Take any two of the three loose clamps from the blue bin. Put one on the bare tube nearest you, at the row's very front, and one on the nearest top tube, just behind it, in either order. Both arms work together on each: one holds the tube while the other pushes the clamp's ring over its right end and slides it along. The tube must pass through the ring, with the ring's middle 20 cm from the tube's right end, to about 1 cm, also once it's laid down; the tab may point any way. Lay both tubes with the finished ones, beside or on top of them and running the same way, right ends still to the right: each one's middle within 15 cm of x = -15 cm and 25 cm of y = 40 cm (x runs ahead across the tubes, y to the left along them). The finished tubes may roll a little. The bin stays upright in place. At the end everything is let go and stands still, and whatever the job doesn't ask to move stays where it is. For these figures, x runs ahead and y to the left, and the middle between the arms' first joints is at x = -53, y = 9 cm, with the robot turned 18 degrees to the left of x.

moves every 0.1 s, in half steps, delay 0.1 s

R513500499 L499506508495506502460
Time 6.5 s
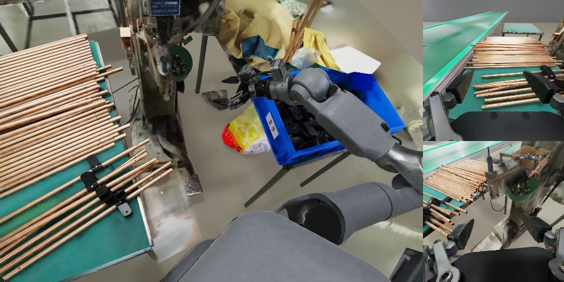C562 R528687390424558529536501593088e648644301 L392687251451530581586502551088e494694133

R527502498498504499500 L498510516490512503460
R553504498499508497500 L493518527485520505460e416444457
R568506493498510495500e518464447 L491522533481524505464e394426452
R554504494499508497500e514454460 L492524520483518504476
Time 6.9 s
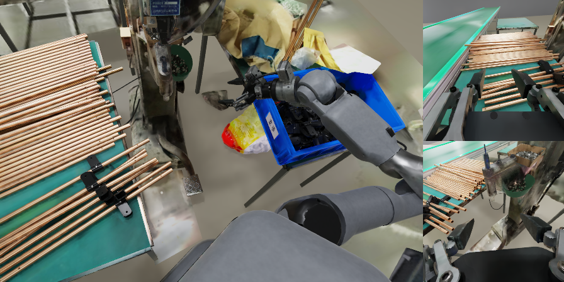C562 R535687390425558531539502592088e649643296 L392689255458535584591508542044e484688129

R557508493498508495500 L493522521485516505487
R567510491498508495500 L492524529482522506500e410432482
R556506495499508497500 L492516525485518505500e418428484
R556506495497508497500e505458461 L492524520483516504500
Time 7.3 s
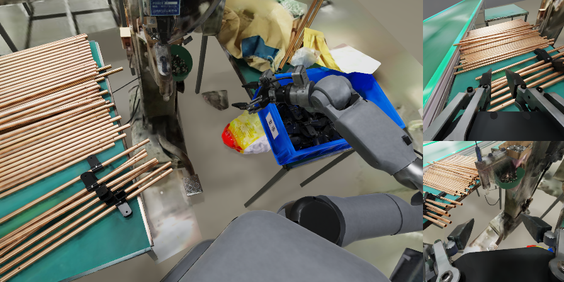C562 R548688389429561535545502589088e652636286 L390693261469544584595517526026e465674125

R566506492497508497500e505452457 L493528527481522503500
R562508495498508495500 L490518524486518503500e424432506
R564508496498510495500 L486518523485516505500e425422510
R568506493498510495500 L493526527481522505500
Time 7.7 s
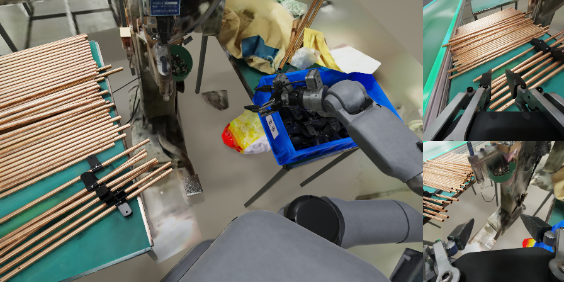C562 R558689387431562537549502587088e652632279 L390696266478552583597521512026e451662125

R560504496499508497500 L493520523483518504500
R560504496499508497500 L487518521485518505500
R570506494497510497500 L491522527482522506500
R562504497497510497500 L488518519482516506500
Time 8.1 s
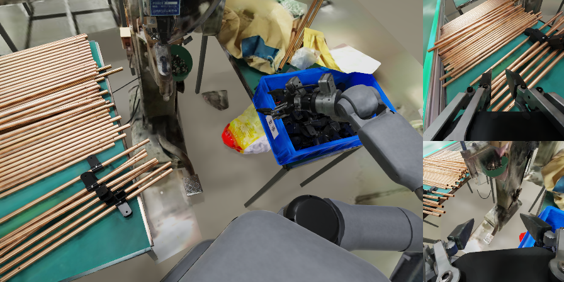C562 R569690386434564540554502584088e652630272 L389700271489560579597524495026e436643131

R562504497500508496500 L486522518482516506500
R568506493498508495500 L489526526481522505500
R560506496497510497500 L486524518482516506500
R560504496499510497500e498504473 L488524519483516504500
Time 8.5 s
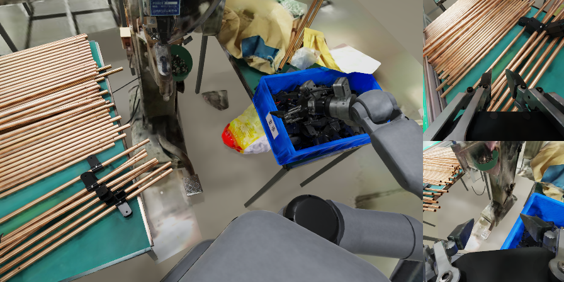C562 R581690385438566543558502581088e652628265 L388703277497569572594527479026e423618145

R568506493499508497500e497506471 L491524527481522505500
R562504497499508497500 L488516525484518507500
R560504496497510497500 L486518523485516505500
R568504493497510497500 L489522526483520504500
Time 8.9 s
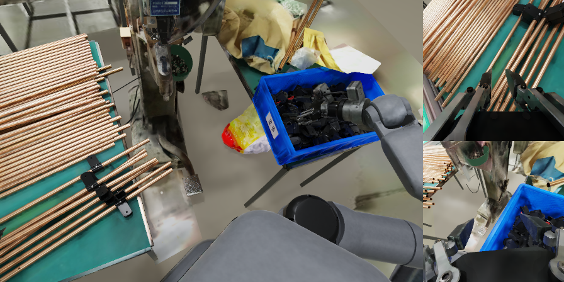C562 R593691384442568545563502578088e651628260 L387707281503577564589526463026e417607160

R562504495499508497500 L489514528487518505500
R562504495499508497500e497508481 L488516525485518505500
R568508493497510497500e497510481 L489522528482522506500
R559504498499510497500 L487514527486518507500
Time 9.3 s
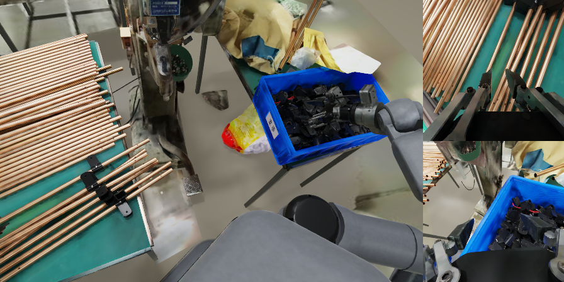C562 R605692382446570547567502575088e651627257 L386711286510584553582524448026e413602176

R558504496499508497500 L486516524484516507500
R566504492497508497500 L488520530482522506500
R563506494497510497500 L490514530487518505500
R561506495498510495500e498510488 L486516524487516505500
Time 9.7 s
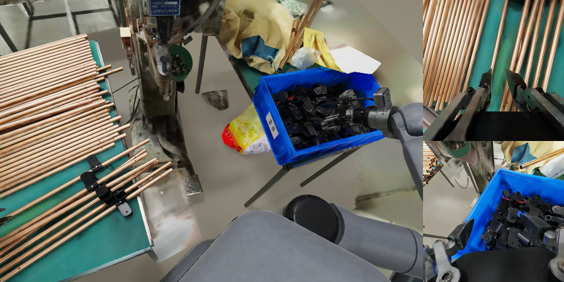C562 R616693381450571549571501570088e650627254 L384714292513590542572520434026e411600192

R559506494497508497500e498514488 L488516523485518505500
R555500497500508500500 L490514529487518505500
R535500499 L491508518492510503500
R529502497499504497500 L493508512492508503500
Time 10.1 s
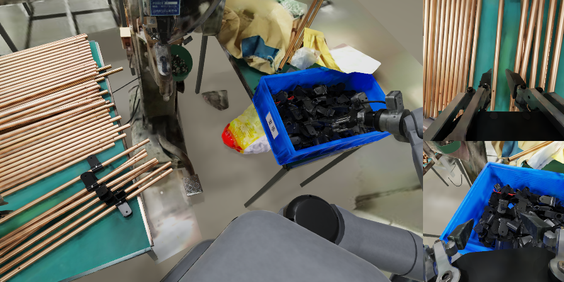C562 R627694380454573551574501567088e650628252 L383717296515594532564516424026e410600205

R528502496 L493508512492508503500
R529502497499504497500 L496508516494508504500
R527502498e500512496 L495506511495508502500
R522502498e500514496 L496506509496506500500
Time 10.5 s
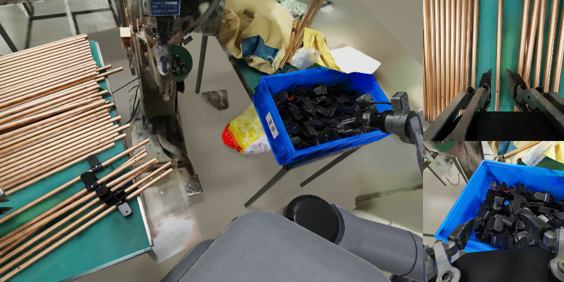C562 R631694379456574551576500565088e650628252 L382719298514595526559513420026e411601211

R517498501500504500500 L496504509497504501500
R515500500 L497504507497504501500
R515500500 L499504508495506502500
R518500499500502500500 L496504509495506502500
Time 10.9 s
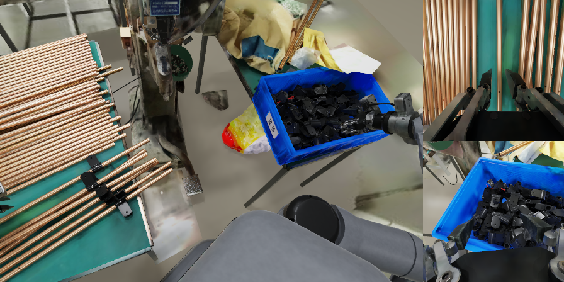C562 R635694379457574551577500564088e650630252 L382720299515596523556511418026e411602214

R513502499 L499502508
R507502499
hold
hold
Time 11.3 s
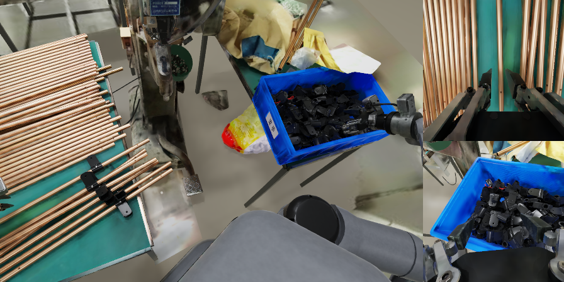C562 R636694379457574552577500564088e650630252 L381720300514597521555510417026e411603217

hold
R493514508498504499460 L496504509
R483526515496508500460 L492508519
R463540526491512501465 L486514535
R456548534490514503484 L481516546
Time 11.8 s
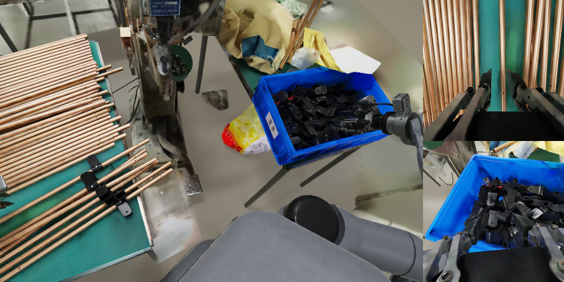C562 R636698381461576552581501559056e650631253 L380721303514597521554510417026e411605220

R453544530492510503495 L480516544
R456546529491510501500e506488537 L477516545502502501500
R457546530491512501500e508474544 L477516547
R461550521489510500500 L481514546
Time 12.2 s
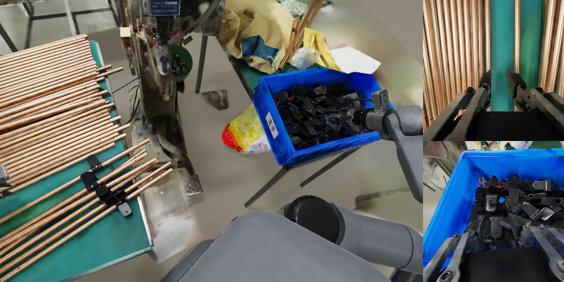C562 R628707388465578552586506550046e651633259 L377724311515597521553510416026e412612229

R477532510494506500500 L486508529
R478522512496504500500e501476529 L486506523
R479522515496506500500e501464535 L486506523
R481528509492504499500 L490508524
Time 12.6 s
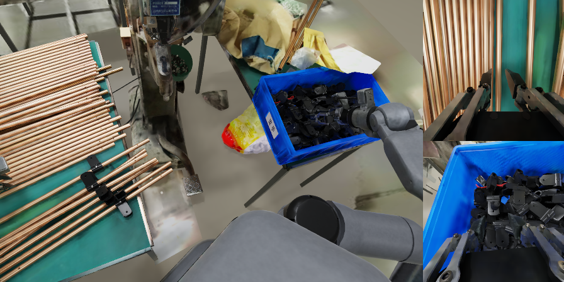C562 R623713392468580550589508544046e652630266 L374727318515597521553510416026e413619236

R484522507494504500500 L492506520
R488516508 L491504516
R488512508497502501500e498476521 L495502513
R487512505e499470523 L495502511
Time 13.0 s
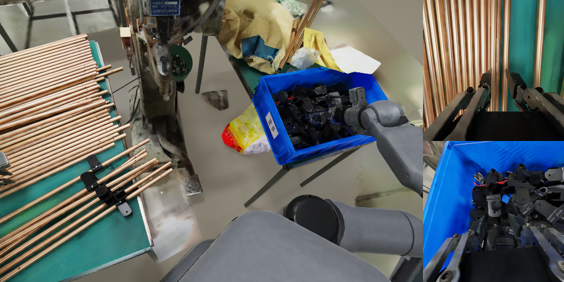C562 R621716394469581549590510542046e652628270 L373728321514597521553510416026e414623239

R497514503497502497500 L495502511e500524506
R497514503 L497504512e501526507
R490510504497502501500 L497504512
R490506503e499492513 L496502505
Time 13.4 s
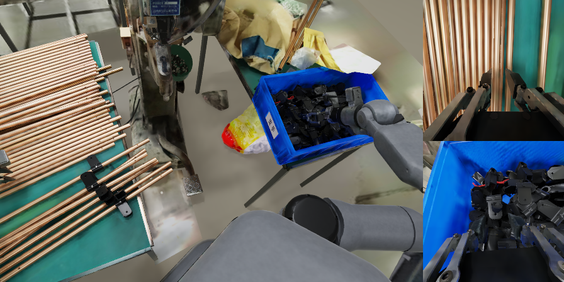C562 R620719395470582548591510540046e652625273 L372728323515597521553510416026e415626241

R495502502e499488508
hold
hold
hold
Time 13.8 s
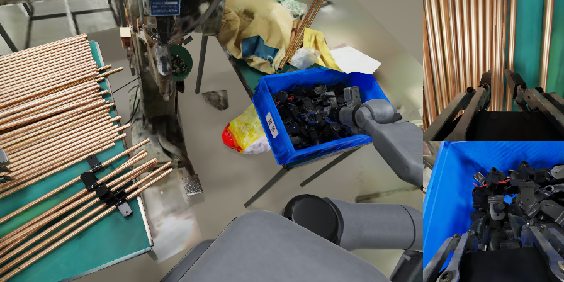C562 R619719395470582548591511540046e652625274 L372729323514597521553510416026e415627241

hold
R497510507503502497500 L503508503
R494520515508502497500 L506516507
R481526514507500499500 L507520509
R483526515505502498500 L503518508
R485518511 L500512504
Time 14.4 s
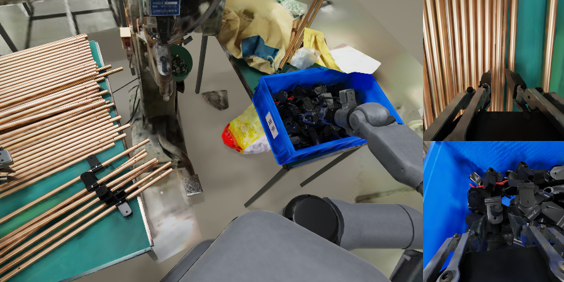C562 R619724398474581553592506538046e652627275 L373732324515597521553510416026e416629243

R486514507502500501500 L500510504
R490512509 L500510504
R490512509e498496514 L503510503
R495506507e500494511 L501506503
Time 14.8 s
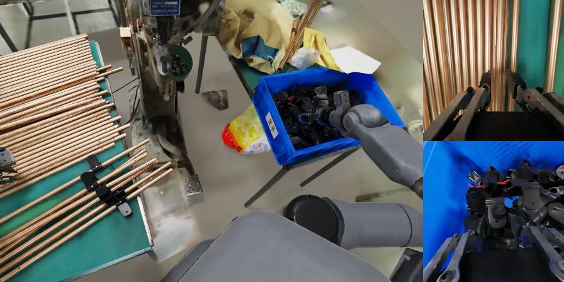C562 R617726399473580553592506538046e652629277 L373734325515597521553510416026e416631243

R498508504 L501506503
R500510506 L501508503
R496508505 L502506501
R496506505 L499504502e497514497
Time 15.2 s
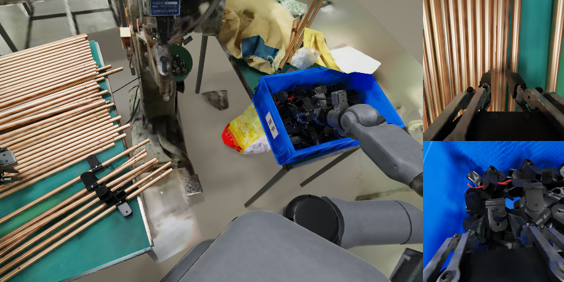C562 R617728400473581553592506538046e652628279 L373735325515597521553510416026e416632244

R498504506 L500504500e497514497
R498502506502500501460 L502504501501500498474
R499500502502500501460 L496502498500500500474
R498500499500500500463 L496500498500500500483
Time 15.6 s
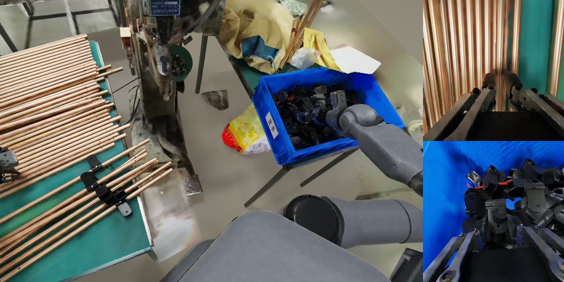C562 R616729401473580553592505538034e652629280 L374736325515597521553510416016e416633243

R498500499500500500469 L498500499500500500486
R497500501500500500469 L500500500500500500486
R497498501500500500469 L500500500500500500486
hold
hold
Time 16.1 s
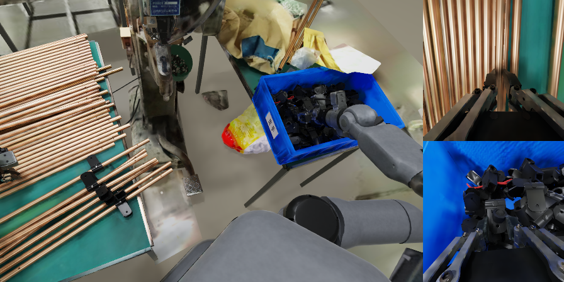C562 R616729401474580553592505538031e652629279 L373736325515597521553510416015e416633243

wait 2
R500480500502498501490 L500486500
R500460500502496501490 L500472500
R498430499503494499490 L507444499
R493408497504492500490 L513424499
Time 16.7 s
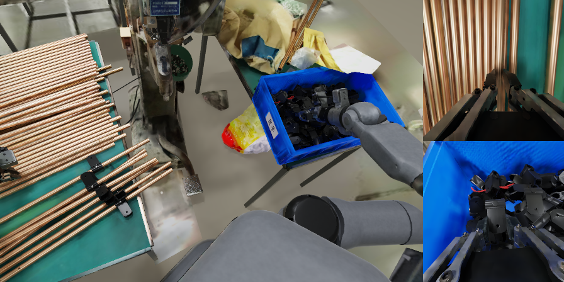C562 R616723401472580553592506540031e652627278 L374733325515597521553510416015e415630242

R473404493506488500490 L532418502504498502490
R458414487507484499490 L547424502
R444432484506484500490 L557442498502500501490
R442448483506486500490 L556456501
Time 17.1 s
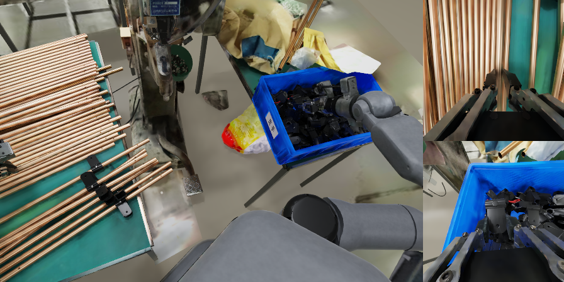C562 R609706399467578554588504548031e652623273 L380718325513596523555512417015e414617235

R447460482506488500490 L552466500500500500490
R440470482504488500490 L553472502502498501490e497472471
R434478482504490500490 L559476505e496474468
R435482484504492502490 L560480505503498499490
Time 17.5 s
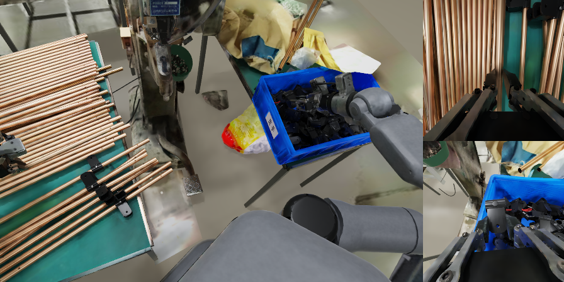C562 R597698396462575554584503555031e652622270 L390712325512597523556513418015e413609230

R433488483504492502490 L560484505
R430492486502492501490 L561488504502498501490
R424496484502492501490 L563490504
R425496487504492502490 L563490504502500501490
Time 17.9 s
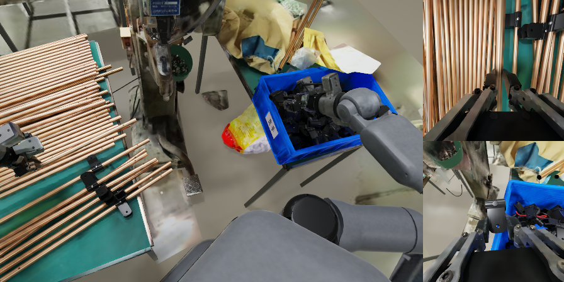C562 R584696393459574553581502559031e652623271 L401710327511596524557514419015e414605227

R424498484504492502490 L561490504504498502490
R424500484502492501490e499494528 L563490504
R423502483502492501490e499492534 L566490503502498501490
R425504487503490499490 L565488505
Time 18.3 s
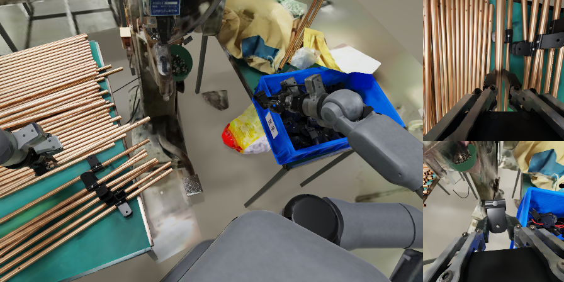C562 R570696391456572553578501562031e652624276 L413709328509596526559516421015e414601225

R427504487500490500490 L566490503502500501490
R427510494500488500490 L563490504502498501490
R426514502502486501490 L565490505
R429516503502486501490 L562490506502500501490
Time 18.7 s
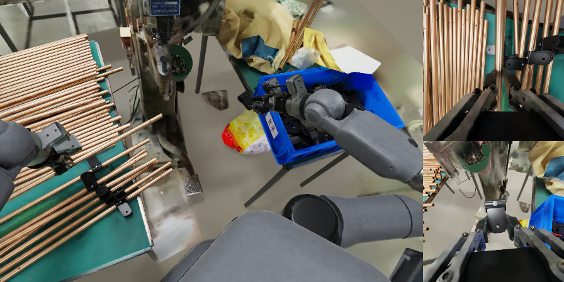C562 R556697390453572551574500568031e651625285 L425707329508596527560517422015e416599225

R434520508500484500490 L560490505504498502490
R436524515500482500490 L564490502e521468513
R437526517500484500490 L566490503502500501490e527462518
R436526508498486499490 L559490503
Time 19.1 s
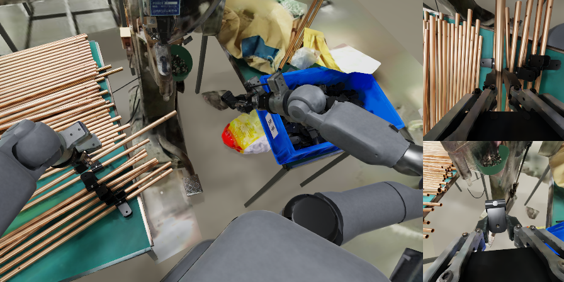C562 R542700391447571546565500576031e649627298 L437705330508595530561519423015e418596227

R437524500498488499490 L556494499501498503490
R442520498500488500490e481522551 L558492502
R468514498500494500490e489520528 L537494500e530464517
R474504494 L513496501e533460514
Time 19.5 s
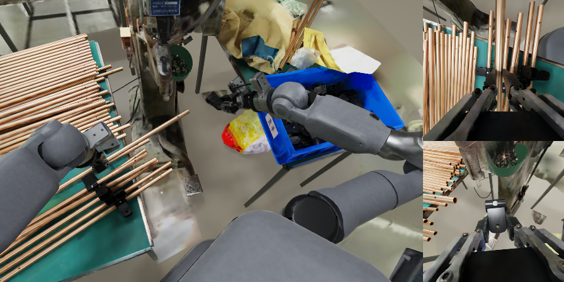C562 R530704392444572541558500581031e645629309 L448704331507595530562520424015e421592230

R475502488498498499490 L490498498
R470502479 L493500497
R477502486
R481502488 Le519478506
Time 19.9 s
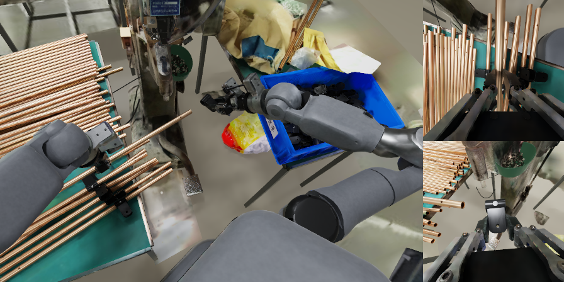C562 R525705389443572540558500582031e644631312 L449704331506595531562520424015e425588232

R485502489 Le521476507
R487502490 L494500498
R487502490
R487502490
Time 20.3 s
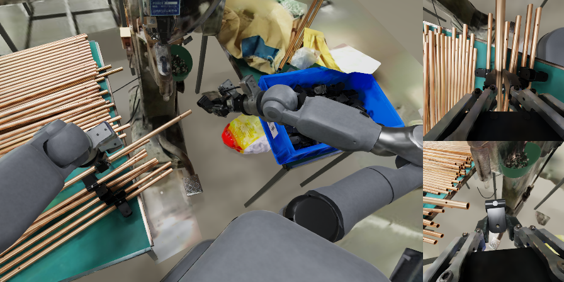C562 R523705388443572540558500582031e643631313 L449704331506595530562521424015e427586232

R486500492
R492500494 Le513488505
R497500497 Le513488505
hold
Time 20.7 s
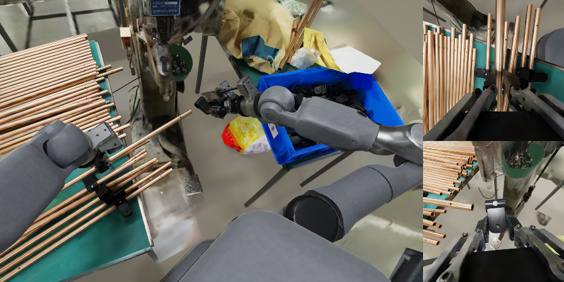C562 R521705386443572540557500582031e642631315 L449704331506595530562520424015e427585233

hold
hold
R490508492
R481514483
R477512478
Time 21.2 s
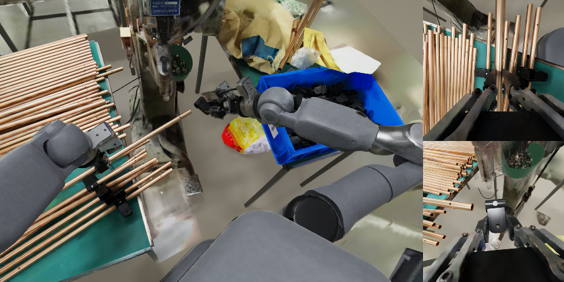C562 R520706386443572540558500581031e642631315 L449704331506595530562520424015e428584233

R480506481
R486504486
R489502489
R492502493
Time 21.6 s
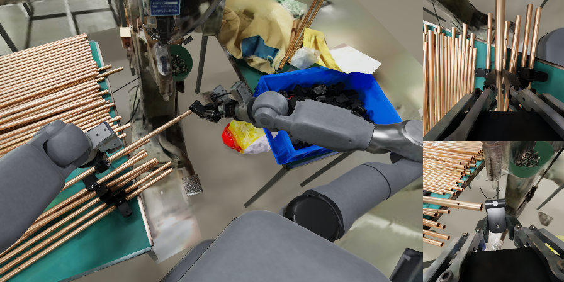C562 R516707383443572540558500582031e641631317 L449704331506595530562520424015e428584233

R494502493
R495502491
R497502490
R497500490
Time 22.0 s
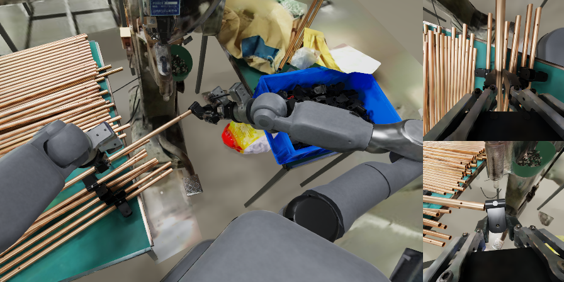C562 R515707381443572540557500582031e641631318 L449704331506595530562520424015e428584233

R499500491
R497502492500502500490
R495502491500506500490
R492502488500516500490
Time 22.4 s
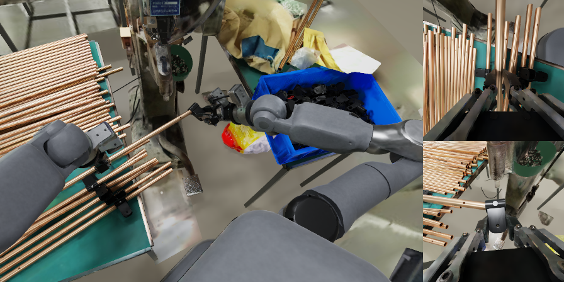C562 R515707380444572541559500581031e641631318 L449704331506595530562520424015e428584233

R489500485500524500490
R486500481500518500490
R488500487
R496500494
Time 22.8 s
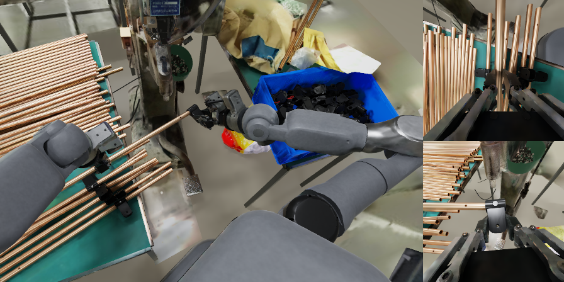C562 R514707378450572548569500572031e638632322 L449704331506595530562520424015e428584233

hold
hold
R492502493500514500490
R485502483500528500490
R463500463500514500490
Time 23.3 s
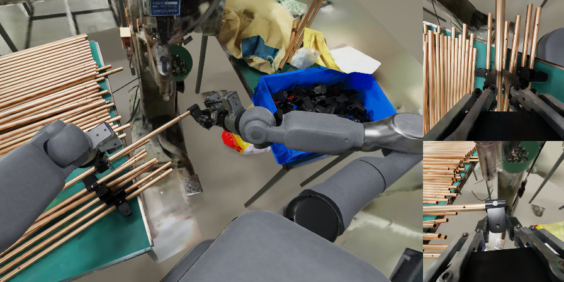C562 R514707378455572553576500566031e636632325 L449704331506595530562520424015e428584233

R453498457
R447498455
R441498450
R435500447
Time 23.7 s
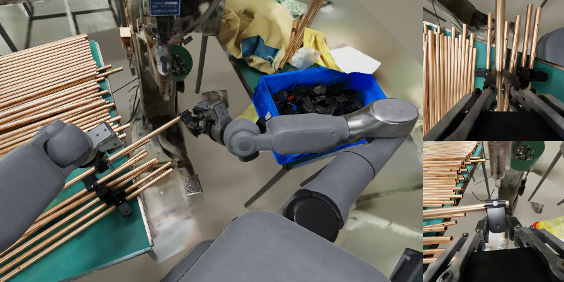C562 R504707370457572555578500562031e625633337 L449704331506595530562520424015e428584233

R437500448
R438500446
R438500446
R437500448e399490556
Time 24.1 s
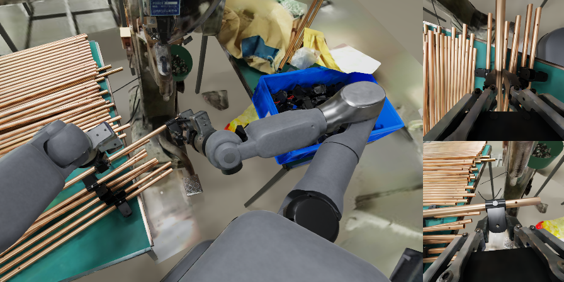C562 R494706361457572555578500562031e611634348 L449704331506595530562520424015e428584233

R437500448e395484550
R444496458
R462498471
R468498478
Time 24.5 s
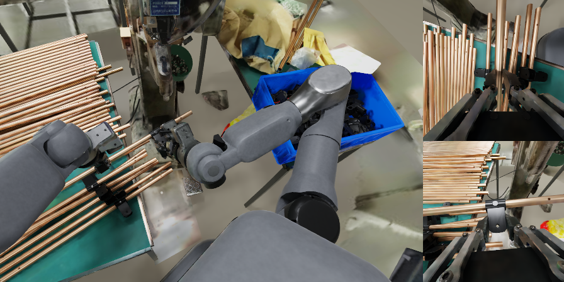C562 R483706351456572554577500563031e591633357 L449704331506595530562520424015e428584233

R470498479
R470500479e445482514
R475500481e453476509
R481498488
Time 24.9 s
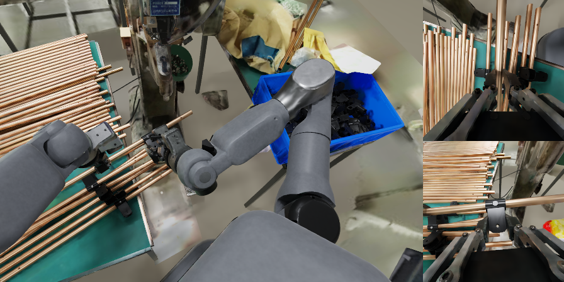C562 R478706347456572554578500563031e582632360 L449704331506595530562520424015e428584233

R484498491
R486500492
R486500492e471474501
R488500493e470468500
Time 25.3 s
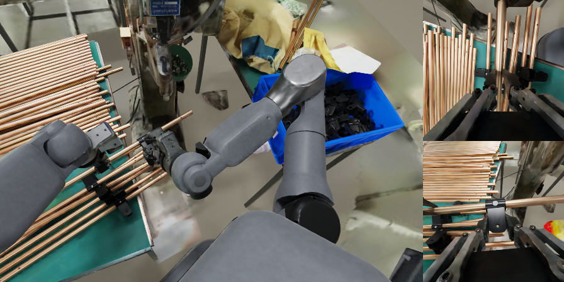C562 R475706345456572554578500563031e576630361 L449704331506595530562520424015e428584233

R487498495
R491498496
R494500498
R497500501e494484500
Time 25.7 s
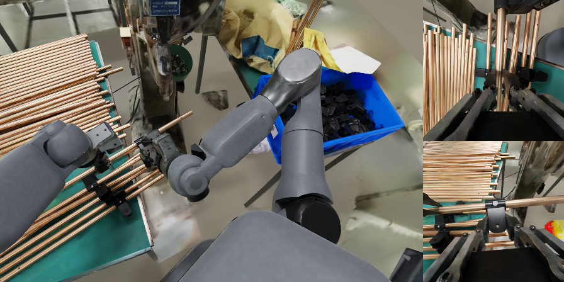C562 R474706344456572554577500563031e572626361 L449704331506595530562520424015e428584233

Re496484498
hold
hold
R499500502500500500521
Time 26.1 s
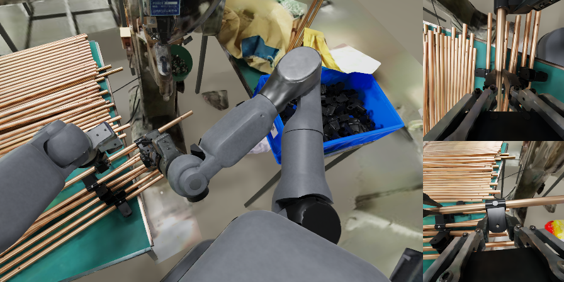C562 R473706344456572554577500563031e571624361 L449704331506595530562520424015e428584233

R499500502500500500521
R500500500500500500519
R500500500500500500507
hold
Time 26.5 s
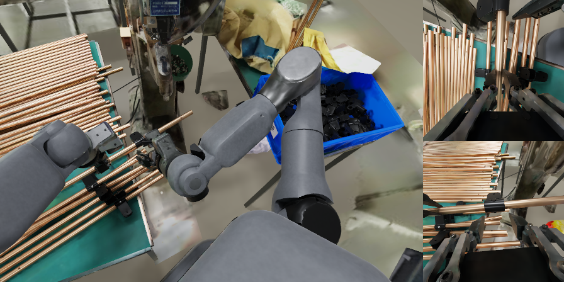C562 R473706344456572554577500563050e571624361 L449704331506595530562520424015e428584233

hold
hold
hold
R504492495
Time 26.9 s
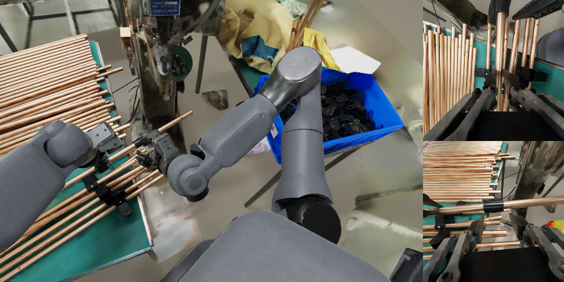C562 R473706344456572554577500563051e571624361 L449704331506595530562520424015e428584233

R509486489
R517458485496500498500
R522434483493500495500e531438487
R525416519493500497500e574436478
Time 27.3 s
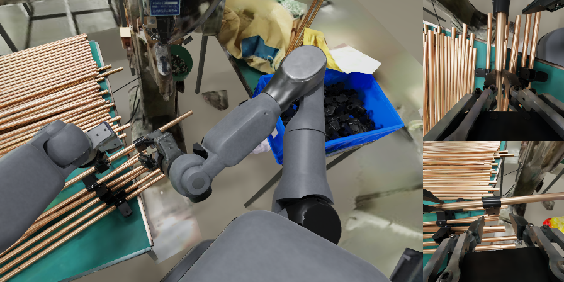C562 R477702341459575552578500563051e575622360 L449704331506595530562520424015e428584233

R530416553495498496500
R523448548
R504474523502504505500
R499496502
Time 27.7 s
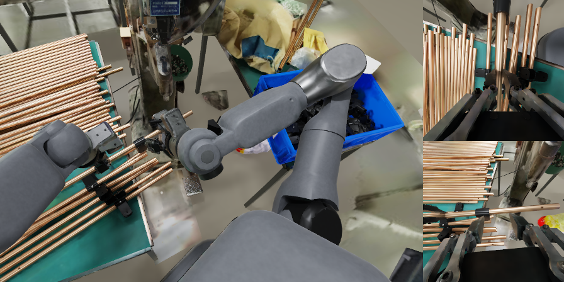C562 R481690347460578549577500563051e588615356 L449704331506595530562520424015e428584233

hold
hold
hold
R515504515500498500500 L508500481
R531506530501494503500 L515502463498500499490
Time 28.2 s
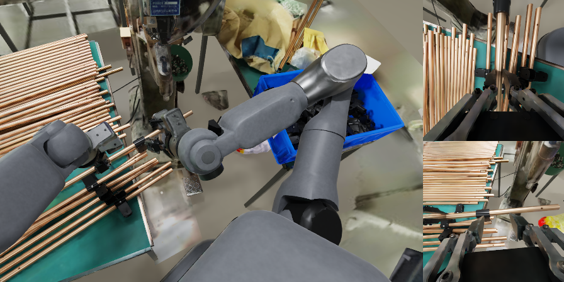C562 R482690348460577549577500564051e590616355 L449704330506595531562521424015e428584232

R547506543503494503500 L525504439494500498490
R554508548503494503500e614548454 L529504430495502496490
R555510551502496505500 L530504426495502496490
R557510551502496505500 L530506426494502498490e512470466
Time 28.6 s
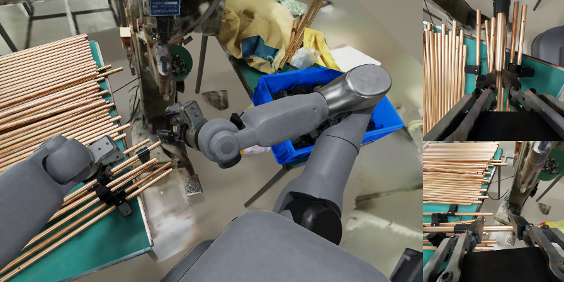C562 R490691356455575549573500568051e609624348 L453704320508595529562518424015e427582226

R557510550503494503500 L531506424494504498490e517466470
R557508551502496505500 L527506424494504498490
R559508552502498505500 L520508426493502497490
R562508554502498505500 L513508427494502498490
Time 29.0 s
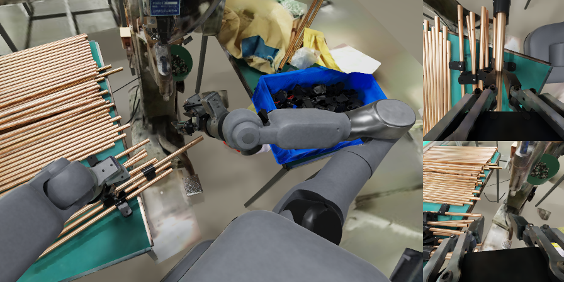C562 R501693367449571548568499573051e630638332 L459705304511596525561514422015e428576218

R561508551500498504500 L507508431494502498490e513476464
R569508543 L488510435e513476462
R572506536e548498420 L468512435496502498490
R571504531502504501500e543472427 L463514437495500496490
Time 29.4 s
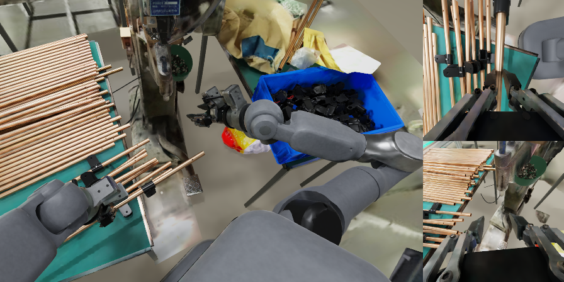C562 R511694374446570547567501575051e640645317 L457706294512596523560512421015e429574211

R577504529 L459514442
R582506523499506497500 L454514444496500498490
R582504523498506499500 L452514443
R580504522501506498500 L455518447496500498490
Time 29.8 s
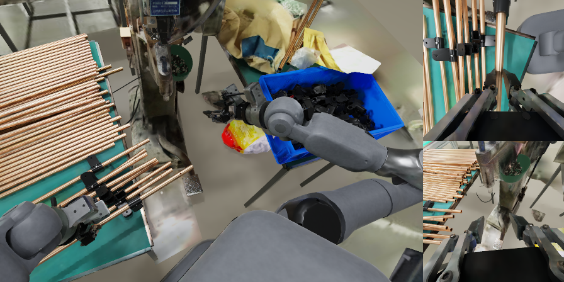C562 R525694378447569548567500574051e647641302 L448709283514597521560509420015e427575201

R583504523501508498500 L459524448494500498490
R578502521e515454437 L460526449
R580502522e511442442 L466538456496500498490
R584506522499506497500 L475550460
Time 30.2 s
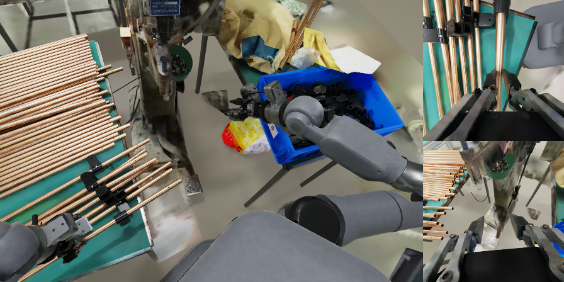C562 R539694382447569550569500572051e651635289 L440713273515597519559507420015e424578194

R584504522499508497500 L479558461e473534491
R580502522500506500500e501456455 L489548474e476532496
R580500522e500452459 L501540487
R587506520500506496500 L505536493
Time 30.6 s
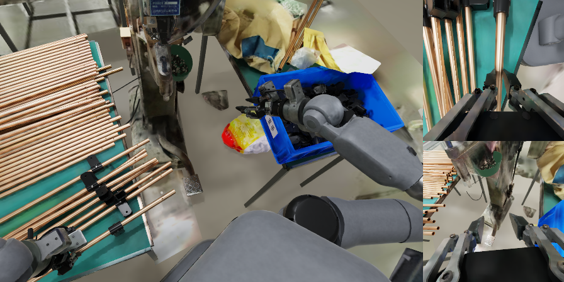C562 R553694385448569551571501571051e652628279 L436722268515597519559506420015e420583193

R583502519499508497523 L501530498
R580500516498506499523 L497524503
R581500514499506497518 L493518508
R583502513499508497506 L491512511
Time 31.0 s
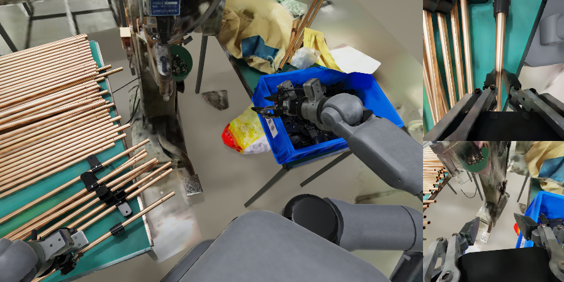C562 R569695388451570552573501569070e652623272 L436728268516597518560505420015e418586196

R581500509499506497500 L487508516
R582502510499506497500 L484508517
R583502508499508497500e499506471 L485510515499500497490
R583502508499508497500e500512474 L487512516
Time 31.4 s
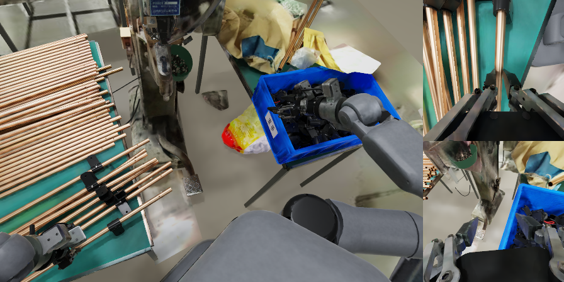C562 R586695389454572553575500566074e651621266 L433729272516597519559505420015e417588199

R579498509498506499500 L484512517501500498490
R579498509498506499500 L487512516502502496490e489518506
R583500508499508497500 L488514514
R581502507499508497500e499510487 L488514514502500496490
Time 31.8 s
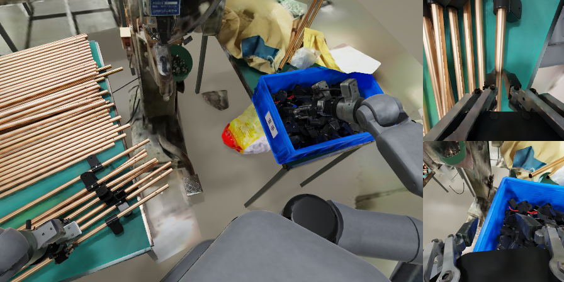C562 R600695390456572554578500563074e651622262 L430732275518596519559505420015e415590201

R582502506498506499500e500516489 L491512511
R579498509500506500500 L492510510501500498490
R576500510499506497500 L494510508
R550500505 L498508504
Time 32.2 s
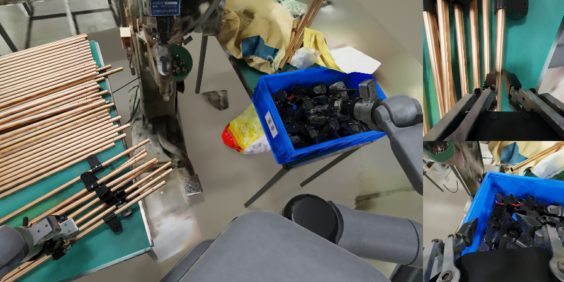C562 R613695391458573554579500561074e651623261 L428733277519596520560505420015e414592202

R542500504498504499500e501514498 L502506501501502498490
R538500503e502520496 L502504501
R536496506 L500506500
R530498506500504500500 L501504498
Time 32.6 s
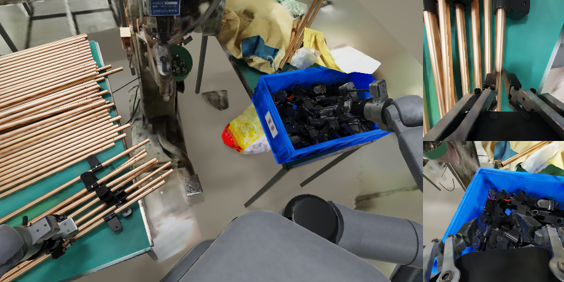C562 R621695391460574554580500560074e651624261 L427734278520596521559505420015e414593203

R526500504 L503504499
R520500504 L503504499
R518500503 L503504499
R517502501e501512498 L503504499
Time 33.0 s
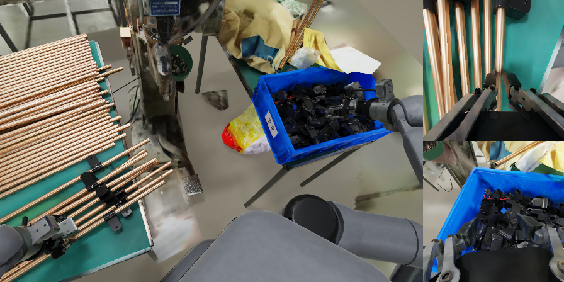C562 R626695392460574554581501559074e651624261 L427734278520596521559505420015e413594203

R517502501e501514498
R514498503500502500500
R512498503
R506498502
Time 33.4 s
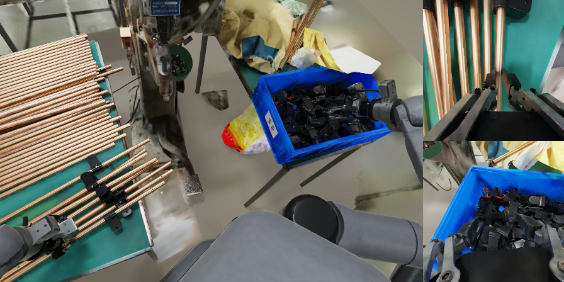C562 R628695392461574554581500558074e651626261 L428735278520596521559505420015e413594203

hold
hold
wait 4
R501502503500502500472 L499500502500500500514
R501504503500502500472 L499500502500500500508
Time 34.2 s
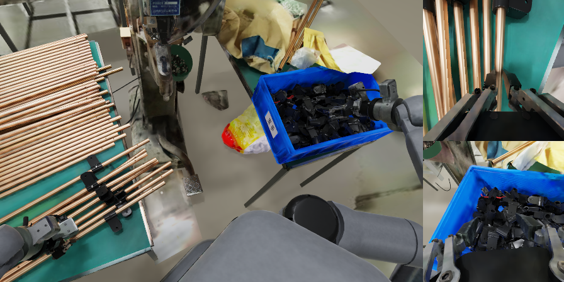C562 R629695392462575554582500558068e651626261 L428735278520596521559505419016e414594203

R500508506500504500478 L494482498500500500506
R499514508498504499493 L492464494
R496518509497504501500 L481442494
R497518512497506501500 L476432495
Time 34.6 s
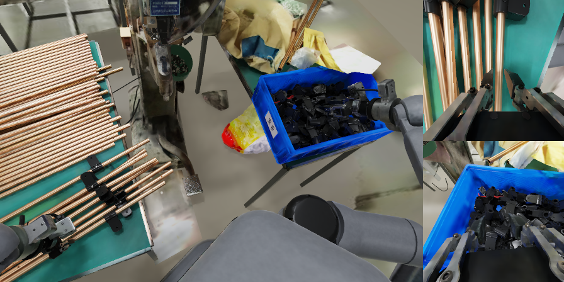C562 R630697393463575555583500556046e651626262 L427730278521596520559505419022e415592201

R502516512497506501500 L477438497
R501520513497508501500 L462452513e507490479
R504526517496510498500 L449462524e501498498
R499520513498506499500e500492515 L454474527
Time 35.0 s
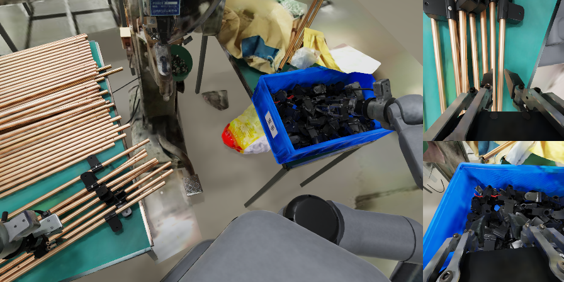C562 R631701396467576555586501551046e652628265 L421719278521596520559504419022e417588197

R497516512497504501500e500488515 L455490531501500503500
R505522509496506498500 L450498538
R504522512496508498500 L443498544501502503500
R501522513497508501500 L441500545500500504500
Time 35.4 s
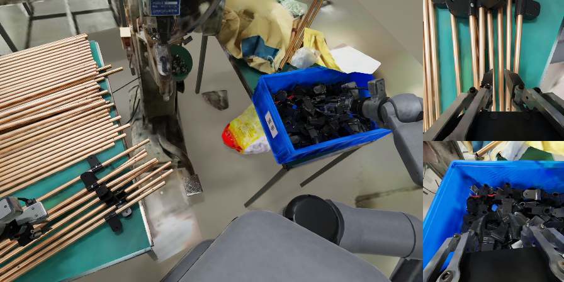C562 R631704399469578555588501547046e652627268 L412717285520596520558505418022e416589202

R500522515497506501500e501492520 L441500545
R502522512496506500500e500486522 L442500546499500502500
R504524510494508498500 L438500546499502502500
R504524512496508498500 L437500548
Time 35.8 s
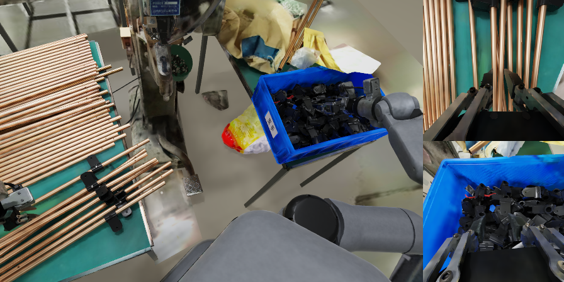C562 R631708401472579555590502543046e652627271 L401717294519596520556506418022e415593210

R501522513497506501500 L438498546501500503500e490536539
R501522513497508501500e500492522 L438500546e490540539
R505522515497508501500e499488523 L440504547498500504500
R504524510496506498500 L443504544
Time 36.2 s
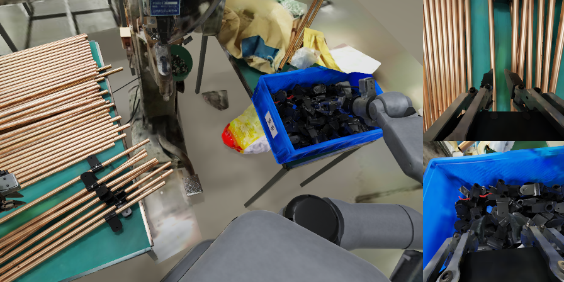C562 R632712404475580555593503538046e652627275 L390717302518597519555506417022e414600219

R506524511496508498500 L448516543
R501524513496508498500 L449530540501500503500
R501520513496506500500e499494523 L460534533
R500516511497506501500e498488521 L471530523
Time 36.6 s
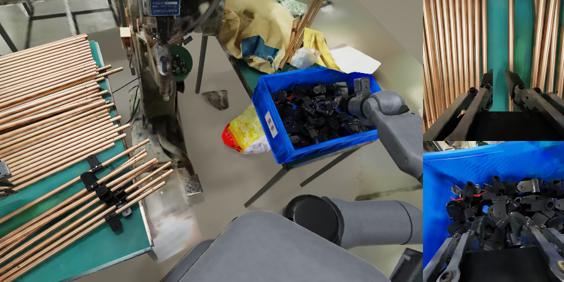C562 R632716407478581554594503533046e652627279 L380721311516597518554507416022e413608229

R506514507 L480528518
R503514503498502499500 L487528512
R503510503498504499500 L491522511e496536509
R503508503 L492516510e496530505
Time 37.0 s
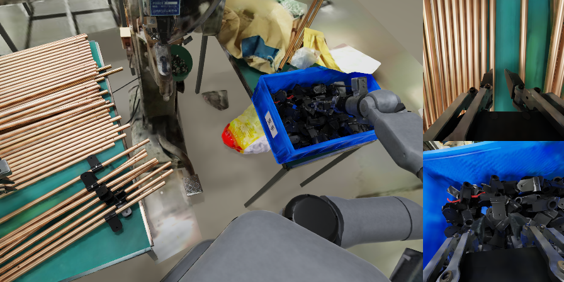C562 R633719408480582554595504530046e652626282 L377727314516597518554507416022e413616234

R498506504 L493514508
R497506503 L492512503
R499504502500502500500e499492508 L496512505
R501504503e499490508 L496512505
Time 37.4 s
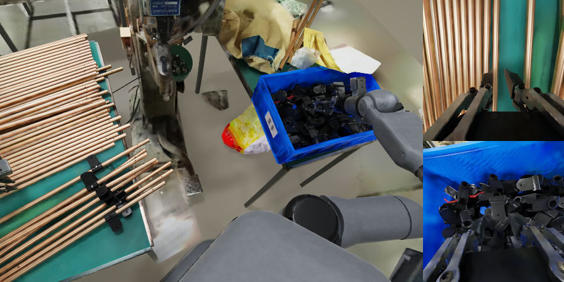C562 R633720409481582554596504529046e652627283 L375730315516597519554507416022e413620236

R502506501 L494512504
R500504500 L497508503
R500504500
hold
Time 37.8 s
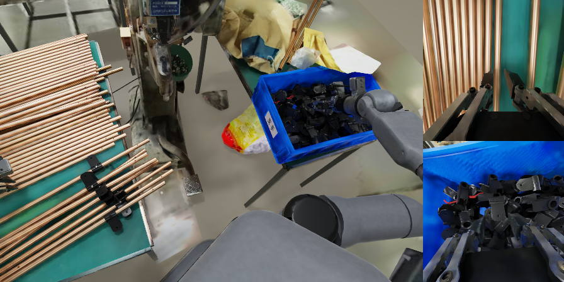C562 R633720409481582554596503529046e652626284 L375732316516597518554507416022e413622237

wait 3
R500512506497502501500 L504508502
R498522514 L506516502
R496526520 L505522504
R497526518497500501500 L505522504
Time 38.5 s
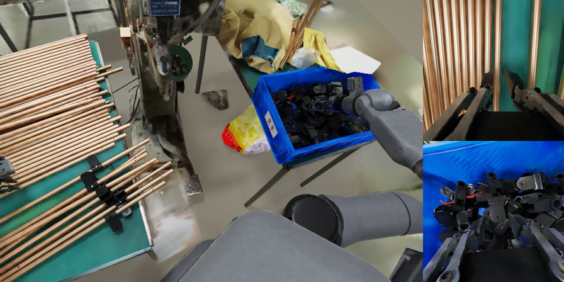C562 R633723411481583553596504528046e651626286 L375733317516597519554507416022e413623238

R497518512 L503516503
R496514509 L501512503
R496512509 L499510502
R494514508 L499510502
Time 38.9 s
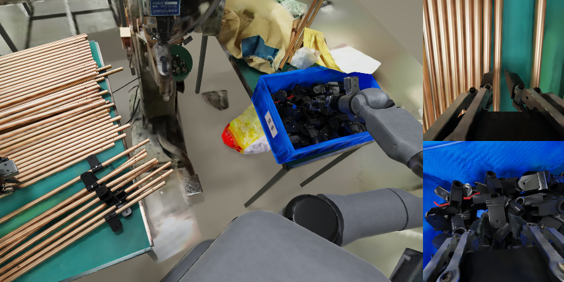C562 R633727414481583552596505528046e651628290 L376737317516597519554507416022e414625238

R498508506 L498508499e496514494
R498508506 L498508499e494514493
R497508507 L502508501
R495508507 L498506499
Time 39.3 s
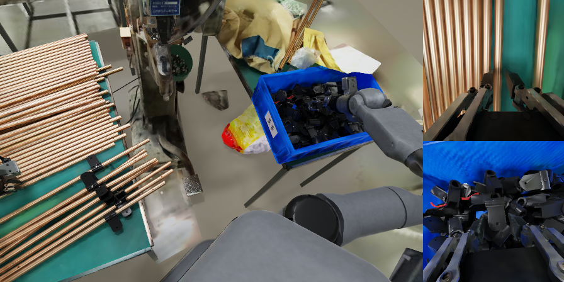C562 R632729415481583552596505528046e651629292 L377738318516597519554507416022e413627238

R496506505 L496504498
R498506504 L497504501
R498504504500500500460 L498504499500500500478
R499502502500500500460 L498502499500500500478
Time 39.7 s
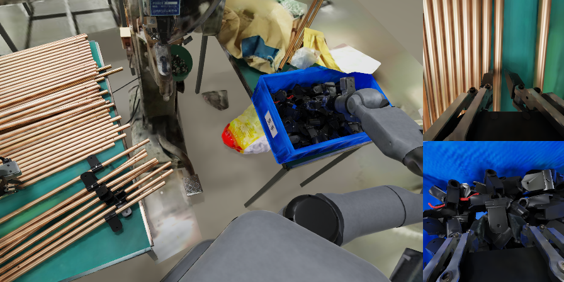C562 R632730416481583552596505528042e650629293 L377739318516597519555507416019e413628238

R497500501500500500463 L498500499500500500486
R498500499500500500469 L498500499500500500486
R498500499499500502468 L498500499500500500486
R497498501499500502468
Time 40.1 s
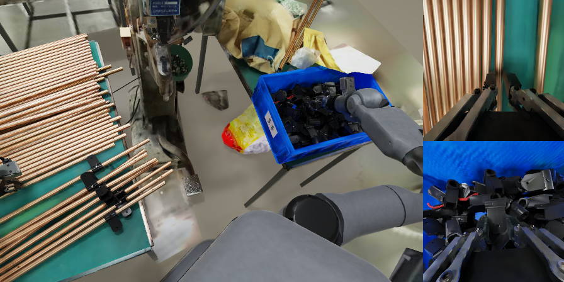C562 R632730416481583552596505528032e650629293 L377739318516597519555507416015e413628238

hold
R497500501
R500500500
hold
R500478500502496501490 L499488502
R500454500 L498476504
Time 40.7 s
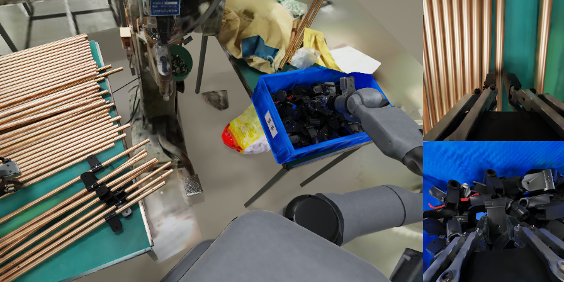C562 R631729416480583552596506529032e650628292 L377739317517597518554506416015e413627238

R499422497504494500490 L498448506
R489402495506488500490 L501426509
R466410484506486500490 L510418506
R447426472506488500490 L523422503504498502490
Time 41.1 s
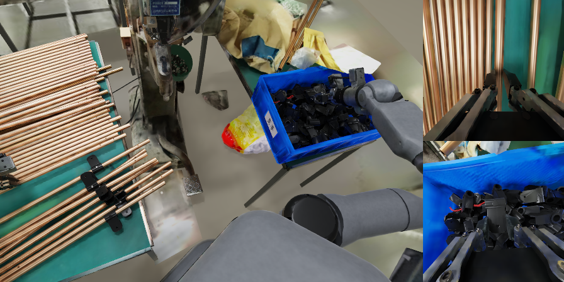C562 R630715415477582553594505534032e651625288 L377729318516597518554506416015e413622237

R430450465506486502490 L535438499
R434466466506488500490 L539450499
R436474465504490500490 L542458498502500501490
R458482476502492501490 L526472500e496478472
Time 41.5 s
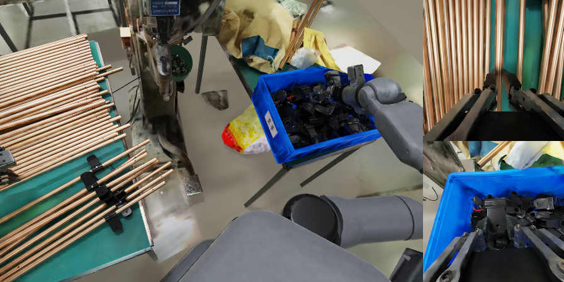C562 R618705409472579554591504542032e652623281 L383718318515597520555508417015e413612231

R457482478502492501490 L530478501e495482474
R449478472504492500490 L540478501502498501490
R434474466504490502490 L548472505
R457482478502492501490 L532478502
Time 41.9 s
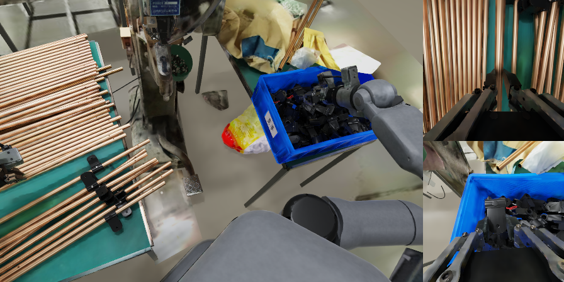C562 R606701403468578554588504547032e652622276 L390713318514597521556509418015e413607227

R456484482504492502490 L534486506502498501490
R445484475504492500490 L543488507
R430482471504490502490 L556482510504498502490
R424486473504490502490 L556484510
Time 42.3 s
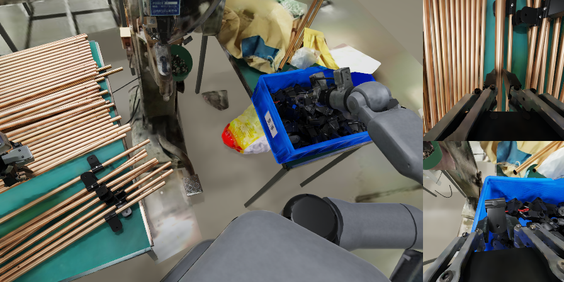C562 R598698400465577554586503551032e652622274 L397711319513597522557511419015e414603225

R426492476504490502490e499494502 L557488508504500502490
R421494476504488502490e498492506 L557490513
R452498485503492499490 L538492507
R452500485503494499490 L536492508502498501490
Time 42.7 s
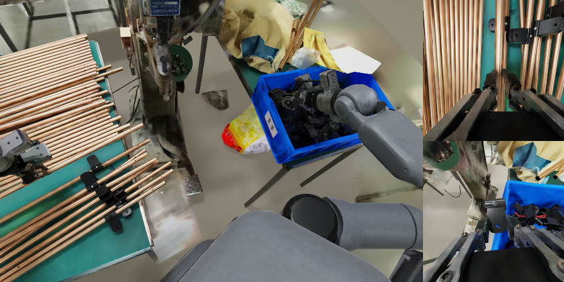C562 R583696395461575553582502557032e652622274 L408709321512596523557512419015e415599223

R440498482504494502490 L544492509
R419498475504488502490 L558490511504498502490
R448500485502492501490 L537492509
R447500487502492501490 L538492507
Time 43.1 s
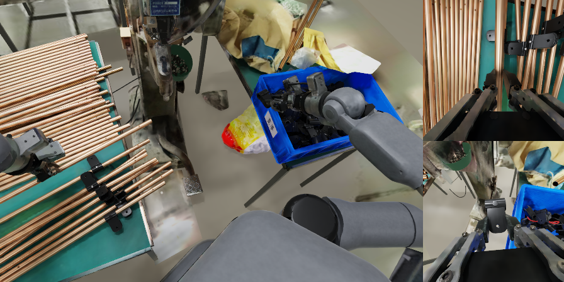C562 R573696393459574553580501561032e652623276 L415709323510596525559514421015e416597223

R439500486504492502490 L544490509501498503490
R420502480504488502490 L559488514
R450502486502492501490e497496523 L540492508
R449508492499490502490 L536494508504500502490
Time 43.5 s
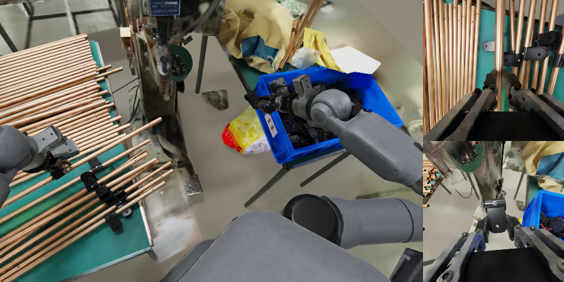C562 R562696390455572553576500565032e652625281 L423707325509596526560515421015e417595224

R442516500500488500490 L544492509
R428520501500486500490 L559490509502498501490
R432524507500484500490 L557488513
R433528511500484500490 L557490513504500502490
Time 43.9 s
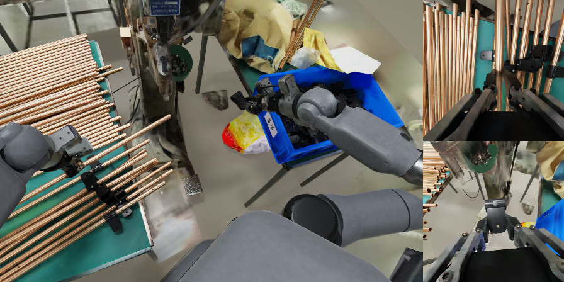C562 R550699390451572549570500571032e651625290 L432706327508596528561517423015e418594226

R434532514500484500490 L556490512e523472518
R458522509498490499490e488522545 L537494504501500503490e526470515
R458520502498490499490e488524540 L533492505
R443518502502488501490 L539494505501496503490
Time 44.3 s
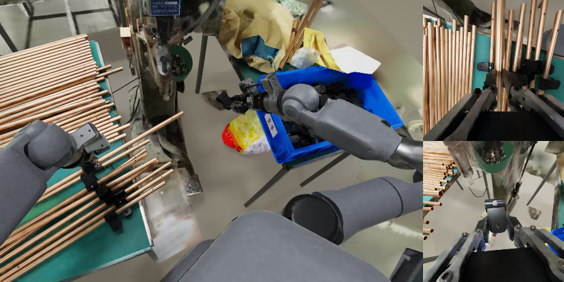C562 R539703392447572544564500577032e648628302 L441705329507595529561519423015e422590229

R436520498500486500490 L553492509
R462514497498492499490 L534494506e526474515
R473506493 L512496503e526470511
R473506487 L492498499
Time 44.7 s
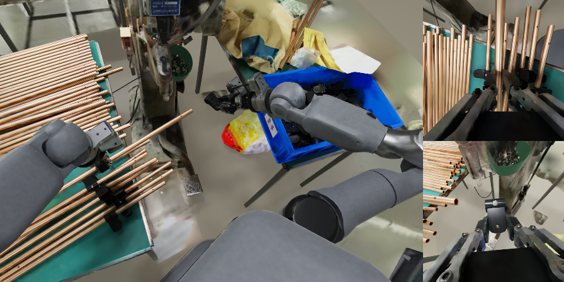C562 R529706392444572540558500581032e645630310 L449704331507595530562519424015e425588232

R470504479 L493500497
R473502480
R478502485500496500490 Le514484503
R482502486 Le516482504
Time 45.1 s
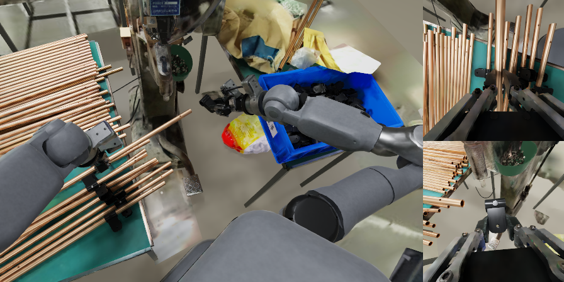C562 R525707389444572540558500581032e643630313 L449704331506595530562520424015e426586232

R487502490
R487502490
R485500489
R485500489
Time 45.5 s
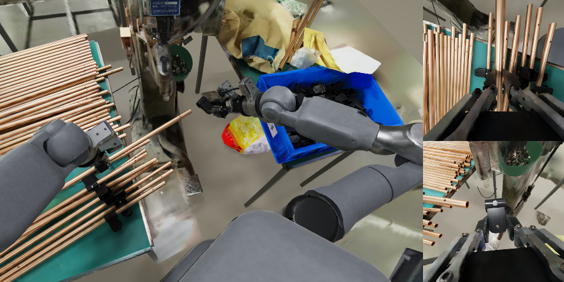C562 R522707388443572540558500582032e643630315 L449704331506595530562520424015e428585233

R490500492
R495502496
hold
Re502510496
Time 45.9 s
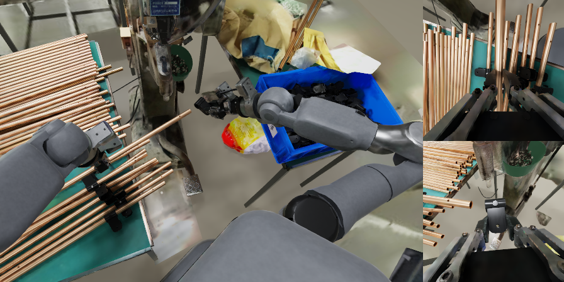C562 R521707387443572539557500582032e642631315 L448704331506595530562520424015e428585233

Re502510496
hold
hold
hold
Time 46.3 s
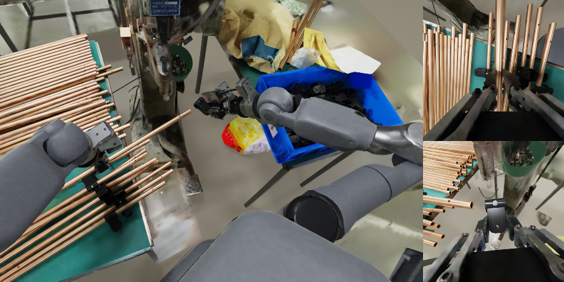C562 R520707387443572539557500582032e642632315 L448704331506595530562520424015e428584233

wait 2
R490500492
R481498483
R476498479
R478500480
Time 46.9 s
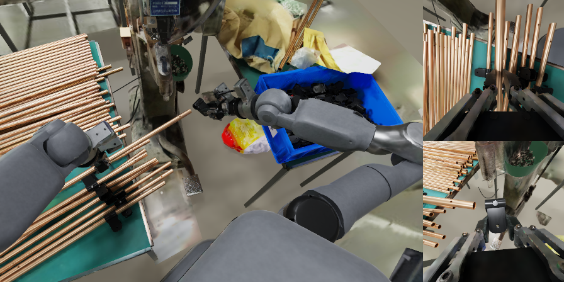C562 R519707385444572540558500582032e642632316 L448704331506595530562520424015e428584233

R484500487
R487500488
R490500492
R490500492
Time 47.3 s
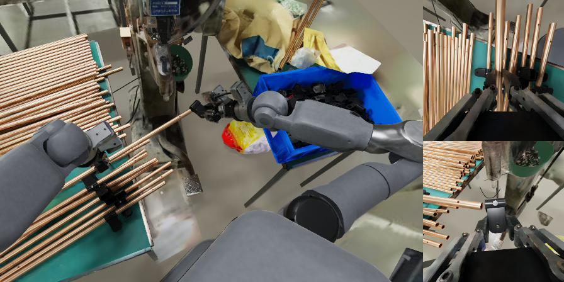C562 R516707383443572540557500582032e641632317 L448704331506595530562520424015e428584233

R493500491
R496498490
R497500490
R497500492
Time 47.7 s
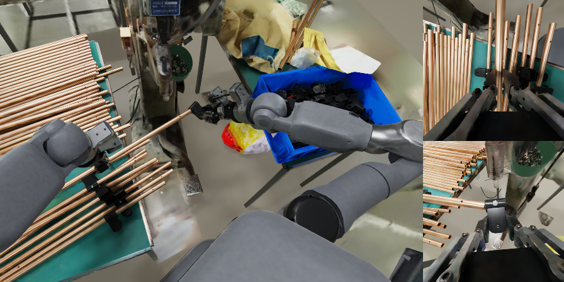C562 R516707382443572540557500582032e641632318 L448704331506595530562520424015e428584233

R494500489500504500490
R492500488500506500490
R487500484499514502490
R488500487499524502490
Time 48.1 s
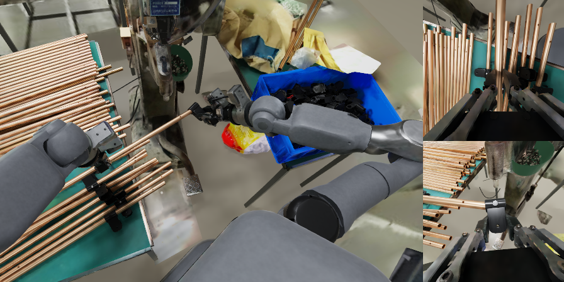C562 R515707381446572543562500579032e640632318 L449704331506595530562520424015e428584233

R486500481500518500490
R488500487
R492500493
hold
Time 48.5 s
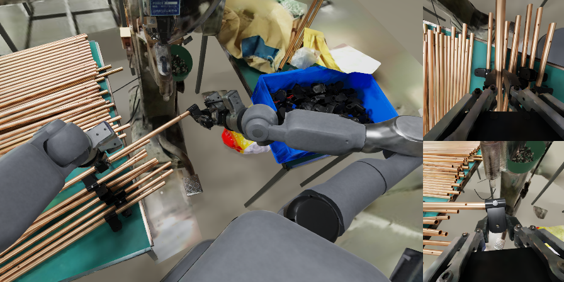C562 R514707379450572548569500572032e638633322 L449704331506595530562520424015e428584233

hold
R490498492500512500490
R483498482500528500490
R461498463499514502490
R449500455
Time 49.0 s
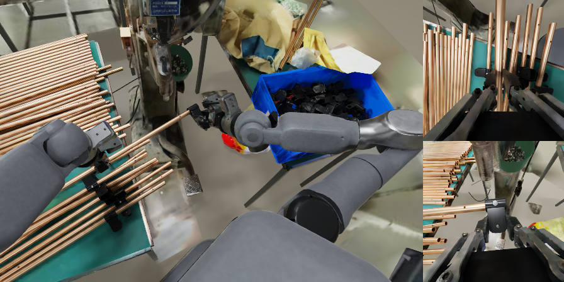C562 R513707378457572554578500563032e634633328 L448704331506595530562520424015e428584233

R449500455
R441500450
R438500446
R438500446
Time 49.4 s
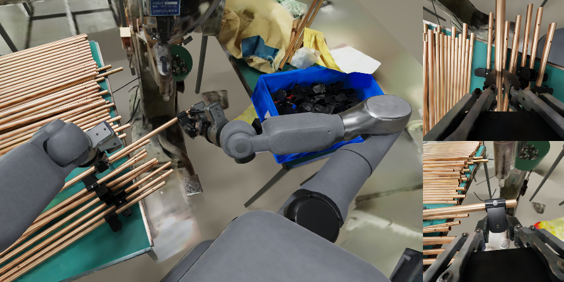C562 R503707369456572554578500562032e624634338 L448704331506595530562520424015e428584233

R438500446
R437500444
R438500446
R438500446e392490553
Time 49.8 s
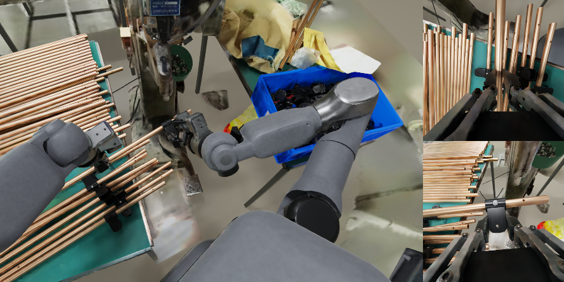C562 R491707360456572554578500563032e608634350 L448704331506595530562520424015e428584233

R443500450e396486544
R463498470
R469498476
R472500480
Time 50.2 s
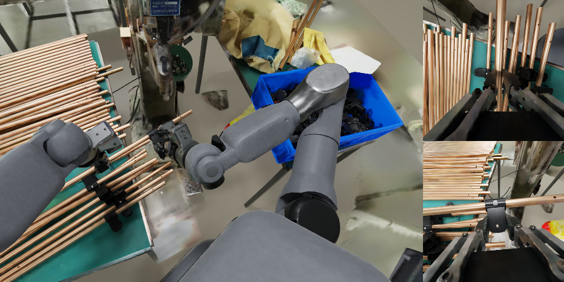C562 R482707351456572554577500563032e591633357 L448704331506595530562520424015e428584233

R470498479
R477500482e448482511
R480500485e453476509
R483500489
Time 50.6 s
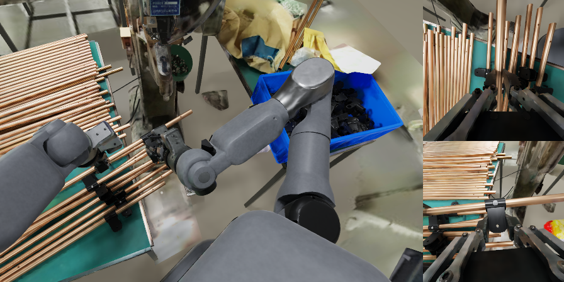C562 R477706347456572553577501563032e582631360 L448704331506595530562520424015e428584233

R486500492
R488500493
R488500493e469476502
R488500493e464470503
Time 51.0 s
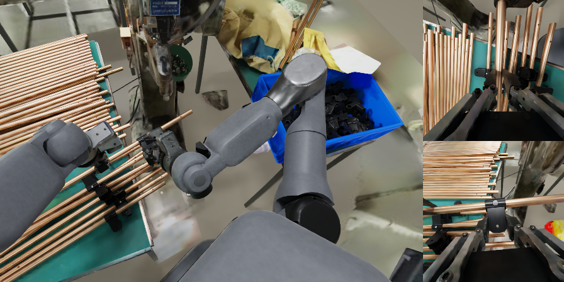C562 R475707346456572553577500563032e577629361 L448704331506595530562520424015e428584233

R491498496
R496498498
hold
hold
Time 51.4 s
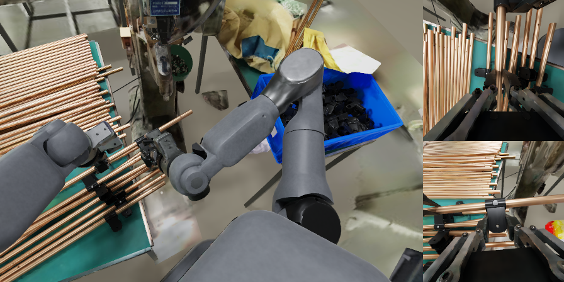C562 R474706345456572553577500564032e573626361 L448704331506595530562520424015e428584233

hold
R497500501500502500521
R498500499500500500521
R497500501500500500519
R499500502500500500507
hold
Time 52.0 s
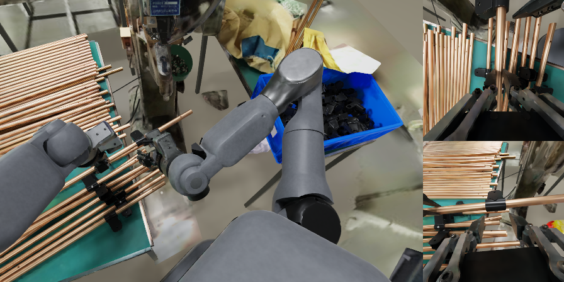C562 R474706345456572554577500563051e573625361 L448704331506595530562520424015e428584233

hold
hold
hold
R505492493
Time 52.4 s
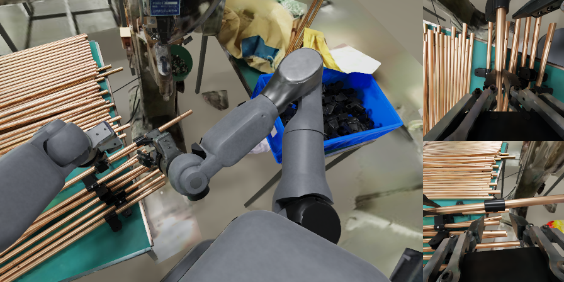C562 R474706345456572554577500563051e573625361 L448704331506595530562520424015e428584233

R509484489
R515458485497500497500
R522434483493500495500e526440489
R524418516494498498500e572438478
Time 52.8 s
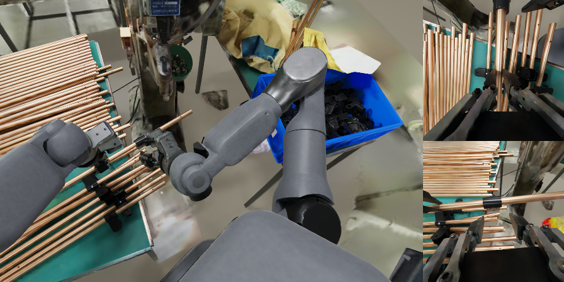C562 R478701341459576551578500563051e577622359 L448704331506595530562520424015e428584233

R533418552497498497500
R524450547
R504476521
hold
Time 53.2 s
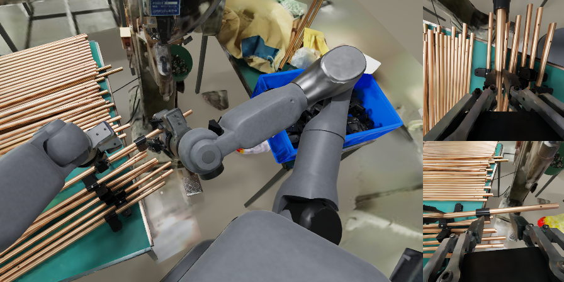C562 R482691348460577550577499563051e589616356 L448704331506595530562520424015e428584233

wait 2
R500500500 L508500481
R502500501 L514502465498504499490
R503500503 L526504442496506498490
R507502505 L529504430495508496490
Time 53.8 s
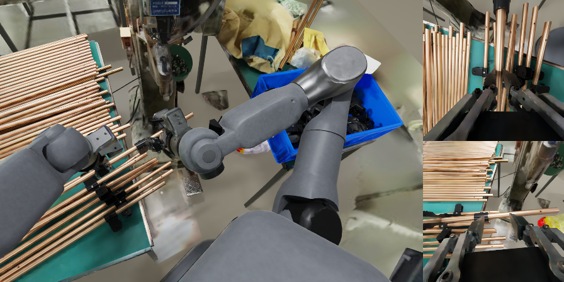C562 R482690348460577550577500563051e589616356 L450704327507595530561520424015e427583230

R507502505e512482492 L528506427495508496490
R508502506e515480491 L527506429494508498490e507476466
R511498511 L530506428494508498490e511472468
R511500509 L527504429494508498490
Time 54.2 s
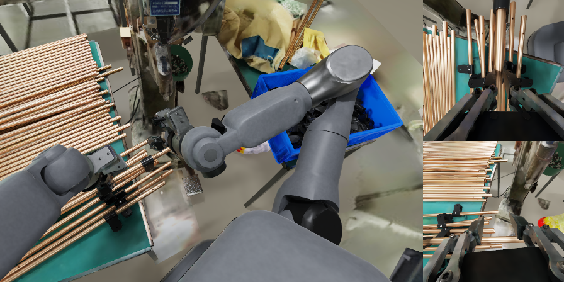C562 R483691349460577549577500563051e591614355 L455704313510596527558516420015e427580222

R513500510 L521506427494506498490
R515502511 L519508423494506498490
R514502512e526496489 L514510428494506498490
R514502512e527494487 L506512427495506496490e507482462
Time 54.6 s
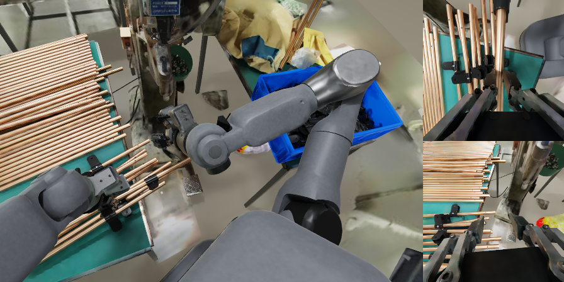C562 R486691352460577549577500564051e597616353 L459705298513596523555512417015e427577213

R517500516 L499512424495506496490e507482455
R518500514 L492512425496504500490
R516500513 L494514426496504498490
R516500513 L493514423496506498490
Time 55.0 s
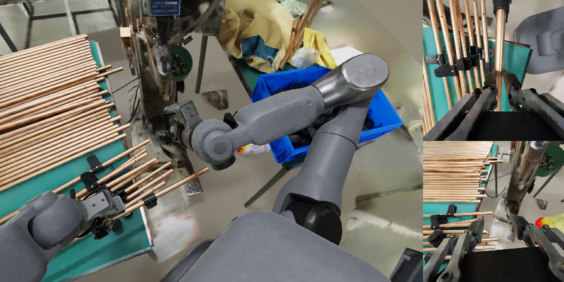C562 R489691354460577550577499564051e602617351 L458708285515597521552510415015e427575204

R516500513 L492514425494504498490
R516502513 L492520430494504498490
R518502514 L488526430496504498490
R516502513 L490526435497504497490
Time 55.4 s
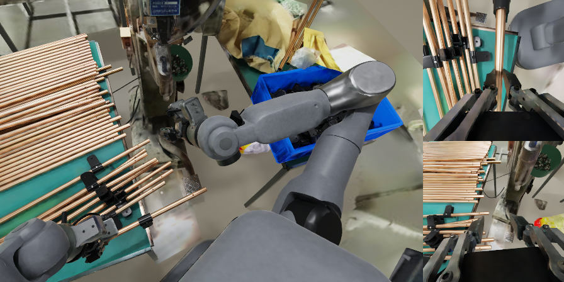C562 R492691357460577550577499564051e607619350 L455711273517597518549508413015e426576195

R516500513e526506485 L489536443
R516500513e528508485 L483548447496502498490
R515500515 L487550452
R517502516 L498552469e473534502
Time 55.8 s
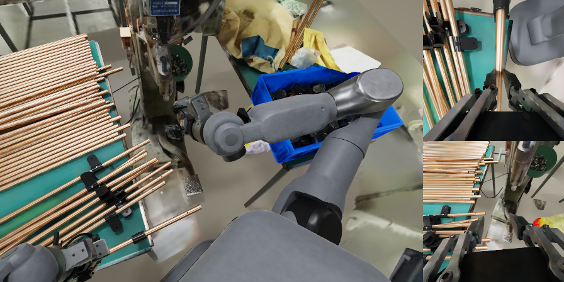C562 R495691359460577550577499564051e612622347 L451718263518597517547507412015e423579190

R523502518 L504556484e467540517
R524500521 L505548498
R524500521 L499536508
R523500522 L488522523
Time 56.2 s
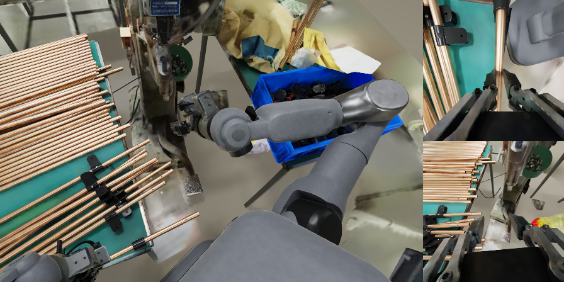C562 R499691363460577549577499564051e618627343 L451727260518597516548505412015e419585193

R525502523 L483512530
R525502523 L479510535
R525502523 L480514533
R522500524 L483520530
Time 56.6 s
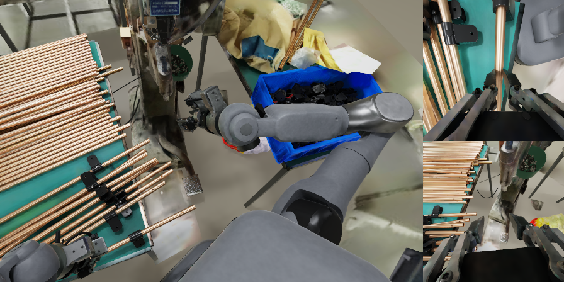C562 R503691366460577549577499564051e624633338 L447730267518597516548506412015e417588198

R521498522 L488524523
R515498517 L494518515
R514498514 L498516510
R515500517 L498516510e490520509
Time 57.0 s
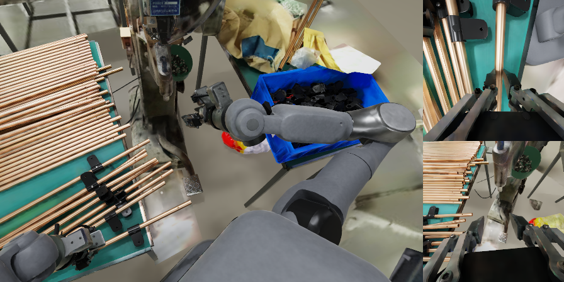C562 R507691370460577549577499564051e628638335 L445734271518597516548506412015e415590203

R515500517 L499516508e489520506
R509500510 L500510504
R507498509 L502508501501500498490
R511498511 L502510501
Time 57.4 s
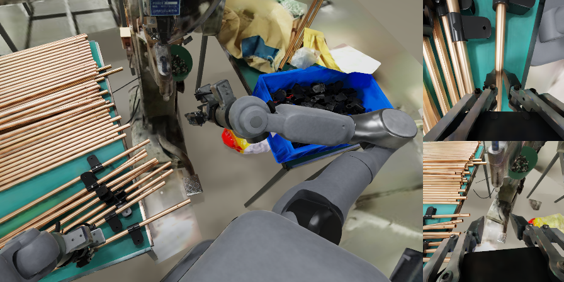C562 R509691371460577549577499564051e630640332 L444736272518597516548505412015e414593205

R512498513 L500510500
R512500513 L500510500
R509500510 L502510501
R506500507 L503506499
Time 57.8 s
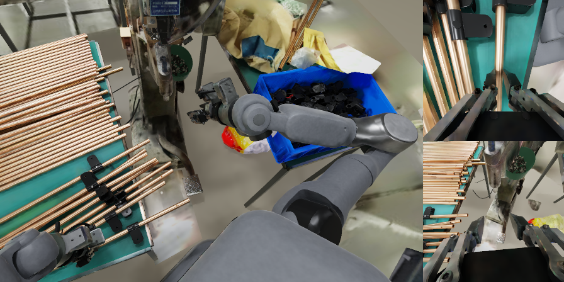C562 R511691373460577549577499564051e631642330 L444737273519597517548506413015e413594205

R500498504 L503502499
R500498504 L503502499
hold
L503502497
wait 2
L503500499498502499514
L503500499498502499511
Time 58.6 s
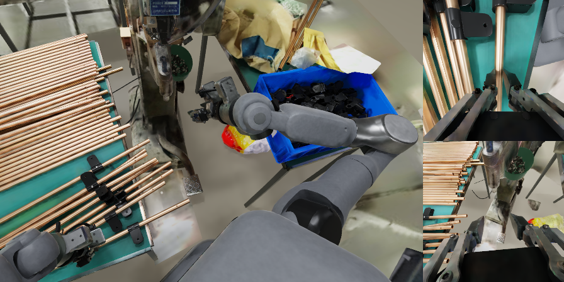C562 R511691374460577550577499563051e632643330 L444738272519597516548505412015e413595206

L499500502500500500509
hold
hold
hold
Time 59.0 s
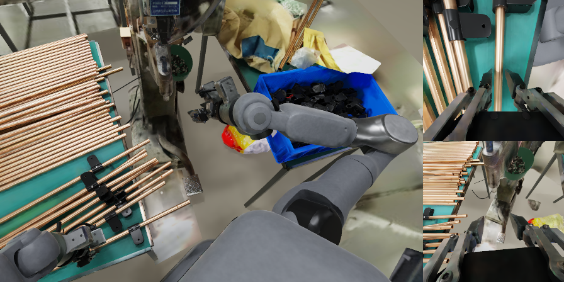C562 R511691374460577549577499563051e632643330 L444738272519597516547505412024e414594205

hold
L496482498
L493462497
L484428498
L478406495
L469396502
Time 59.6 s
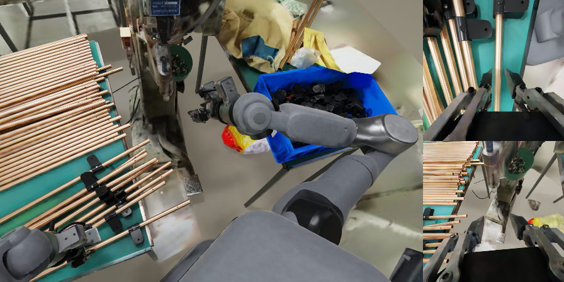C562 R511691374460577549577499563051e632643330 L442728271520597515547504412024e416590200

L466398503e528464432
L474438505e514484456
L485478509
hold
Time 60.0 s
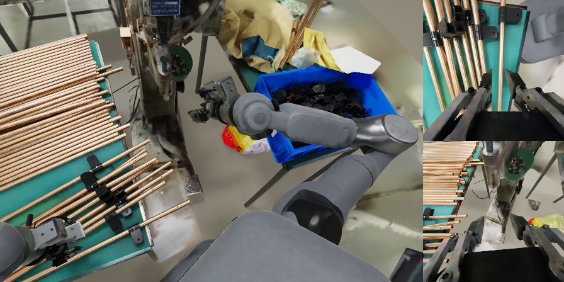C562 R511691374460577549577499563051e632643330 L438713272520597516548505412024e420583190

hold
hold
hold
hold
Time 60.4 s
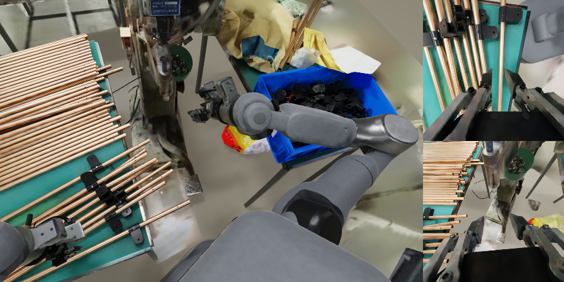C562 R511691374460577549577499563051e632643330 L437713272519597516548505412024e420583190

hold
hold
hold
hold
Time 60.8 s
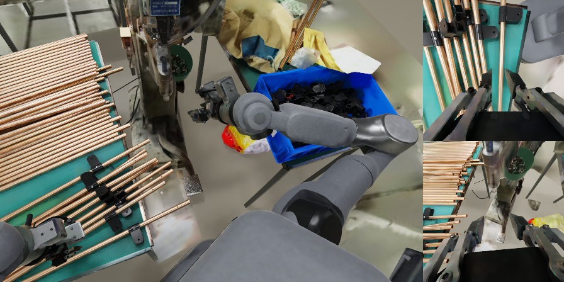C562 R511691374460577549577499563051e632643330 L437713272519597516547505412024e420583190

hold
hold
hold
hold
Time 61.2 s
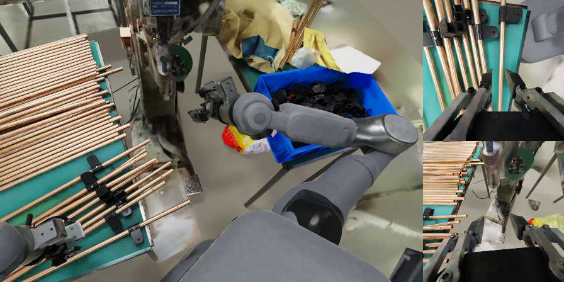C562 R511691374460577549577499563051e632643330 L437713272519597516547505412024e420583190

done
